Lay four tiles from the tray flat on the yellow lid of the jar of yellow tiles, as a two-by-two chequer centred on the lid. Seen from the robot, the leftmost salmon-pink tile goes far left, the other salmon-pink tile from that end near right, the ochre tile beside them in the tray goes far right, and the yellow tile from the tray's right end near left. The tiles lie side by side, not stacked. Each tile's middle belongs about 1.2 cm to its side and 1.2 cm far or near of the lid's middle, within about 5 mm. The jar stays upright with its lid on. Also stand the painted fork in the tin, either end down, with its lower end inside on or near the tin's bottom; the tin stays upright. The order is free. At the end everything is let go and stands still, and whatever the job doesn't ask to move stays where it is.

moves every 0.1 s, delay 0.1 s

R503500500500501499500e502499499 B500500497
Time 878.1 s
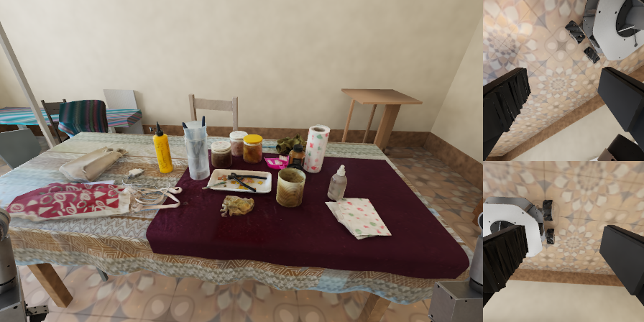C530 R611646301500595470600501503072e636618274 L387646300498595468572478434072e365619277 E500531

R512499501501504498500e509496496 L498499500
R525496500502509495500e519492492 L497499500
R538493499503514492500e528486488
R550488499504517490500e536480484
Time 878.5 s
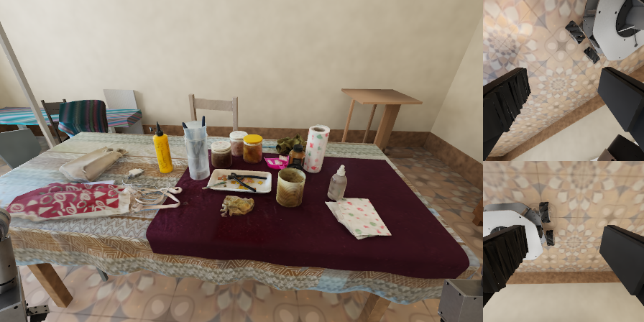C530 R619645301502596471600496492072e642615272 L387646301498595468572479433072e365619277 E500531

R560481498505520488500e542472482
R567473499507522485500e545463481
R571463500508522482500e546454481
R571451503510521480500e545444484
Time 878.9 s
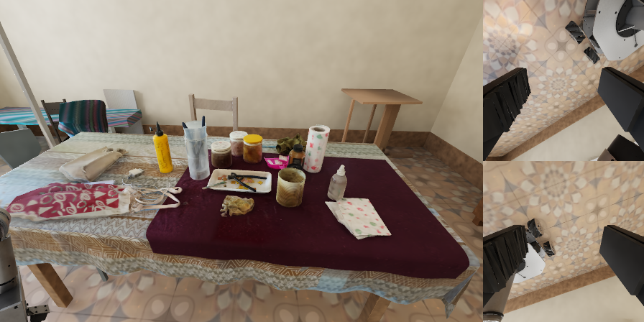C530 R645635300512597477589479460072e659601265 L387646301498595468572479433072e365619277 E500531

R567440508513520479500e541435487
R559430514515518478500e534427492
R545421522517514478500e526420501
R527417532518509478500e515417511
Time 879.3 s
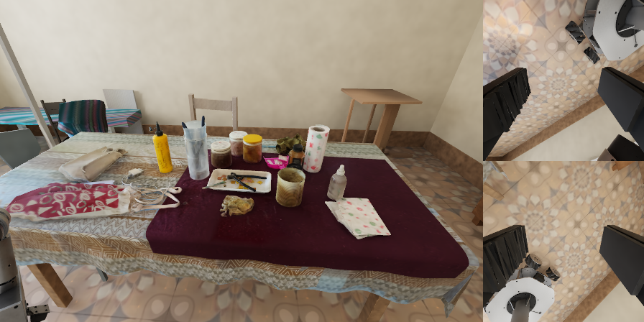C530 R671608305536593490563468429072e674573262 L387646301498595468572479433072e365619277 E500531

R506418542518504480500e503417523
R483424550517499483500e490421534
R460437556516494486500e478428544
R437454559514490490500e466439552
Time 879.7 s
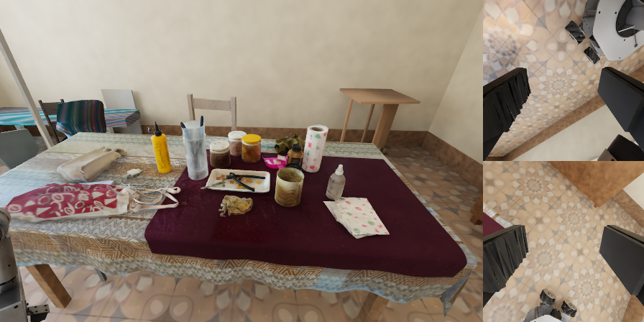C530 R670575324559580512550475417072e674541272 L387646301498595468572479433072e365619277 E500531

R418474556511487494500e456453559
R403495548507484499500e448469562
R393516536503483503500e442485562
R388533522499484507500e439500560
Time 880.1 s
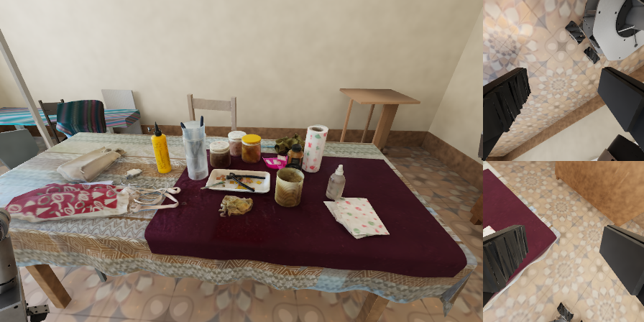C530 R634565346558574535564486424072e655523296 L387646301498595468572479433072e365619277 E500531

R388545505495484511500e438514554
R393552488491486513500e441525546
R401554474488488513500e443533539
R410551463487490514500e447538530
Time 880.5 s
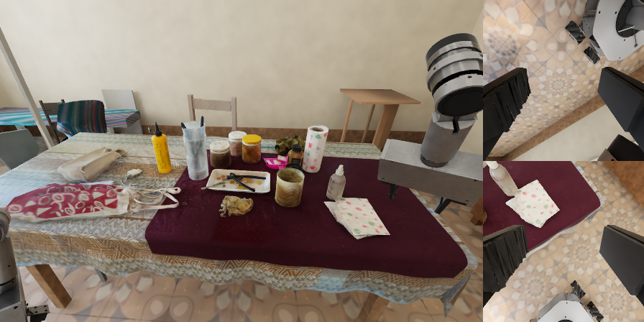C530 R588583347536585539579494439072e630529317 L387646301498595468572479433072e365619277 E500531

R421545456486493514500e453539522
R434538454486495512500e459538515
R447530456487496510500e466534510
R459522462489497508500e474528505
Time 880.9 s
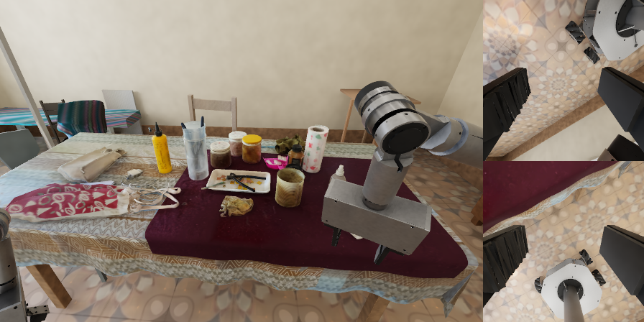C530 R556600330516596523584499446072e612543326 L387646301498595468572479433072e365619277 E500531

R472515471491498506500e482521503
R484508482495499503500e490512501
R494504493e496504500
R498502498
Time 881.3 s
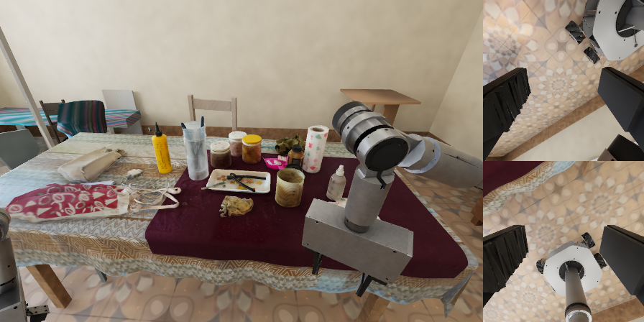C530 R546606320508599513585500448072e605551327 L387646301498595468572479433072e365619277 E500531

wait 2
R500501498
R500501498
hold
B505499503
B510499505
B515498507
B518497509
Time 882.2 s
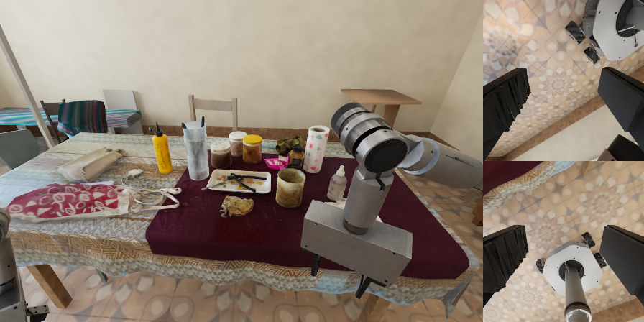C530 R545606320508599513586500448072e604551328 L387646301498595468572479434072e365619277 E500531

B518496509
B518496509
B518496509
B518497510
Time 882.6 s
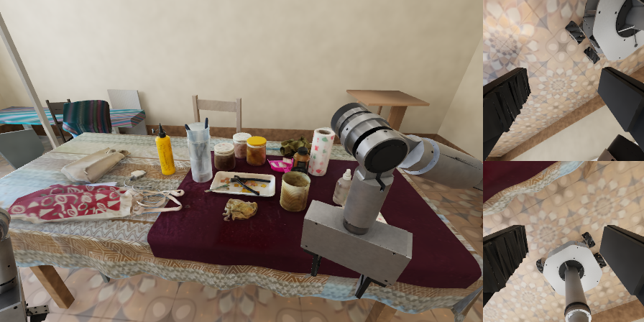C530 R548606320508599513586500448072e606551328 L390646301498595468572479434072e368619277 E500531

B519497510
B519497510
B519496510
B519496509
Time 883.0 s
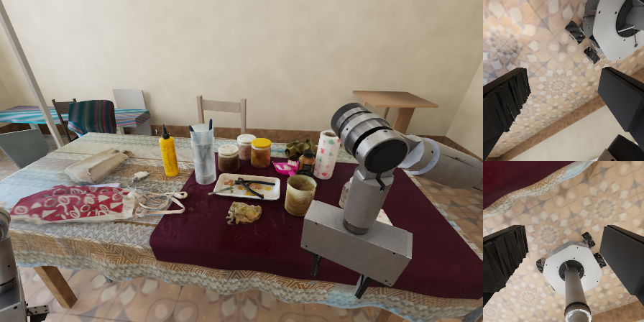C531 R548611319508599513585500448072e607556327 L390650301498595468571479433072e368624277 E500531

B518496509
B518496509
B518496510
B518496510
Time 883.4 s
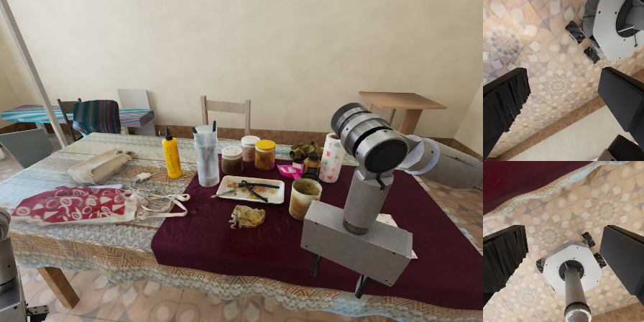C529 R546606319508599513585500448072e604552326 L388646301498595468571479433072e365619277 E500531

B518497510
B519497510
B519497510
B519496510
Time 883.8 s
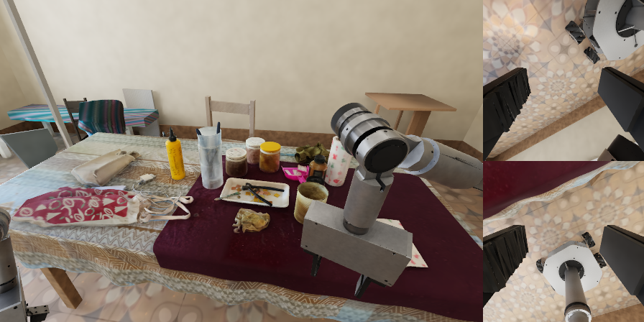C530 R543602316508599513586500449072e602548324 L386642295499595468572479434072e364615271 E500531

B519496509
B518496509
B518496509
B518496510
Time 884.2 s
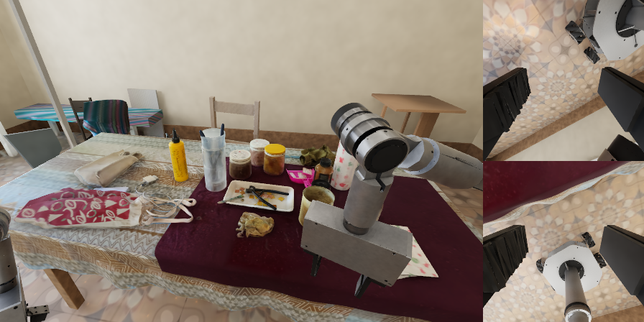C530 R548608316508599513586500449072e607553325 L390648296499595468572479434072e369621272 E500531

B518496510
B518496510
B518497510
B518497510
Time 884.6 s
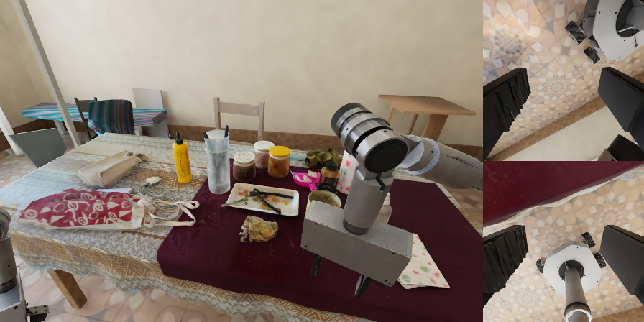C530 R542607314508599513585500447072e601553321 L384647297498595468571479433072e361620273 E500531

B519497509
B519496509
B519496509
B519496510
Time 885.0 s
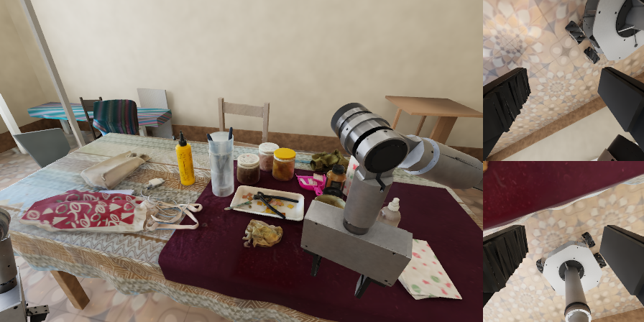C531 R546606317508599513586500449072e605551326 L388646297499595468572479434072e367619273 E500531

B518496510
B518497510
B518497510
B518497509
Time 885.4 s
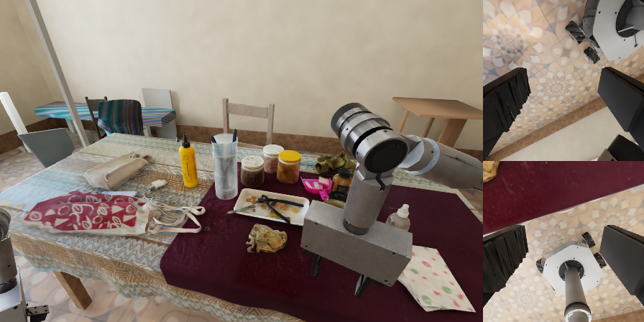C531 R544607317508599513586500448072e602552325 L386646298498595468572479434072e364620274 E500531

B518497509
B518497509
B518497510
B519497510
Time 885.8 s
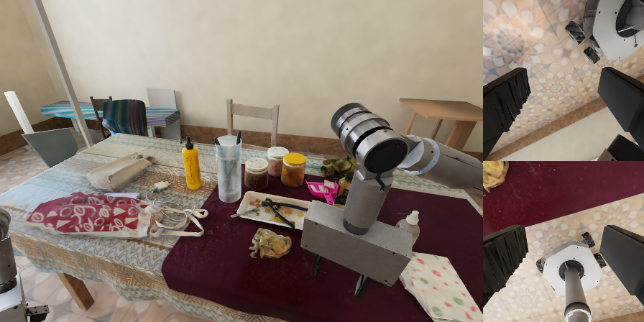C530 R544607317508599513586500448072e603553325 L386647298498595468572479434072e364621274 E500531

B519497510
B519497510
B519497509
B518497509
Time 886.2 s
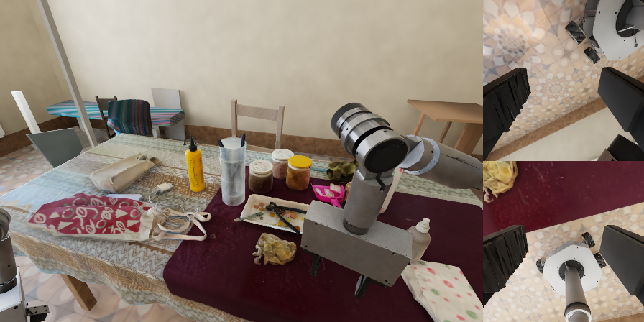C530 R546606319508599513585500448072e605551327 L388645301498595468571479433072e366619277 E500531

B518497510
B518498510
B519498510
B519498510
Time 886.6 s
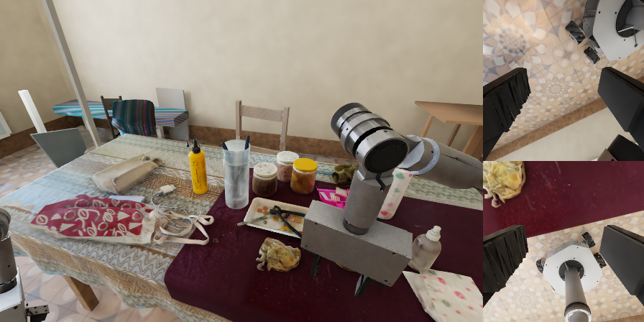C530 R545605318508599513585500448072e604551326 L387645300498595468572479434072e365618276 E500531

B519498509
B519498509
B519498509
B518498510
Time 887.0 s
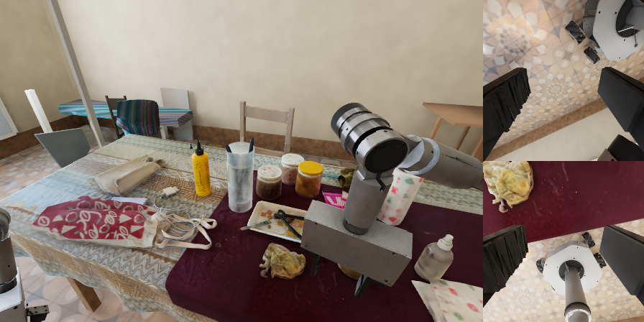C531 R544608318508599513585500447072e603554326 L386648301498595468571479433072e364621278 E500531

B518498510
B518498510
B519498510
B519498509
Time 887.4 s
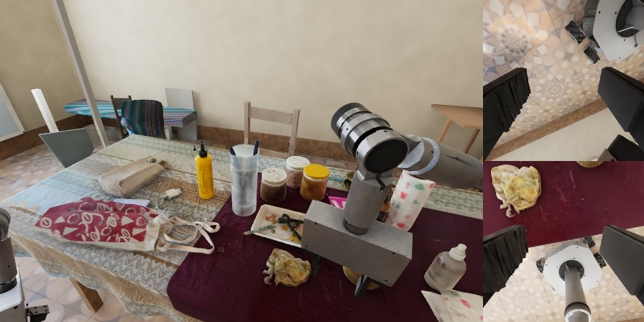C530 R543604319508599513586500449072e602549327 L385643299499595468572479434072e363617275 E500531

B519498510
B519498510
B519498510
B519498510
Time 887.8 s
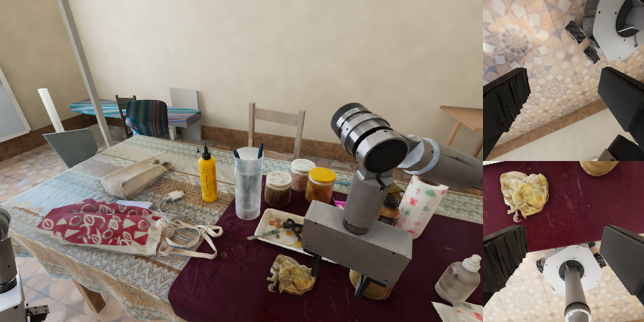C530 R545604320508599513586500448072e603550328 L387644301499595468572479434072e365617277 E500531

B519498509
B519498509
B518498509
B518498510
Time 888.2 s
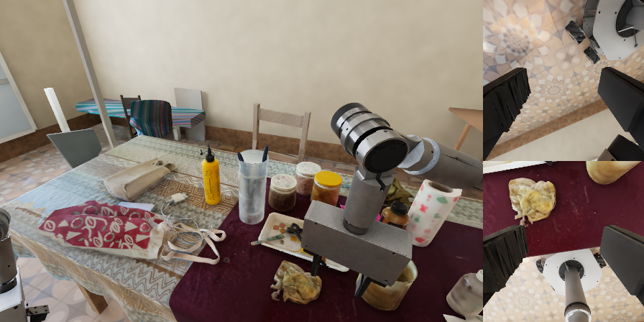C530 R547610319508599513585500448072e606555327 L389649301498595468571479433072e367623277 E500531

B518499510
B519499510
B519498510
B519498510
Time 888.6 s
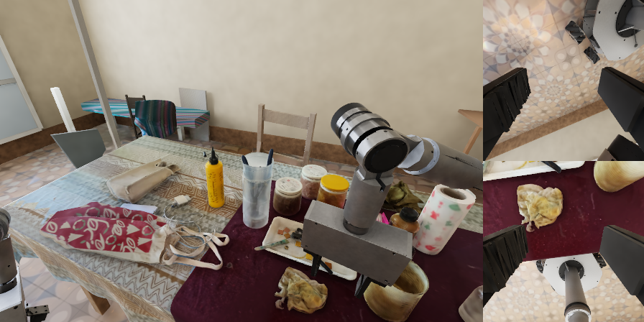C530 R551606319508599513585500448072e610551327 L393645301498595468572479434072e371619277 E500531

B519498509
B519498509
B519498509
B519498509
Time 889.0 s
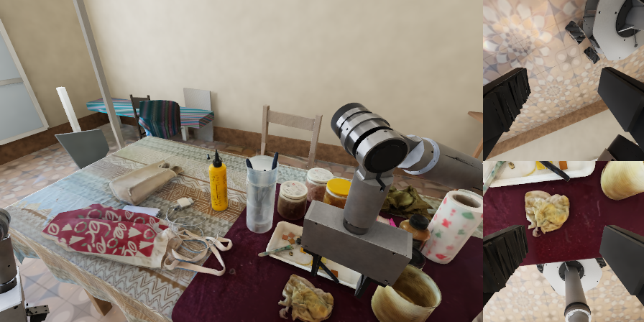C531 R544607317508599513586500449072e603553326 L386647298499595468572479434072e365621274 E500531

B519498510
B519498510
B518498510
B518498510
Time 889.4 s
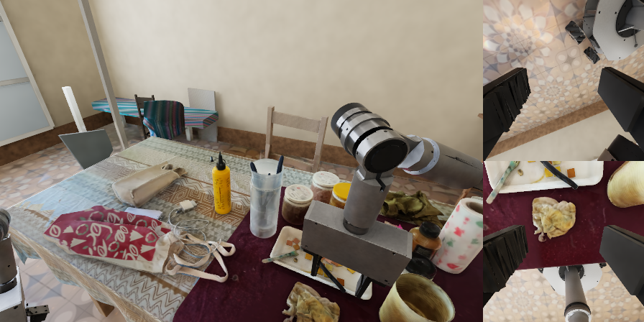C530 R542602318508599513585500448072e600548326 L384642301498595468571479433072e361615277 E500531

B518498509
B519498509
B519498510
B519498510
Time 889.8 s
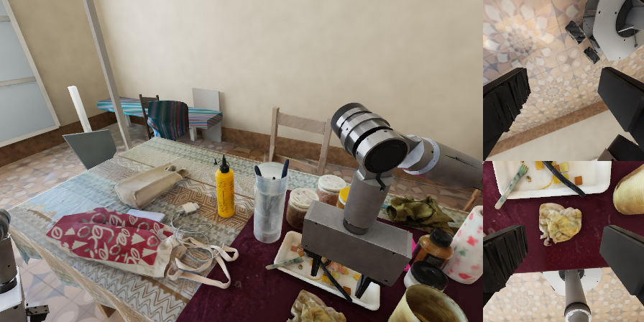C530 R545607318508599513586500449072e604553326 L387647299499595468572479434072e365621275 E500531

B519498510
B519498510
B519498509
B519498509
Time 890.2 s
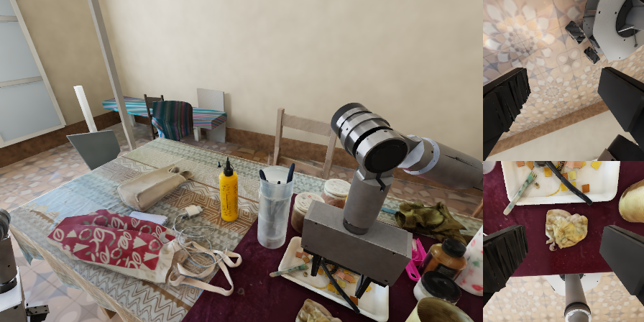C530 R545608319508599513586500448072e604553327 L387647300498595468572479434072e365621276 E500531

B519498509
B519498510
B519498510
B519498510
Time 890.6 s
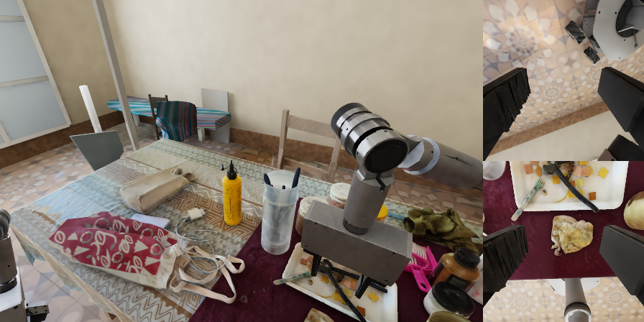C530 R544607321508599513585500448072e603552329 L386646303498595468571479433072e364620279 E500531

B519498510
B518498509
B518498509
B518498509
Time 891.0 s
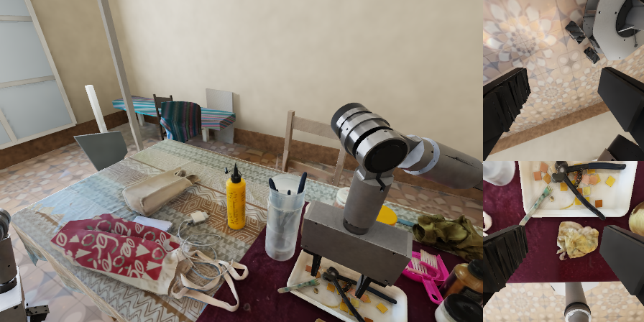C531 R546607319508599513586500448072e605552327 L388647300498595468572479434072e366620276 E500531

B514499507
B509500505
hold
hold
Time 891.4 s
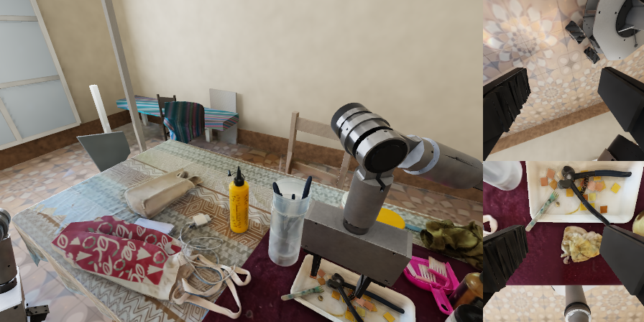C530 R545603316508599513585500448072e604548324 L387643299498595468571479433072e365616275 E500531

hold
hold
hold
E322605
E322605
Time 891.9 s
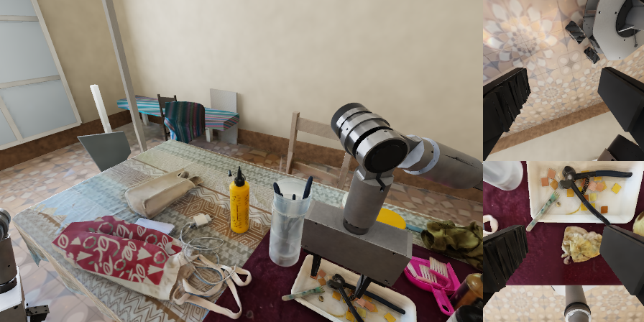C530 R545603316508599513585500448072e604548324 L387643299498595468571479433072e365616275 E496533

E366562
E436515
E484501
hold
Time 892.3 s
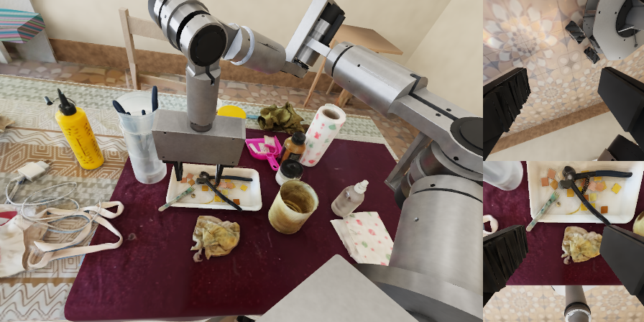C548 R495602324499599516600500505072e539547364 L375641219517595472597479485072e370615187 E465552

hold
R495505499502503500460
R490509497504507499460
R483515494508512498481
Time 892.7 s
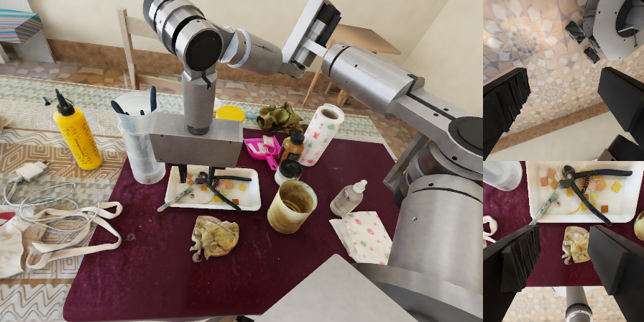C548 R494603323500599517600500503042e536548362 L375641219517595473597479486072e371615187 E465552

R477520491510515497493
R474524489512516496500
R473525489513518496500
R472525488513518496500
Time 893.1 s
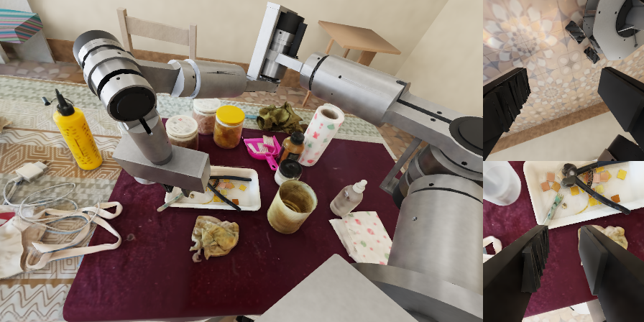C548 R484612320510594532598497478030e521552349 L375641219517595473597479486072e371615187 E465552

R472525488512518496500
R476524490512518497500
R479524491512517497500
R487523496508512497500
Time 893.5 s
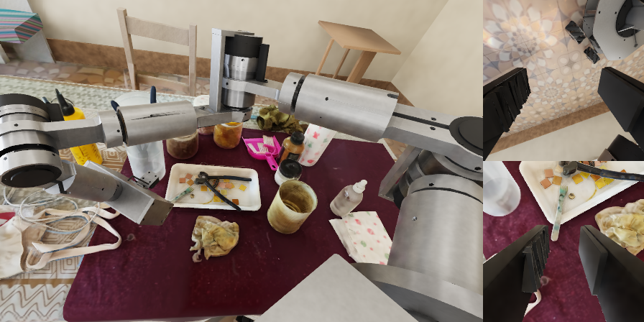C548 R473622316526586544587499451030e508556330 L375641219517595473597479486072e371615187 E464552

R494523501504507498500
R500521506502503499500
R505518507
R504510505
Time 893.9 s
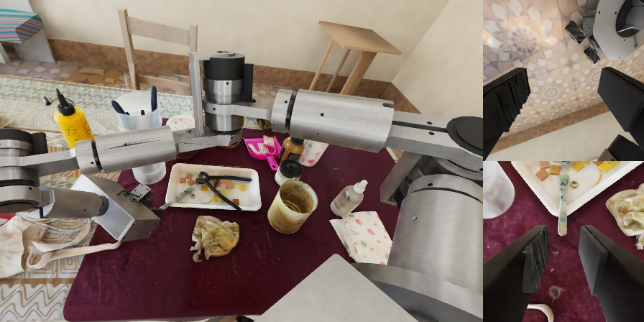C548 R470631317532583546582500443030e505560320 L375641219517595473597479486072e371615187 E464552

R502503502
R500500500
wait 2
R502506505
R504512510500501500500
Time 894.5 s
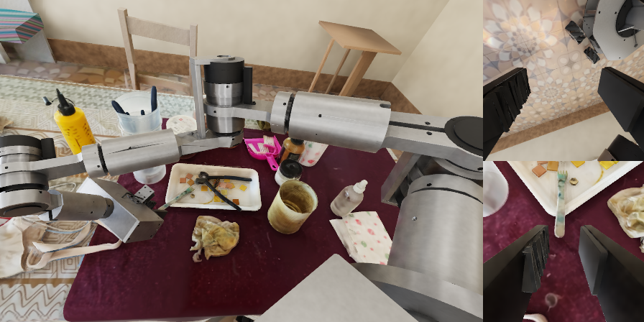C548 R471634318532583546582500443030e506562322 L375641219517595473597479486072e371615187 E464552

R505514512
R504514511500502500500
R503508506500501500478
R501502501500500500478
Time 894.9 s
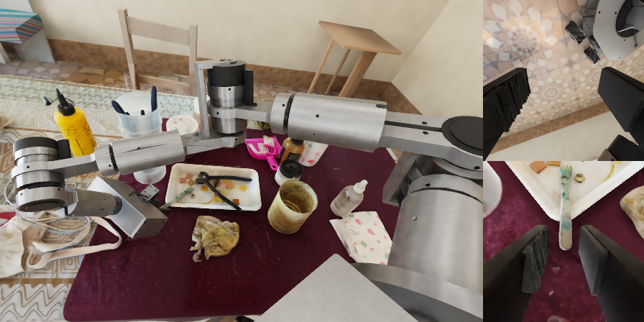C548 R473639322532583546582500442021e507564324 L375641219517595473597479486072e371615187 E464552

R500500500500500500495
hold
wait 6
R500488500
R501477500
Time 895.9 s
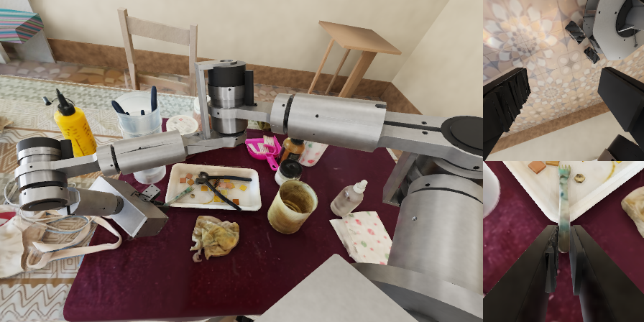C548 R473638323533583546581500442010e508564325 L375641219517595473597479486072e371615187 E464552

R506466501498498501500
R511460501495497501500
R523457501488492501500
R533455501482487502500
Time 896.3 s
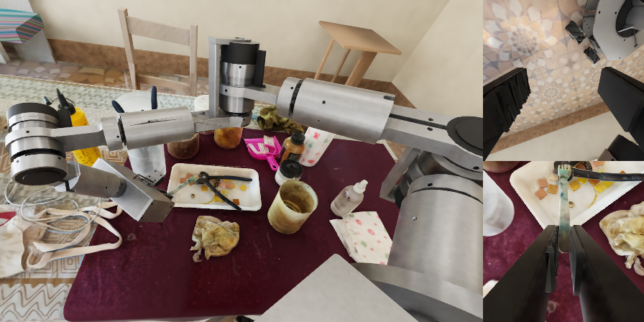C548 R477624323530586542584497446010e511557334 L375641219517595473597479486072e371615187 E464552

R539455503480487503500
R540456502480487503500
R542459502480486502500
R544460502480486502500
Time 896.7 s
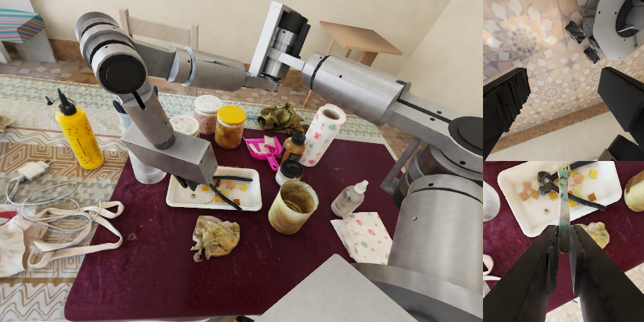C548 R494605322521596519594486468010e527551355 L375641219517595473597479486072e371615187 E465552

R547465502480487502500
R548470502479487503500
R550476502479487503500
R551481501480487502500
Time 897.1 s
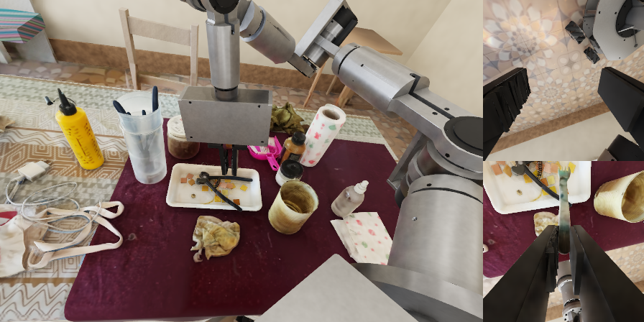C548 R514590322516598492598483494010e549547369 L375641219517595473597479486072e371615187 E465552

R554487501480487501500
R556490501480487502500
R557493502480487502500
R558495502480487501500
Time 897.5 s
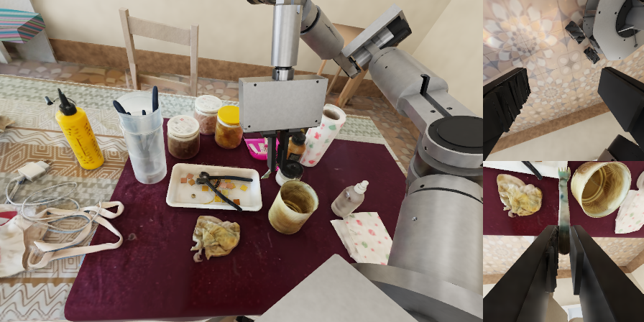C548 R537584322518592466597489521010e579546375 L375641219517595473597479486072e371615187 E465552

R553496501482489500500
R548496501484491500500
R533497501489494499500
R521498501494498498500
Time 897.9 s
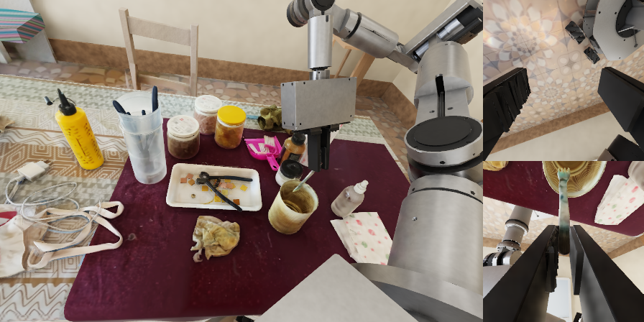C548 R558582323524582447592499540010e607535370 L375641219517595473597479486072e371615187 E465552

R509499500497499500500
R503500500
hold
hold
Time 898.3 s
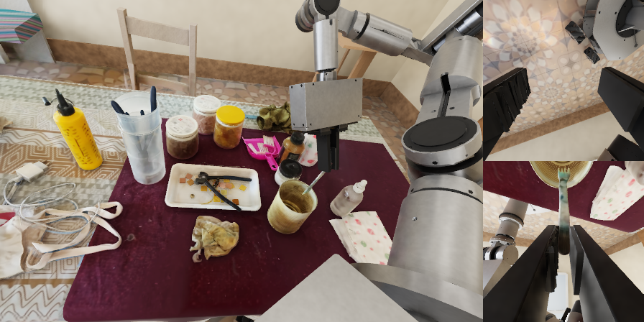C548 R562582323525579445591500542010e612531368 L375641219517595473597479486072e371615187 E465552

hold
R500512500
R500523500
R501534500
R500542500
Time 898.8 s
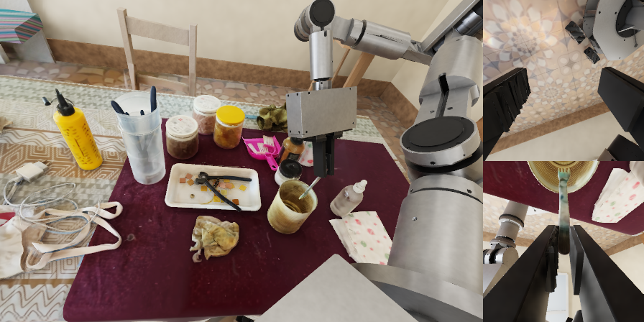C548 R561589323525579444591501541010e612531368 L375641219517595473597479486072e371615187 E465552

R501544499
R502543499
R502534499
R501526499
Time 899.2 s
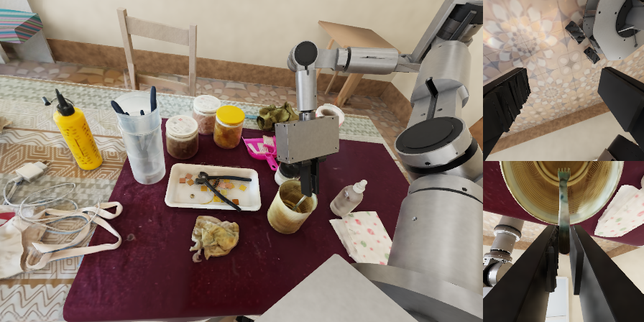C548 R561607323525579445591500542010e611535368 L375641219517595473597479486072e371615187 E464552

R500520499
R501517499
R500509500500499500517
R500502500500499500517
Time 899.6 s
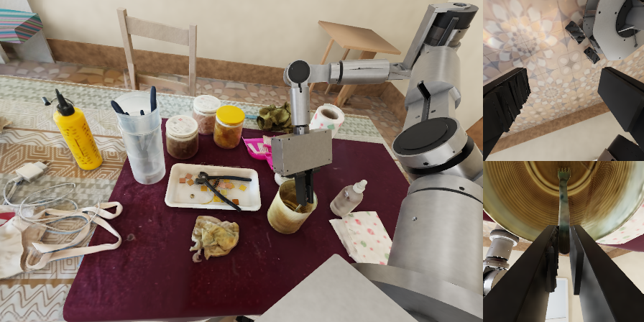C548 R562615322526579444591500542016e610539369 L375641219517595473597479486072e371615187 E464552

R500500500500500500505
hold
hold
hold
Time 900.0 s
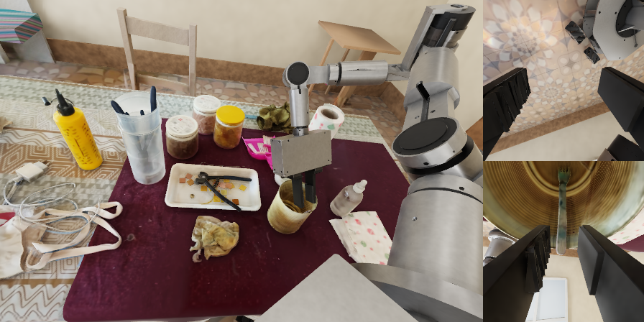C548 R562615322526579444591500542027e610539369 L375641219517595473597479486072e371615187 E464552

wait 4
R498490503
R497479506
R493472509501498501500
R491468511501497502500
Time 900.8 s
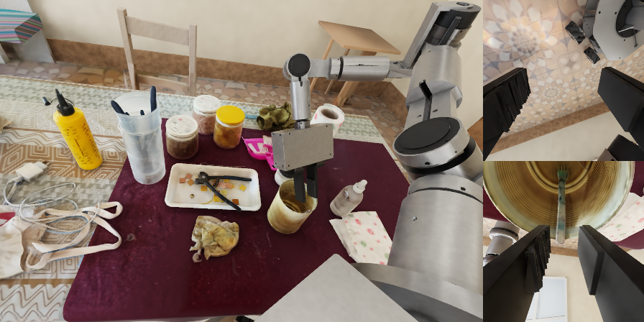C548 R561610324527579445590499543027e610539370 L375641219517595473597479486072e371615187 E464552

R489479510500489506500
R490491508500480510500
R489496506500478511500
R487498506501478511500
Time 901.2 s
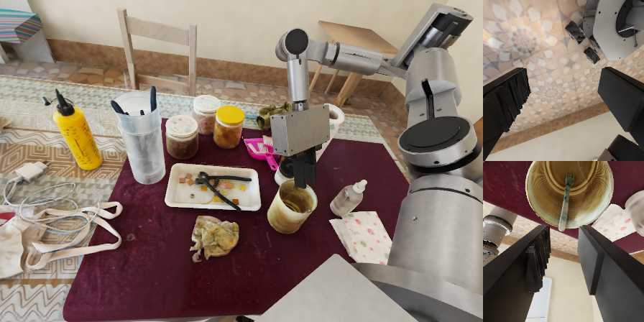C548 R557602328530581450579508561027e605542372 L375641219517595473597479486072e371615187 E464552

R487499506500477511500
R487500506500477511500e483505504
R487501506500478511500e486501503
R488500507501478511500
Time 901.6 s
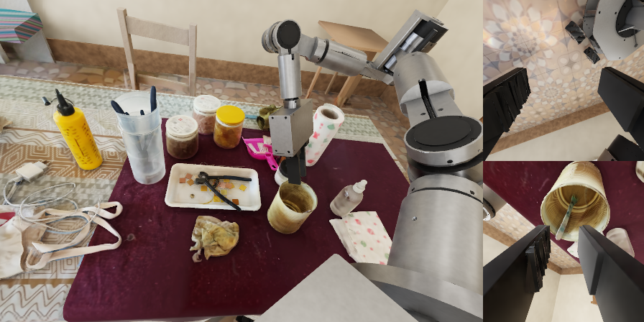C548 R552602331531587461551519584027e597547374 L375641219517595473597479486072e371615187 E464552

R489501507501478511500
R488502506500478511500
R488504505500478511500
R489504505500478511500
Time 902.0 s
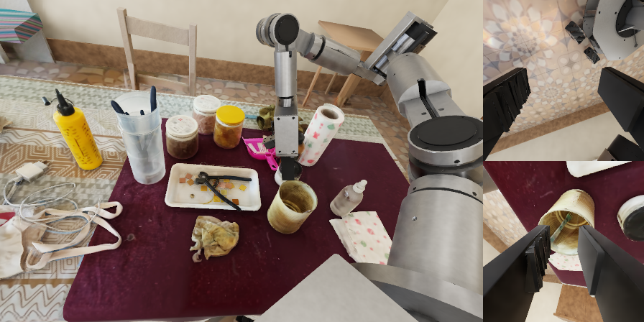C548 R548602334528592471517525595027e592549375 L375641219517595473597479486072e371615187 E464552

R488505506501478510500
R487507507501478510500
R485510508500478511500e500497500
R484513508500478511500e502496500
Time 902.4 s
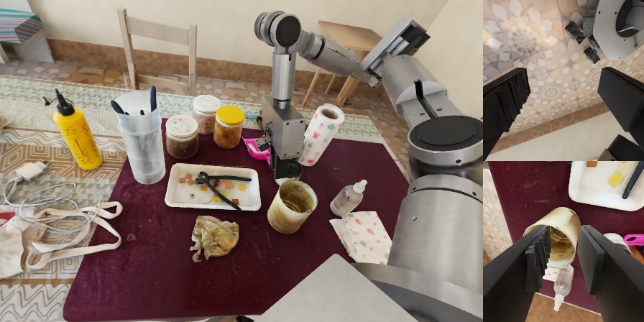C548 R542605336520596480479524595027e590550375 L375641219517595473597479486072e371615187 E464552

R484515508501478510500
R484517508501478510500
R485519507500478510500
R486520507500479510500
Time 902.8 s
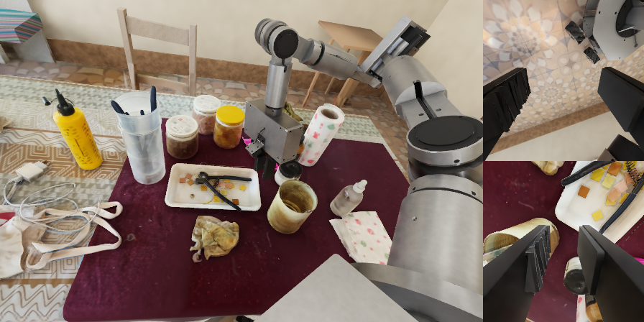C548 R534612340510598486445517582027e591550375 L375641219517595473597479486072e371615187 E464552

R487522506500479510500e511496498
R488522506500478510500
R490521506501479509500
R492521505501481509500
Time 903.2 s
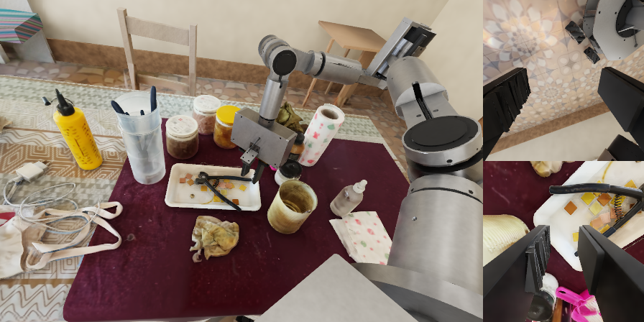C548 R528621343498599487419506558027e596550374 L375641219517595473597479486072e371615187 E464552

R495525505500489505500
R497530506500496501500
R498528503
R501523502
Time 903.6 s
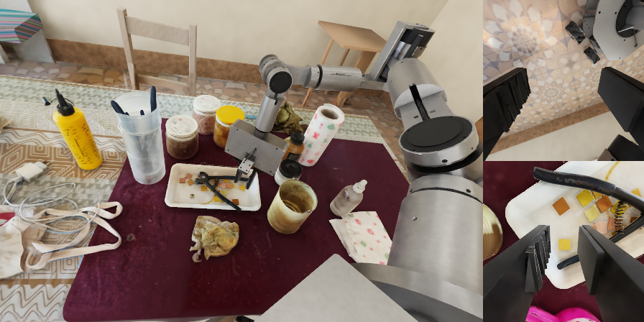C548 R525632345493599488411499545027e598551373 L375641219517595473597479486072e371615186 E464552

R502518501
R501514501
R501508500
R500502500e499495500
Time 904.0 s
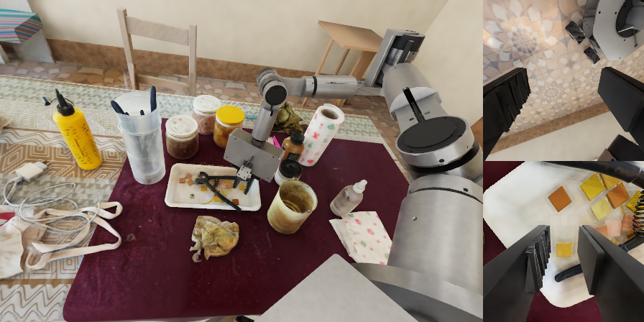C548 R525639346493599488411500545027e598554373 L375641219517595473597479486072e371615186 E464552

Re499494500
hold
hold
hold
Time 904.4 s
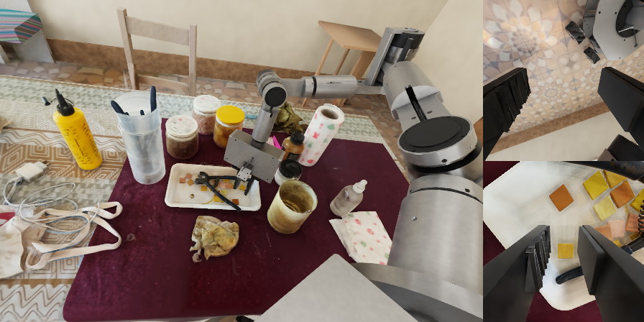C548 R526640346494599488411500545027e598553373 L375641219517595473597479486072e371615186 E464552

hold
hold
R500503500
R500506500
R500506501
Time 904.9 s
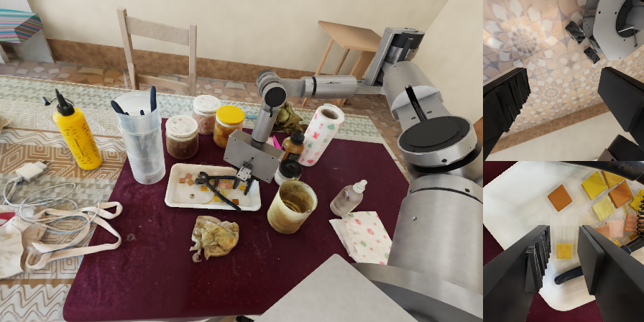C548 R525640346493599488411500545027e598553373 L375641219517595473597479486072e371615186 E464552

R500507501500501500500
R500507501
R500507501
R500504500e498496500
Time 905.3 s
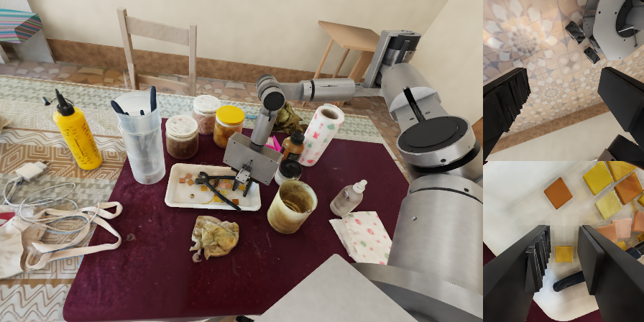C548 R525643346493599488411500546027e598554373 L375641219517595473597479486072e371615186 E464552

Re498494501
hold
hold
hold
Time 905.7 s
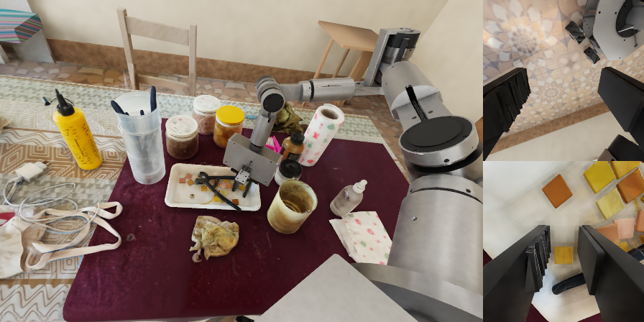C548 R525644346493599488411500546027e597553373 L375641219517595473597479486072e371615186 E464552

hold
R500501501
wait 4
R500500500500500500488
R500500500500501500488
R501500499500500500495
hold
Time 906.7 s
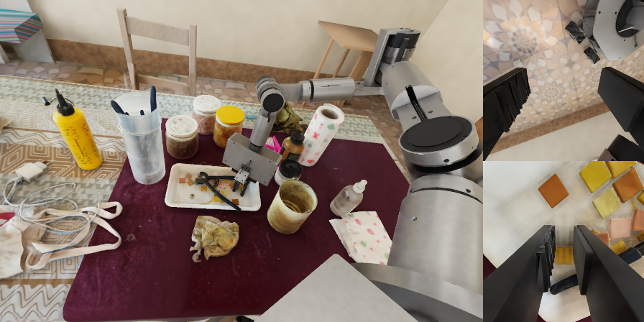C548 R525644347492599488411499546018e597553373 L375641219517595473597479486072e371615186 E464552

hold
hold
R500491500
R499482499
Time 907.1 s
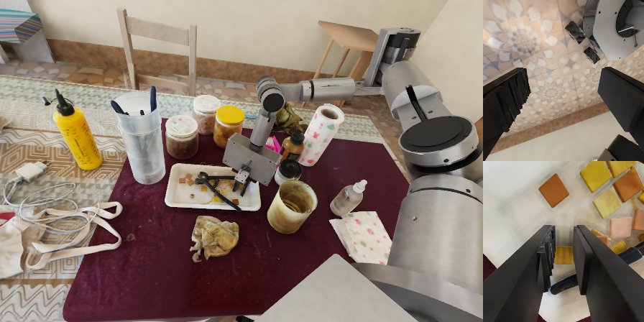C548 R525644347493599488411499546017e597553373 L375641219517595473597479486072e371615186 E464552

R498470499
R496461498
R492457509501508500500
R489456519501516500500
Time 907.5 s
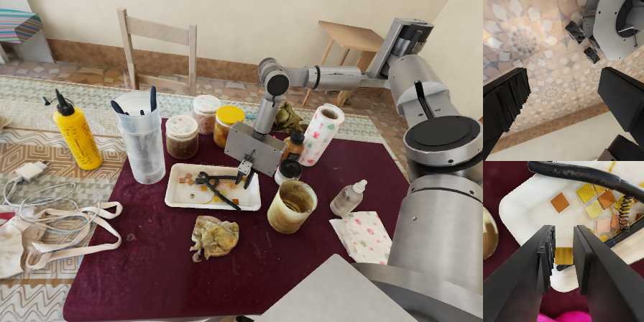C548 R525631346494599488412501548017e597548374 L375641219517595473597479486072e371615186 E464552

R487460528500522501500e502480499
R487465534500524501500e501483499
R486470538501525501500
R485474538501525501500
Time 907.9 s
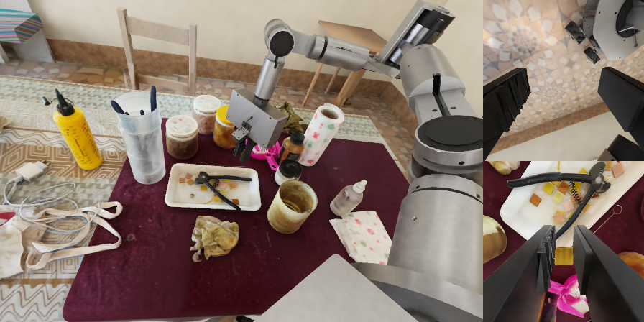C548 R520615358490599491433500574017e597542374 L375641219517595473597479486072e371615187 E464552

R483480545500523500500
R480484552500520500500
R479492554500519500500
R479497554500518501500
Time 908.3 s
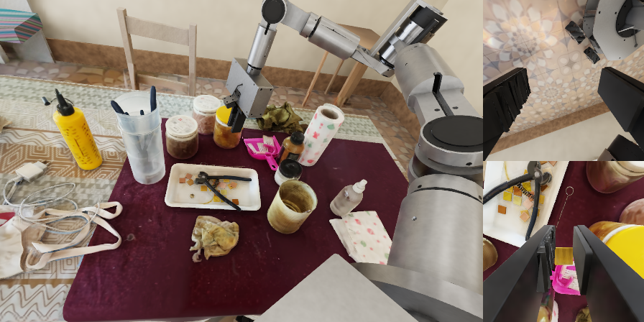C548 R513607379488599495461500592017e591543375 L375641219517595473597479486072e371615186 E464552

R484501543500515501500
R487502532500512500500
R492505519500507500500
R495508511
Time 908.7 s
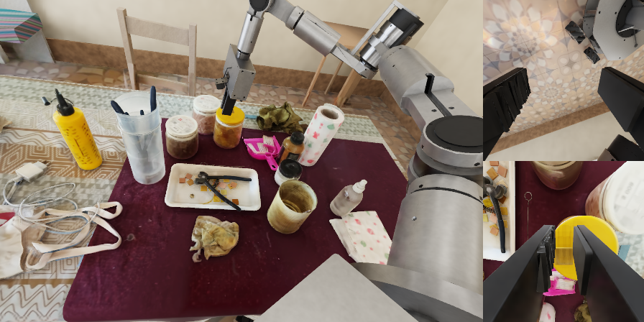C548 R507608396487599498481500598017e583546376 L375641219517595473597479486072e371615186 E464552

R498506505
hold
hold
hold
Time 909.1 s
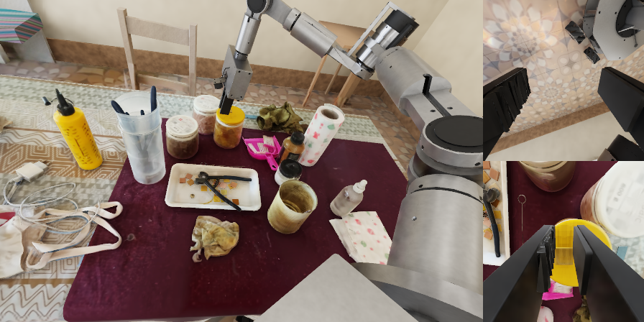C548 R506609397486599498482500598017e581547376 L375641219517595473597479486072e371615186 E464552

R500503500
R500506501
R501507501
R501507501
R500508502
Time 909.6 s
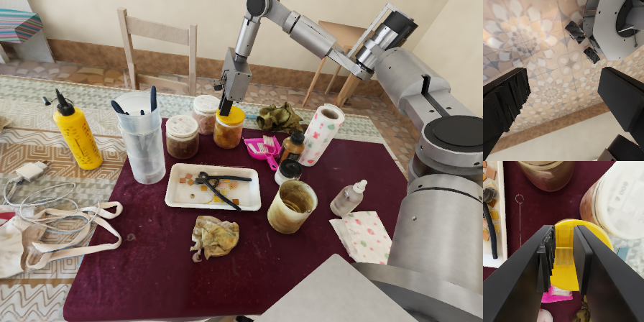C548 R506611398486599498482500598017e581548376 L375641219517595473597479486072e371615186 E464552

R500508502
R500504500
hold
hold
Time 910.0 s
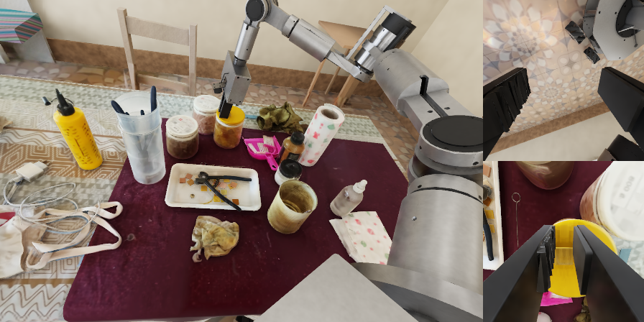C548 R506614398486599498482500598017e582548376 L375641219517595473597479486072e371615186 E464552

hold
R500500500499500500510
R500500500499500500510
hold
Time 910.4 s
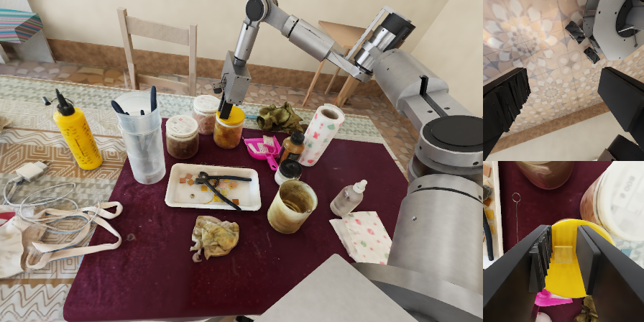C548 R506614398486599497482500598026e581549376 L375641219517595473597479486072e371615186 E464552

hold
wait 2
R500491500
R500482500
R490481485500500506500
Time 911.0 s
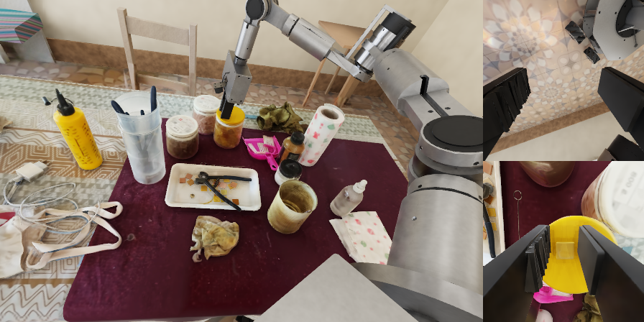C548 R506612398487599497482501598027e582548376 L375641219517595473597479486072e371615186 E464552

R481485470499500511500
R477494458497500514500
R473500450496500517500
R474507448497500518500
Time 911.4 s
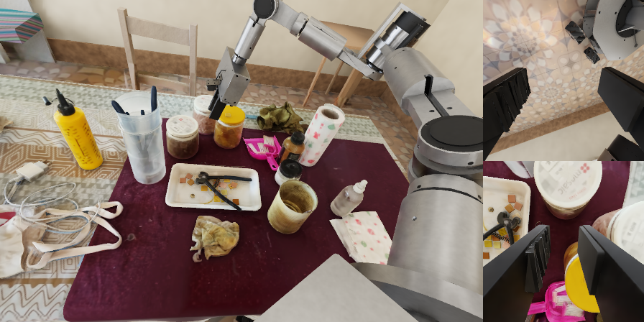C548 R496607384468595495483500599027e588546375 L375641219517595473597479486072e371615186 E464552

R474512448497500518500
R476520450496500516500
R476526452497500515500
R482533460497500513500
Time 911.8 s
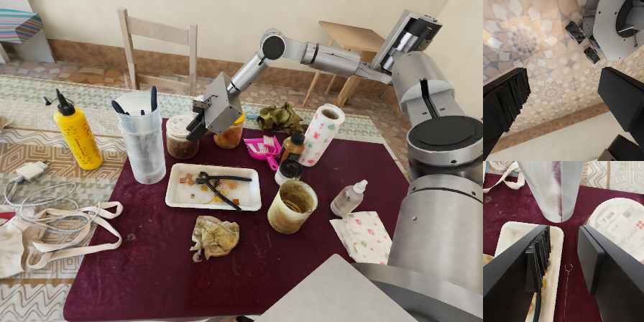C548 R483612363443582491484500599027e597548374 L375641219517595473597479486072e371615186 E464552

R486536467497499512500
R494538480499500506500
R500538490
R501530495
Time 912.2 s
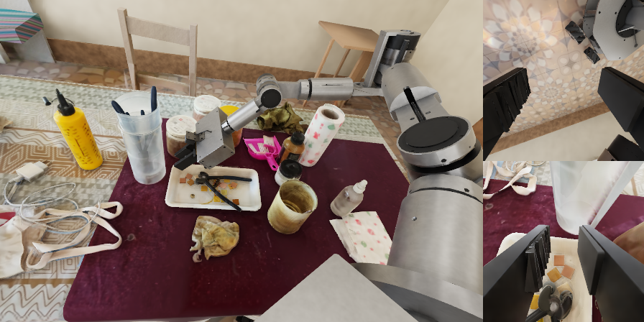C548 R478627351433573489483500599027e598555373 L375641219517595473597479486072e371615186 E464552

R502525499
R503520500
R502515499e497501500
R501508500e498497501
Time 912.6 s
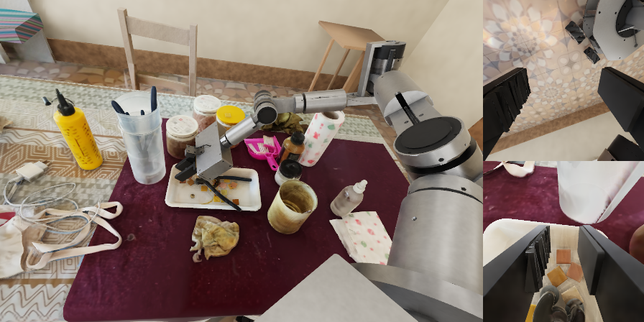C548 R479636350433573488483500599027e597560373 L375641219517595473597479486072e371615186 E464552

hold
hold
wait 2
R500504500
R499508501
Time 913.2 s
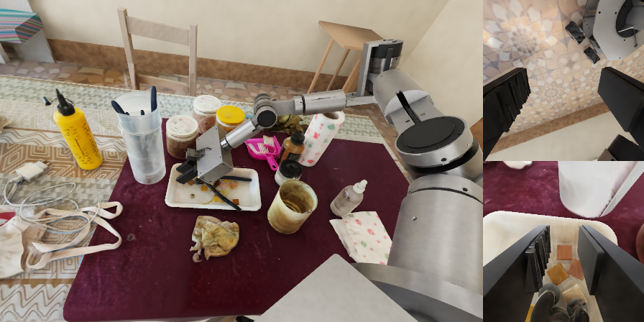C548 R479638350433573488483500599027e596560373 L375641219517595473597479486072e371615186 E464552

R499509501
R500510500
R500506500
R500502500
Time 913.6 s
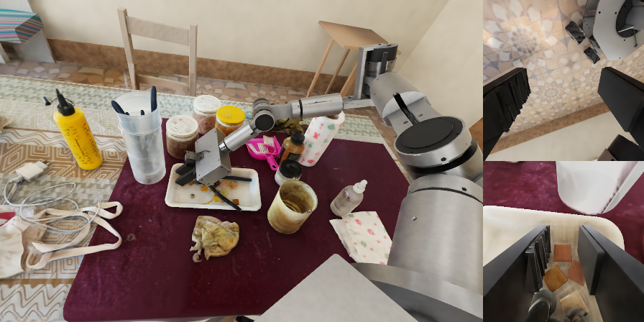C548 R479641350433573488483500599027e595561373 L375641219517595473597479486072e371615186 E464552

hold
hold
R500501500
R500503500
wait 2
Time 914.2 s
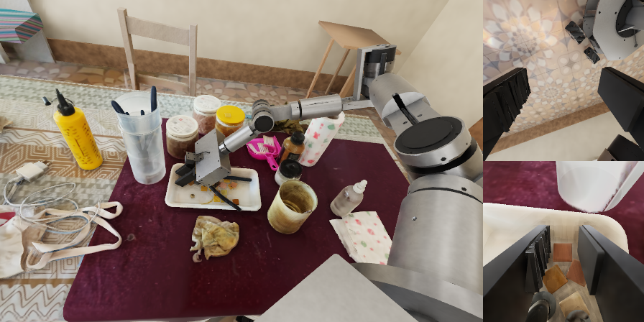C548 R479642350433573488483500599027e595562372 L375641219517595473597479486072e371615186 E464552

hold
hold
R500500500500499500488
R500499500500499500488
R500499500500500500495
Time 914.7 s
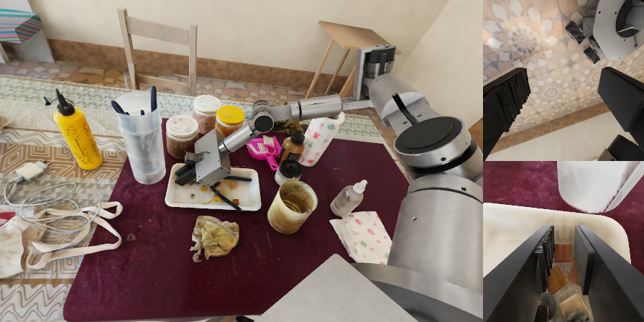C548 R478642350433573488482500598019e595562372 L375641219517595473597479486072e371615186 E464552

hold
hold
hold
R499491500
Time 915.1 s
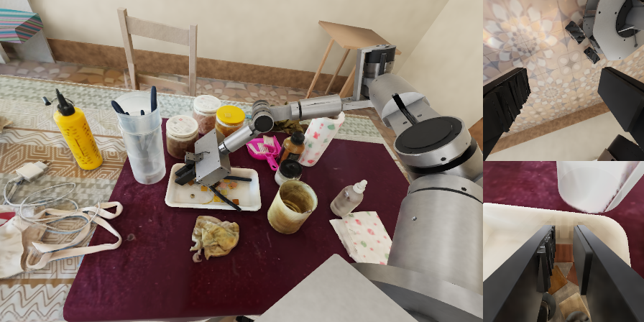C548 R478642350433573488482500598017e595562372 L375641219517595473597479486072e371615186 E464552

R499482500
R497469501
R495459501
R500451512
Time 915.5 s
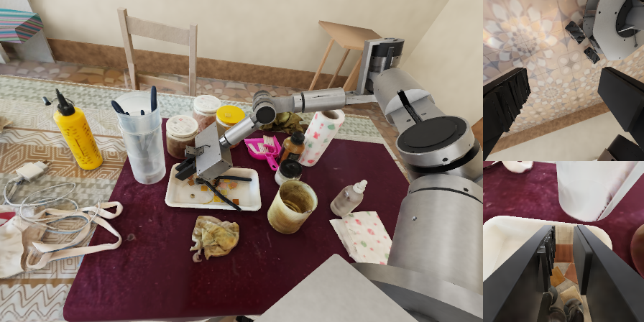C548 R479634351434574488482500598017e596557373 L375641219517595473597479486072e371615186 E464552

R507446522
R515453535
R521461543
R526470549
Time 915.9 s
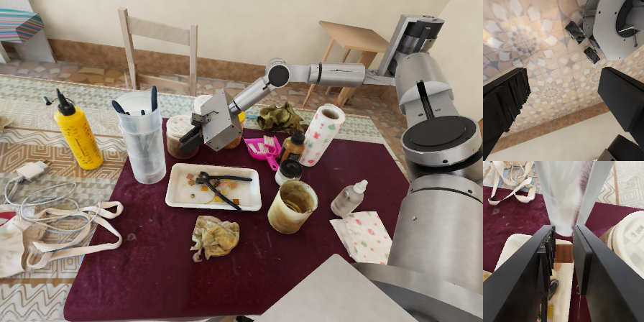C548 R482613360433573487481500598017e603545372 L375641219517595473597479486072e371615186 E464552

R528476551
R529485553
R529492554
R529498552
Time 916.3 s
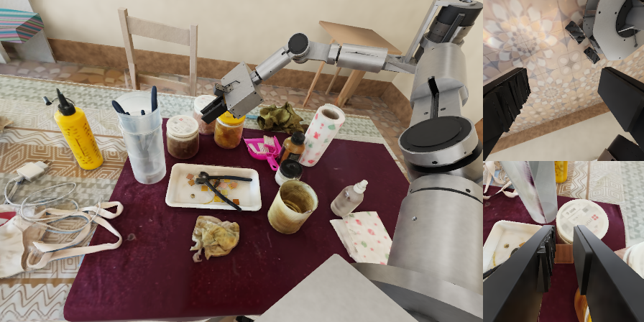C548 R494604382433573487481499598017e610537369 L375641219517595473597479486072e371615186 E464552

R528500551499500500500
R521502539
R514504528
R508508516
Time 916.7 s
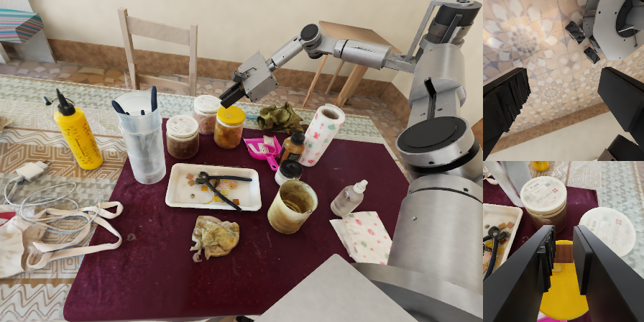C548 R505605401433573487481500598017e611537369 L375641219517595473597479486072e371615186 E464552

R504512509
R502507503
hold
hold
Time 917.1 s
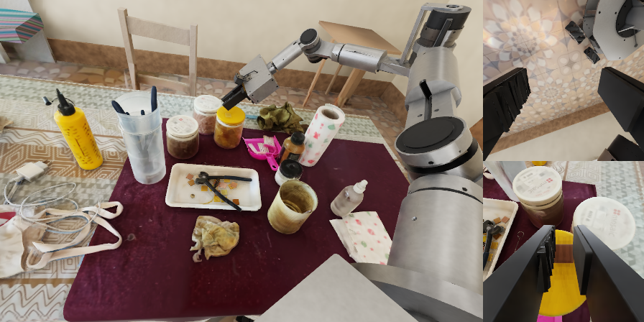C548 R506608404433573486481501598017e609540370 L375641219517595473597479486072e371615186 E464552

hold
R500503500
R500506500501500501500
R501506500
R501507500
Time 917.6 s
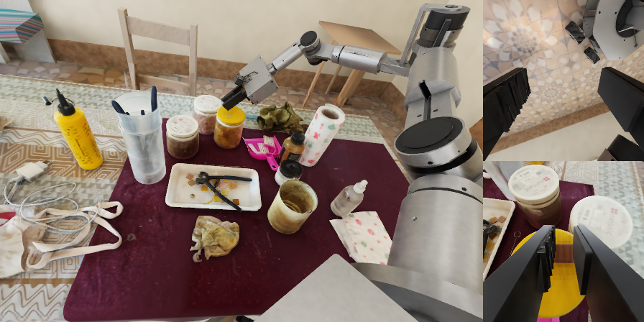C548 R506609405432573488481499598017e610540370 L375641219517595473597479486072e371615186 E464552

R500504500
hold
hold
hold
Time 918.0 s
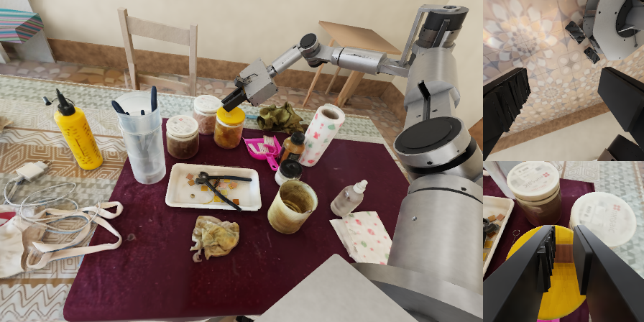C548 R506611405433573488481499598017e610540369 L375641219517595473597479486072e371615186 E464552

R500500498500501499500
R500501496
R500501497
hold
hold
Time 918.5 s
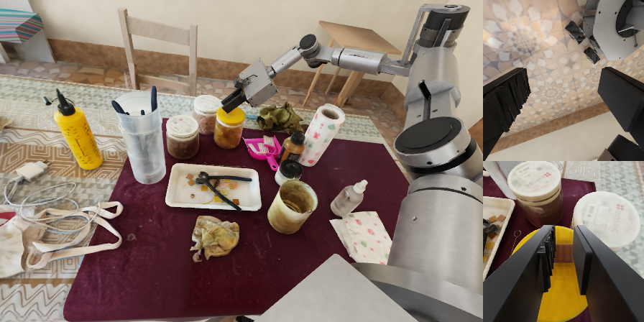C548 R506611404433573488482500598017e610540369 L375641219517595473597479486072e371615186 E464552

hold
R500499500500500500510
R500499500500500500510
hold
hold
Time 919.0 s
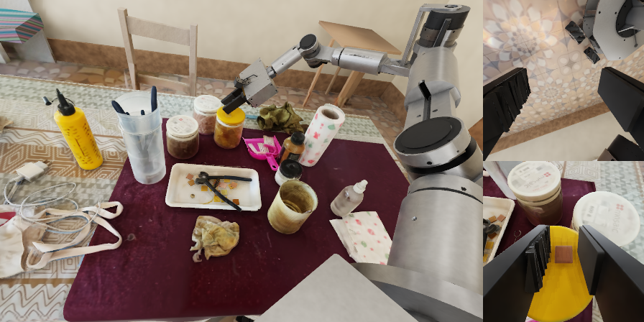C548 R506611404433573488482500598027e610539369 L375641219517595473597479486072e371615186 E464552

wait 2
R500491500
R500483500
R494482486502496497500
R488484472504492494500
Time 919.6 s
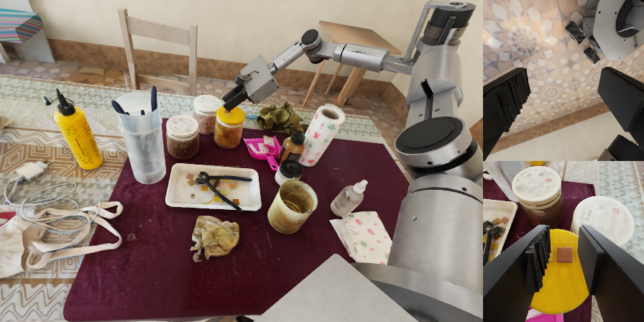C548 R506607403434574488482500598027e610539369 L375641219517595473597479486072e371615187 E464552

R481490459506487491500
R478497449507483488500
R476500446508482488500
R475502446508482489500
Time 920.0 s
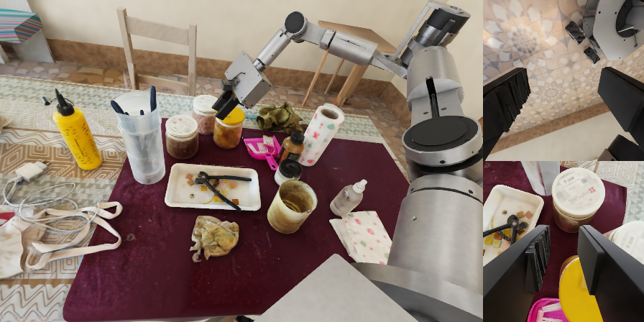C548 R500606384451585482462497592027e602542372 L375641219517595473597479486072e371615186 E464552

R475509447507483489500
R475515447507484489500
R477523449506484490500
R479528451506485490500
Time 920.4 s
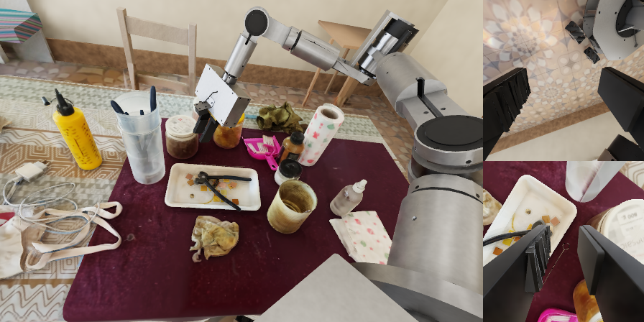C548 R491611362471594482440496580027e582551375 L375641219517595473597479486072e371615186 E464552

R484532461505487491500
R487533470504489493500
R494534483502494496500
R498534491
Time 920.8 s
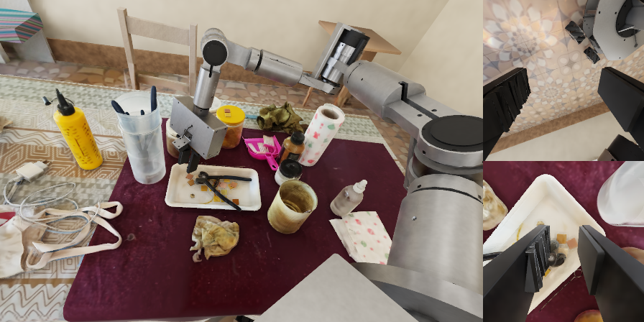C548 R485625347485598485427499568027e565559373 L375641218517595473597479486072e371615186 E464552

R501529499
R502524500
R502518501
R502515500
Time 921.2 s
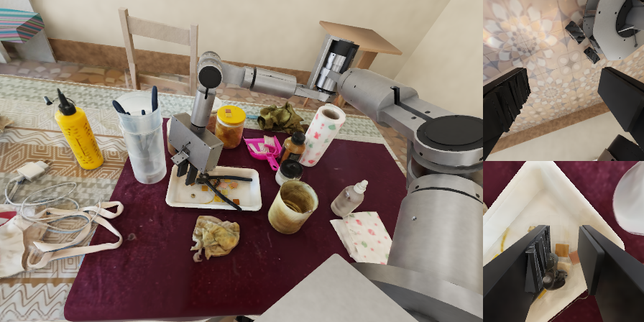C548 R485636346486598485426499568027e564564372 L375641219517595473597479486072e371615186 E464552

R501508500
R501502500
hold
hold
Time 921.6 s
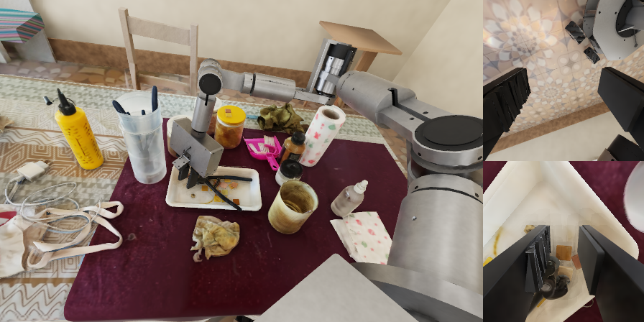C548 R485639346486598485426500568027e565566372 L375641219517595473597479486072e371615186 E464552

R501503501500504499500
R501506503500507499500
R501508503500506500500
R502508502500504500500
R501507500
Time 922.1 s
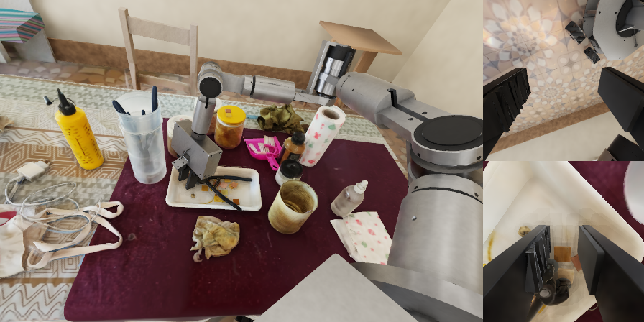C548 R485641347485598486432500573027e565567372 L375641219517595473597479486072e371615186 E464552

R500507500
R500504500
hold
hold
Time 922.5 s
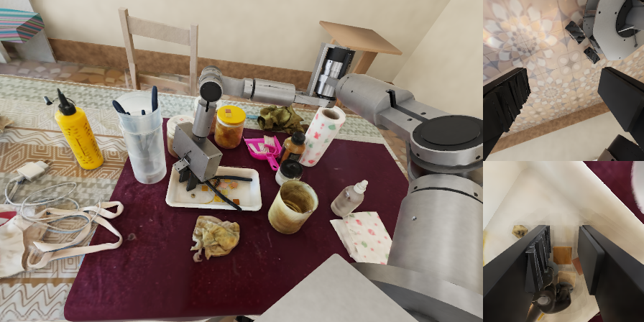C548 R485643347485598487433500574027e566567371 L375641219517595473597479486072e371615186 E464552

hold
hold
R500501500
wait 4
R500500500500500500488
R500500500500500500488
R500500500500500500495
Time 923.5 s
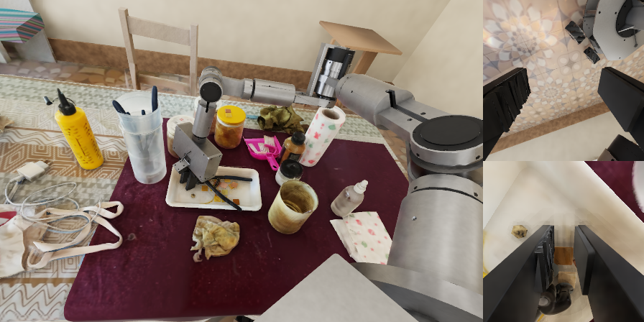C548 R485644347485598486433500574019e566568371 L375641219517595473597479486072e371615186 E464552

hold
hold
hold
R498499499
R497498497
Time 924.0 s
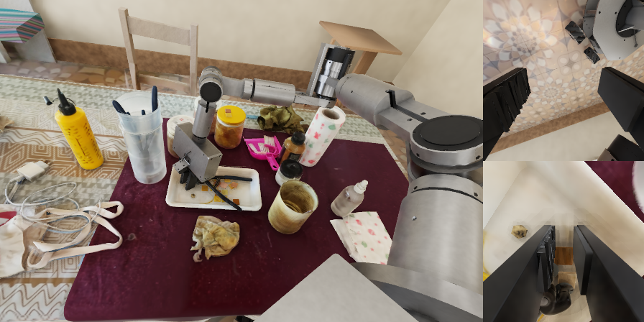C548 R485644347485598486433500574018e565568371 L375641219517595473597479486072e371615186 E464552

R496498496
R496498496
R496489496
R497479497
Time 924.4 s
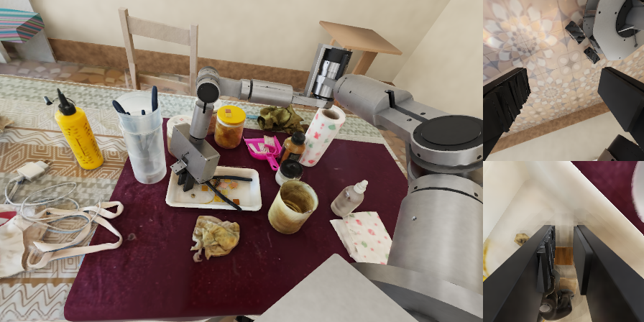C548 R484643346486598487433500574018e564567371 L375641219517595473597479486072e371615186 E464552

R497464499
R498452500
R503448514501505501500
R510449526501511501500
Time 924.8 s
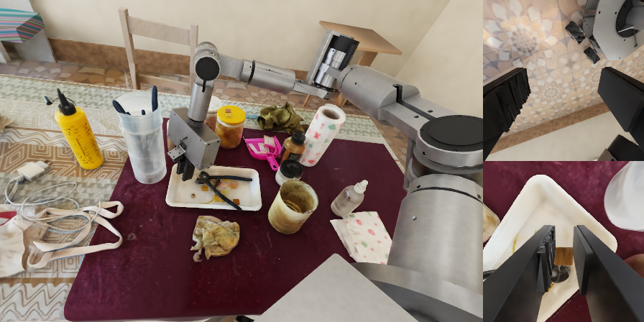C548 R484627346486598487434501575017e563561372 L375641219517595473597479486072e371615186 E464552

R518459540500516500500
R522469550500519500500
R525478554500519500500
R526482555500517500500
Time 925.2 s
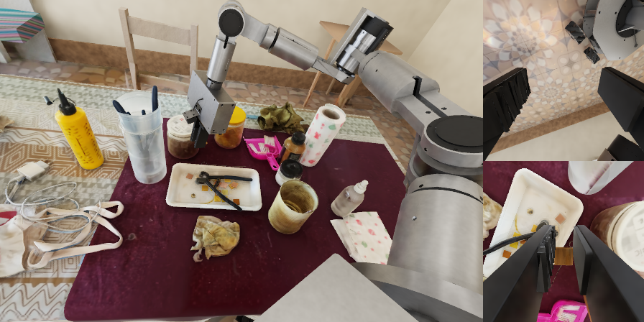C548 R492611363483598491453500588017e573551375 L375641219517595473597479486072e371615186 E464552

R527489556500514500500
R527495557501512500500
R527498555500511500500
R527499553500510500500
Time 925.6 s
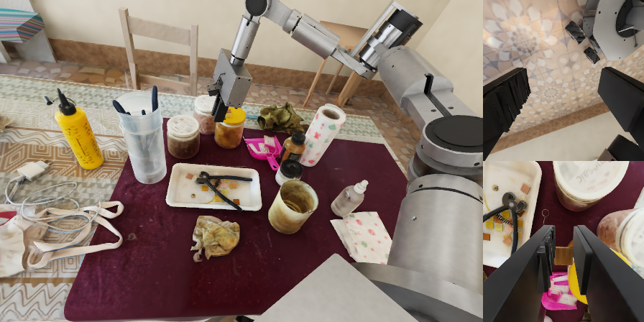C548 R503607387482598495471500596017e583546376 L375641219517595473597479486072e371615186 E464552

R521502541500508500500
R515504530500507500500
R509508517500504500500
R504511509
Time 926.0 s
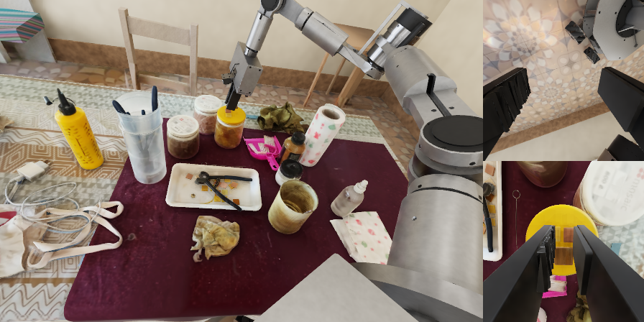C548 R510608403481598497482500598017e587545375 L375641219517595473597479486072e371615186 E464552

R502507503
R501502500
hold
hold
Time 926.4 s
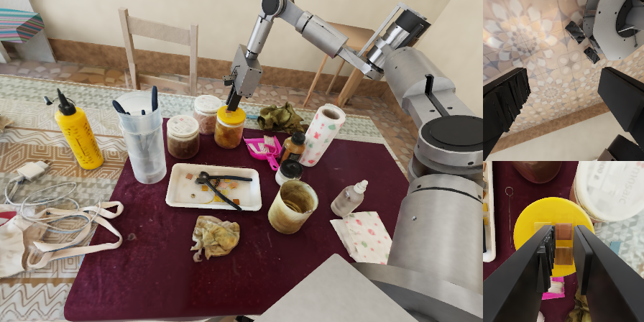C548 R511611405481598497482500598017e587546375 L375641219517595473597479486072e371615186 E464552

R500503500
R501506501
R501507501
R501507500500499501500
R500504500
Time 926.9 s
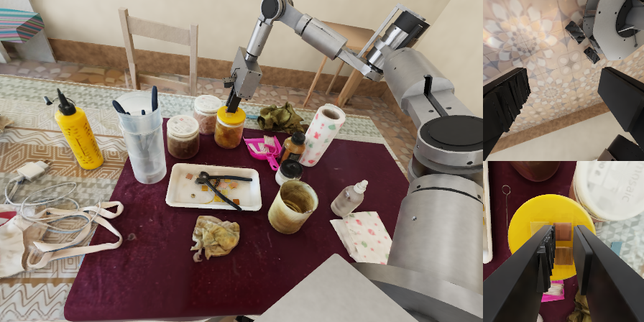C548 R511613405480598497482500598017e588547375 L375641219517595473597479486072e371615186 E464552

hold
hold
hold
R501500500500500500510
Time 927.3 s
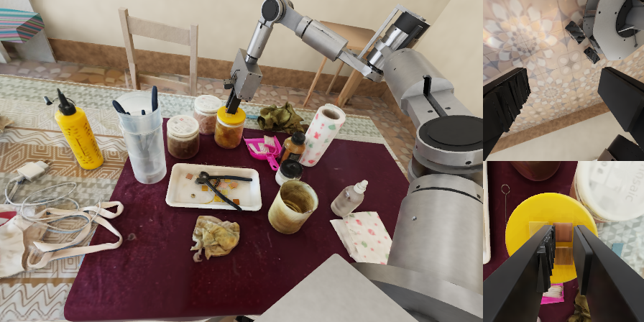C548 R511614405480598497482500598017e588547375 L375641219517595473597479486072e371615186 E464552

R501500500500500500510
hold
hold
hold
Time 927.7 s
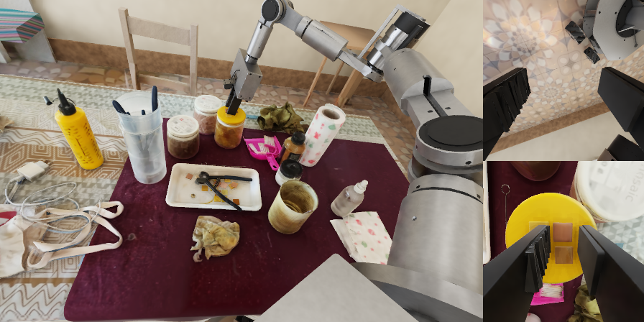C548 R511614405480598497482500598027e588547375 L375641219517595473597479486072e371615186 E464552

hold
R500491499
R500481499
R493481488500493501500
R487485476499486502500
R482492465498479502500
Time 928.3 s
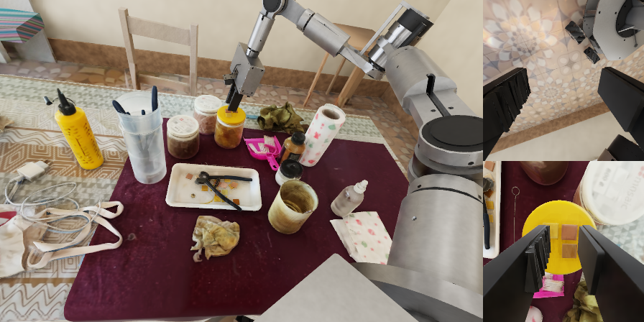C548 R510608402480598495475500597027e587546375 L375641219517595473597479486072e371615186 E464552

R479498457498475502500
R478502455498474502500
R479503455498474503500
R479508455497475503500
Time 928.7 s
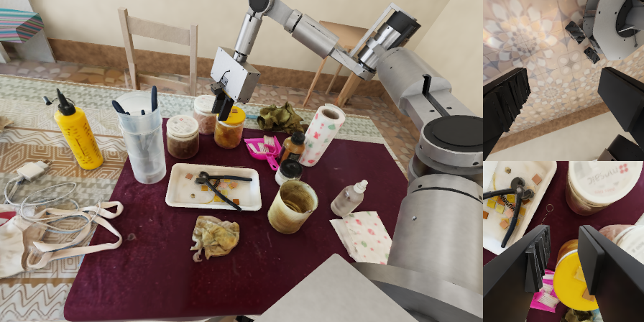C548 R501607384481597484441501581027e581548376 L375641219517595473597479486072e371615186 E464552

R479513455498474502500
R478520454498474502500
R478526453497474502500
R482530460498477502500
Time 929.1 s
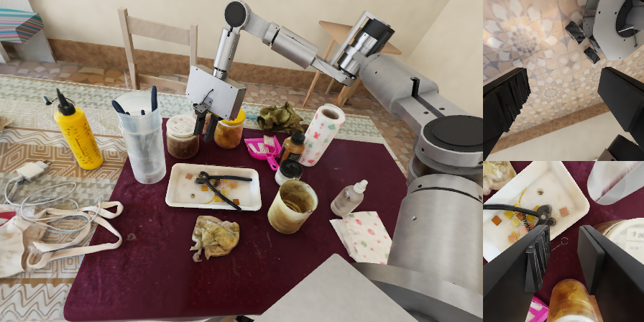C548 R492613364485595474414501552027e572554375 L375641219517595473597479486072e371615186 E464552

R484532468498479502500
R488534479499488500500
R491535486
R495530493
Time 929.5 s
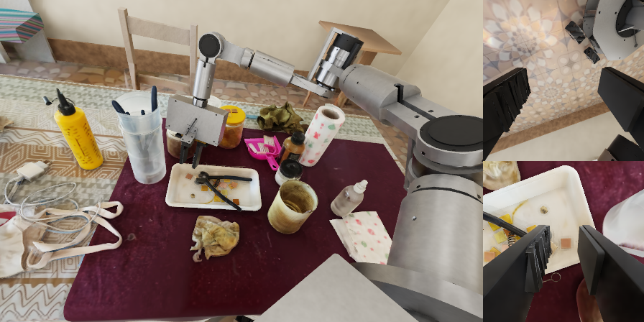C548 R485627352490595469404500529027e563562372 L375641219517595473597479486072e371615186 E464552

R497526497
R498520499
R500516500
R501508501
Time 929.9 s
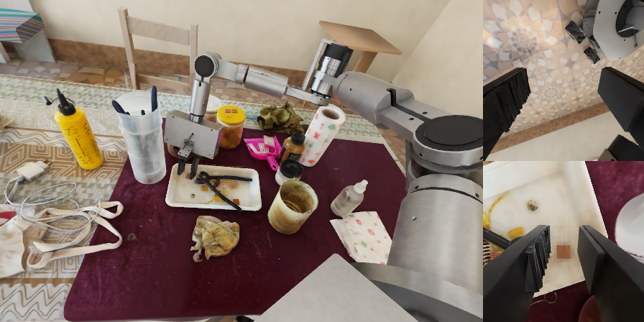C548 R484637351491595469404500530027e562566371 L375641219517595473597479486072e371615186 E464552

R501502500
hold
hold
R500503500
R500506501500499501500
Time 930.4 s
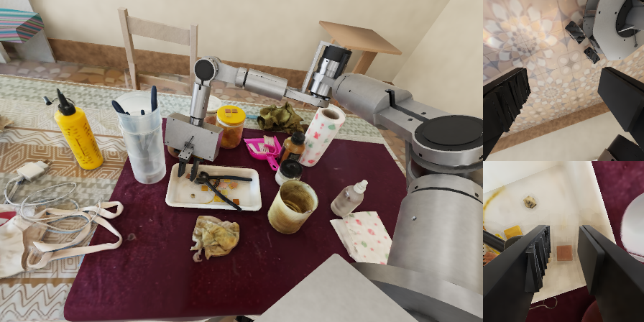C548 R484639351491595469404500530027e562567371 L375641219517595473597479486072e371615186 E464552

R500506501
R500507501499499500500
R500507501499498500500
R500507500
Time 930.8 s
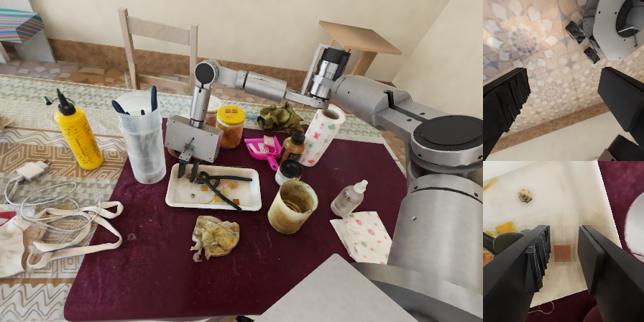C548 R484642352490594468404500528027e562569370 L375641219517595473597479486072e371615186 E464552

R500504500
hold
hold
hold
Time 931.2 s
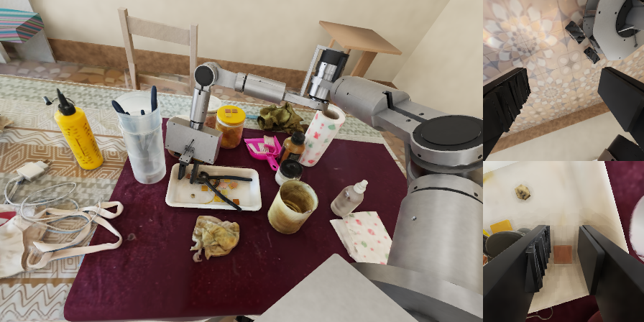C548 R484643352491594468404500527027e562569370 L375641219517595473597479486072e371615186 E464552

R499500500
R499501500
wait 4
R500500500500499500488
R500500500500499500488
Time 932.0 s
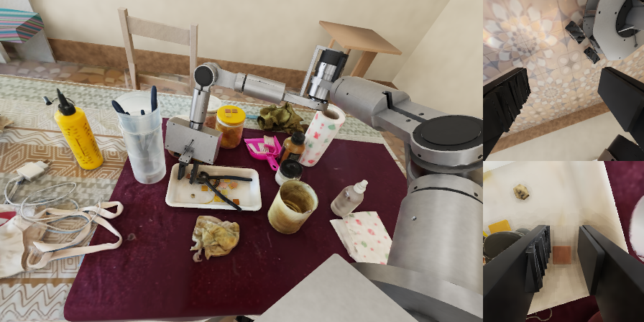C548 R484643352491594468404500527023e561569370 L375641219517595473597479486072e371615186 E464552

R500500500500500500495
hold
hold
hold
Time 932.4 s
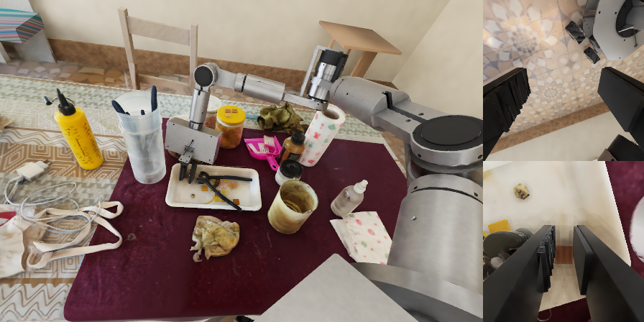C548 R484643352491594468404500527018e561569370 L375641219517595473597479486072e371615186 E464552

R500491500
R500482499
R502470500
R504461501
R506456508501505501500
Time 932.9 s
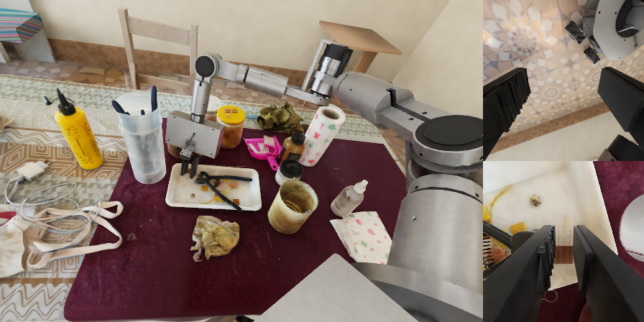C548 R486635352492594468404501527017e562565371 L375641219517595473597479486072e371615186 E464552

R509455514501510500500
R512464520500518500500
R512472523500524501500
R515477526501525500500
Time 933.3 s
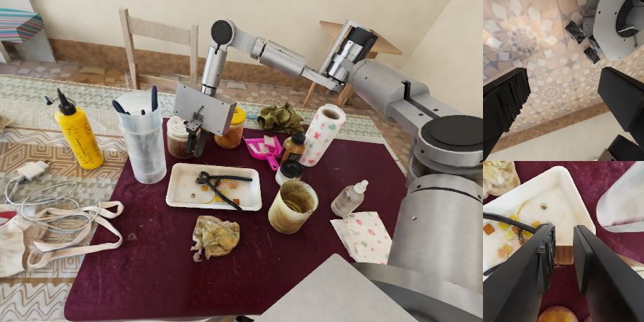C548 R489618358485594471411500547017e570556374 L375641219517595473597479486072e371615186 E464552

R516479527501525500500
R516481528500525500500
R517484529500525500500
R523487539500525500500
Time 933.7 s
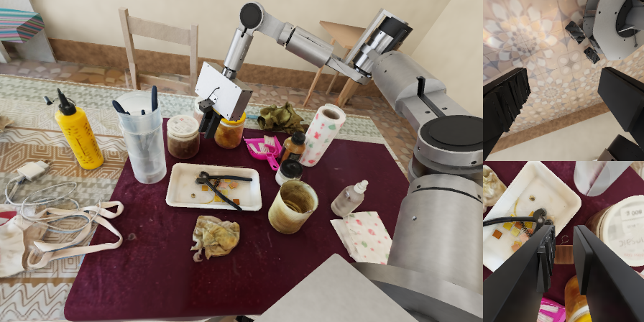C548 R496609370475595479436500577017e583549375 L375641219517595473597479486072e371615186 E464552

R529489549500524499500
R530494552501523499500
R529498550501522500500
R523502536500518500500
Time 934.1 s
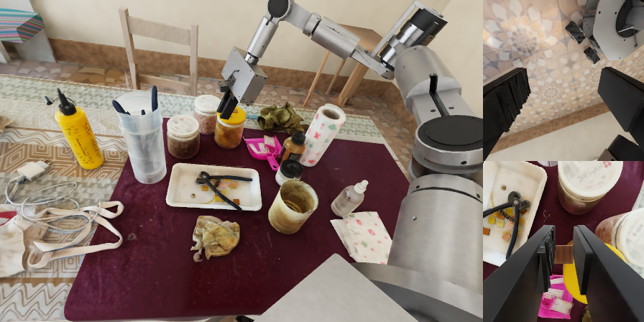C548 R507605389470595490466499594017e595543374 L375641219517595473597479486072e371615187 E464552

R515505524500513500500
R509509513500506500500
R506512507
R503508503
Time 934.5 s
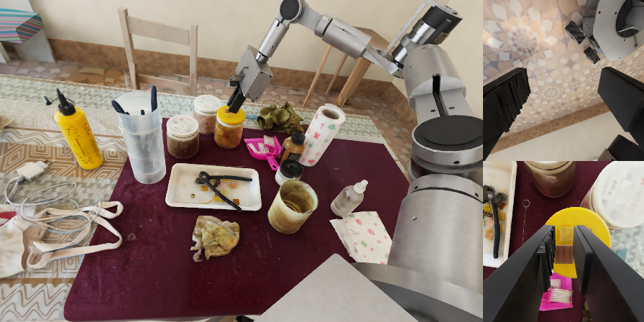C548 R512608398468595495481499598017e600541373 L375641219517595473597479486072e371615186 E464552

R501502501
hold
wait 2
R500503500
R499506500
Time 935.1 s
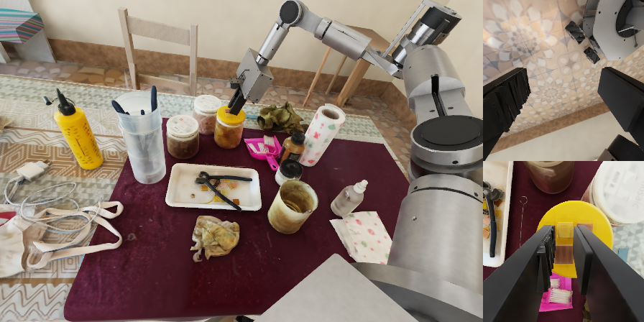C548 R513610399468595495481499598018e600542373 L375641219517595473597479486072e371615186 E464552

R499507501500501499500
R500507501
R500504500
hold
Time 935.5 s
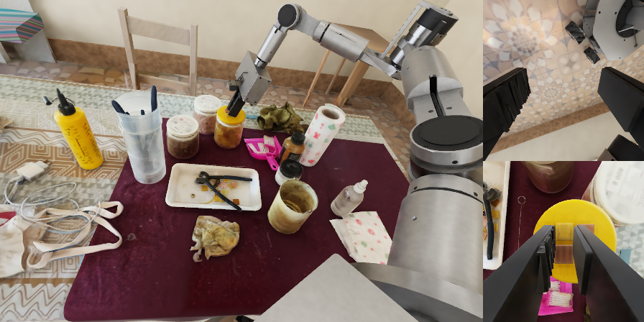C548 R512612399468595494482500598018e600543373 L375641219517595473597479486072e371615186 E464552

hold
hold
R500500500500500501510
R500500500499500500510
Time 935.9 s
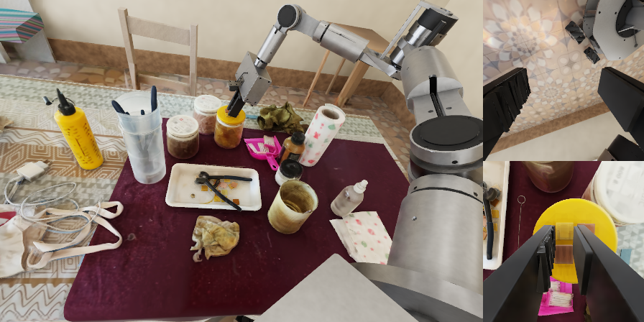C548 R512612399468595495482499598021e600543373 L375641219517595473597479486072e371615186 E464552

hold
hold
hold
hold
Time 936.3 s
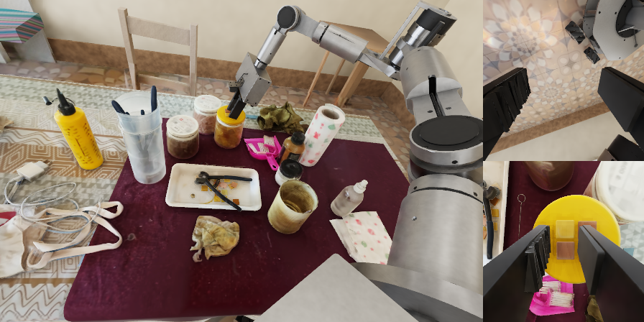C548 R513613399469595494482501598027e599543373 L375641219517595473597479486072e371615186 E464552

R500493500
R500486500
R503475501
R508467501
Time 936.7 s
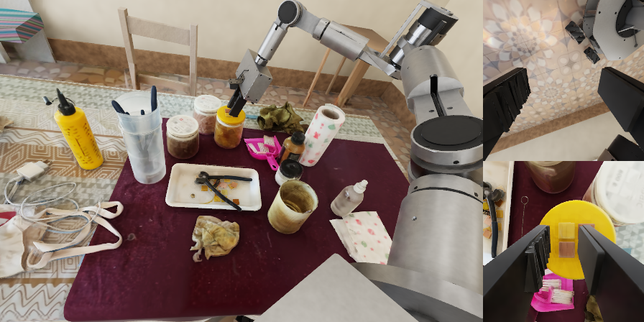C548 R513609399469595493481501598027e600542373 L375641219517595473597479486072e371615186 E464552

R519468502501502500500
R528472503501503499500
R525480503
R518486503
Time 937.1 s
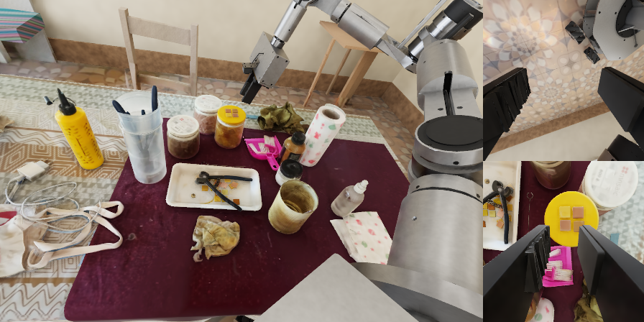C548 R522596401470595495485500599027e605536371 L375641219517595473597479486072e371615187 E464552

R510493502
R503498501
hold
hold
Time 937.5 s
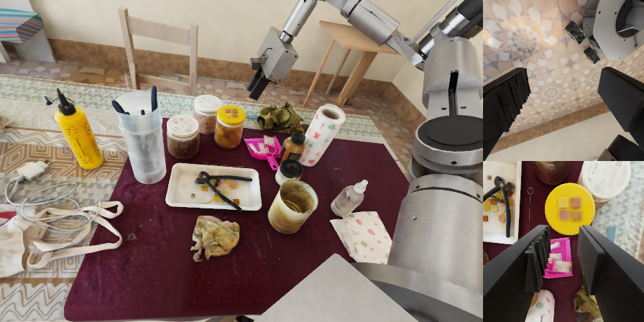C548 R525594401470595496485500599027e608534370 L375641219517595473597479486072e371615187 E464552

hold
hold
hold
hold
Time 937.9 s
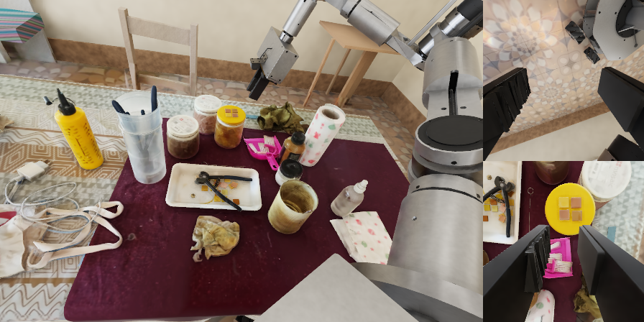C548 R525594401470595496485500599027e608534370 L375641219517595473597479486072e371615187 E464552

hold
hold
hold
hold
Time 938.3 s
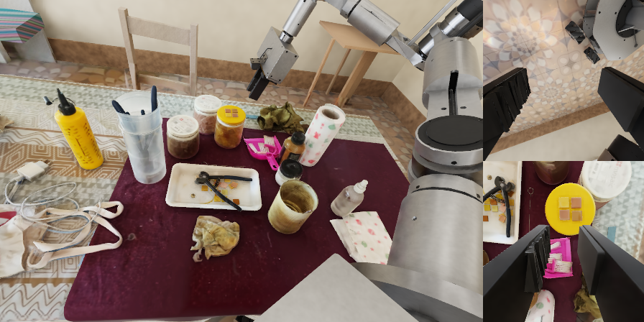C548 R525594401470595496485500599027e608534370 L375641219517595473597479486072e371615187 E464552

hold
hold
hold
hold
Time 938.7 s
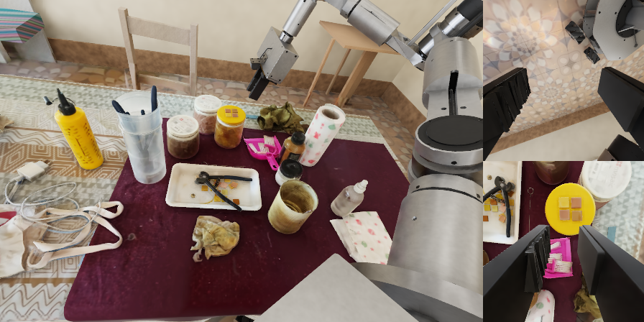C548 R525594401470595496485500599027e608534370 L375641219517595473597479486072e371615187 E464552

done
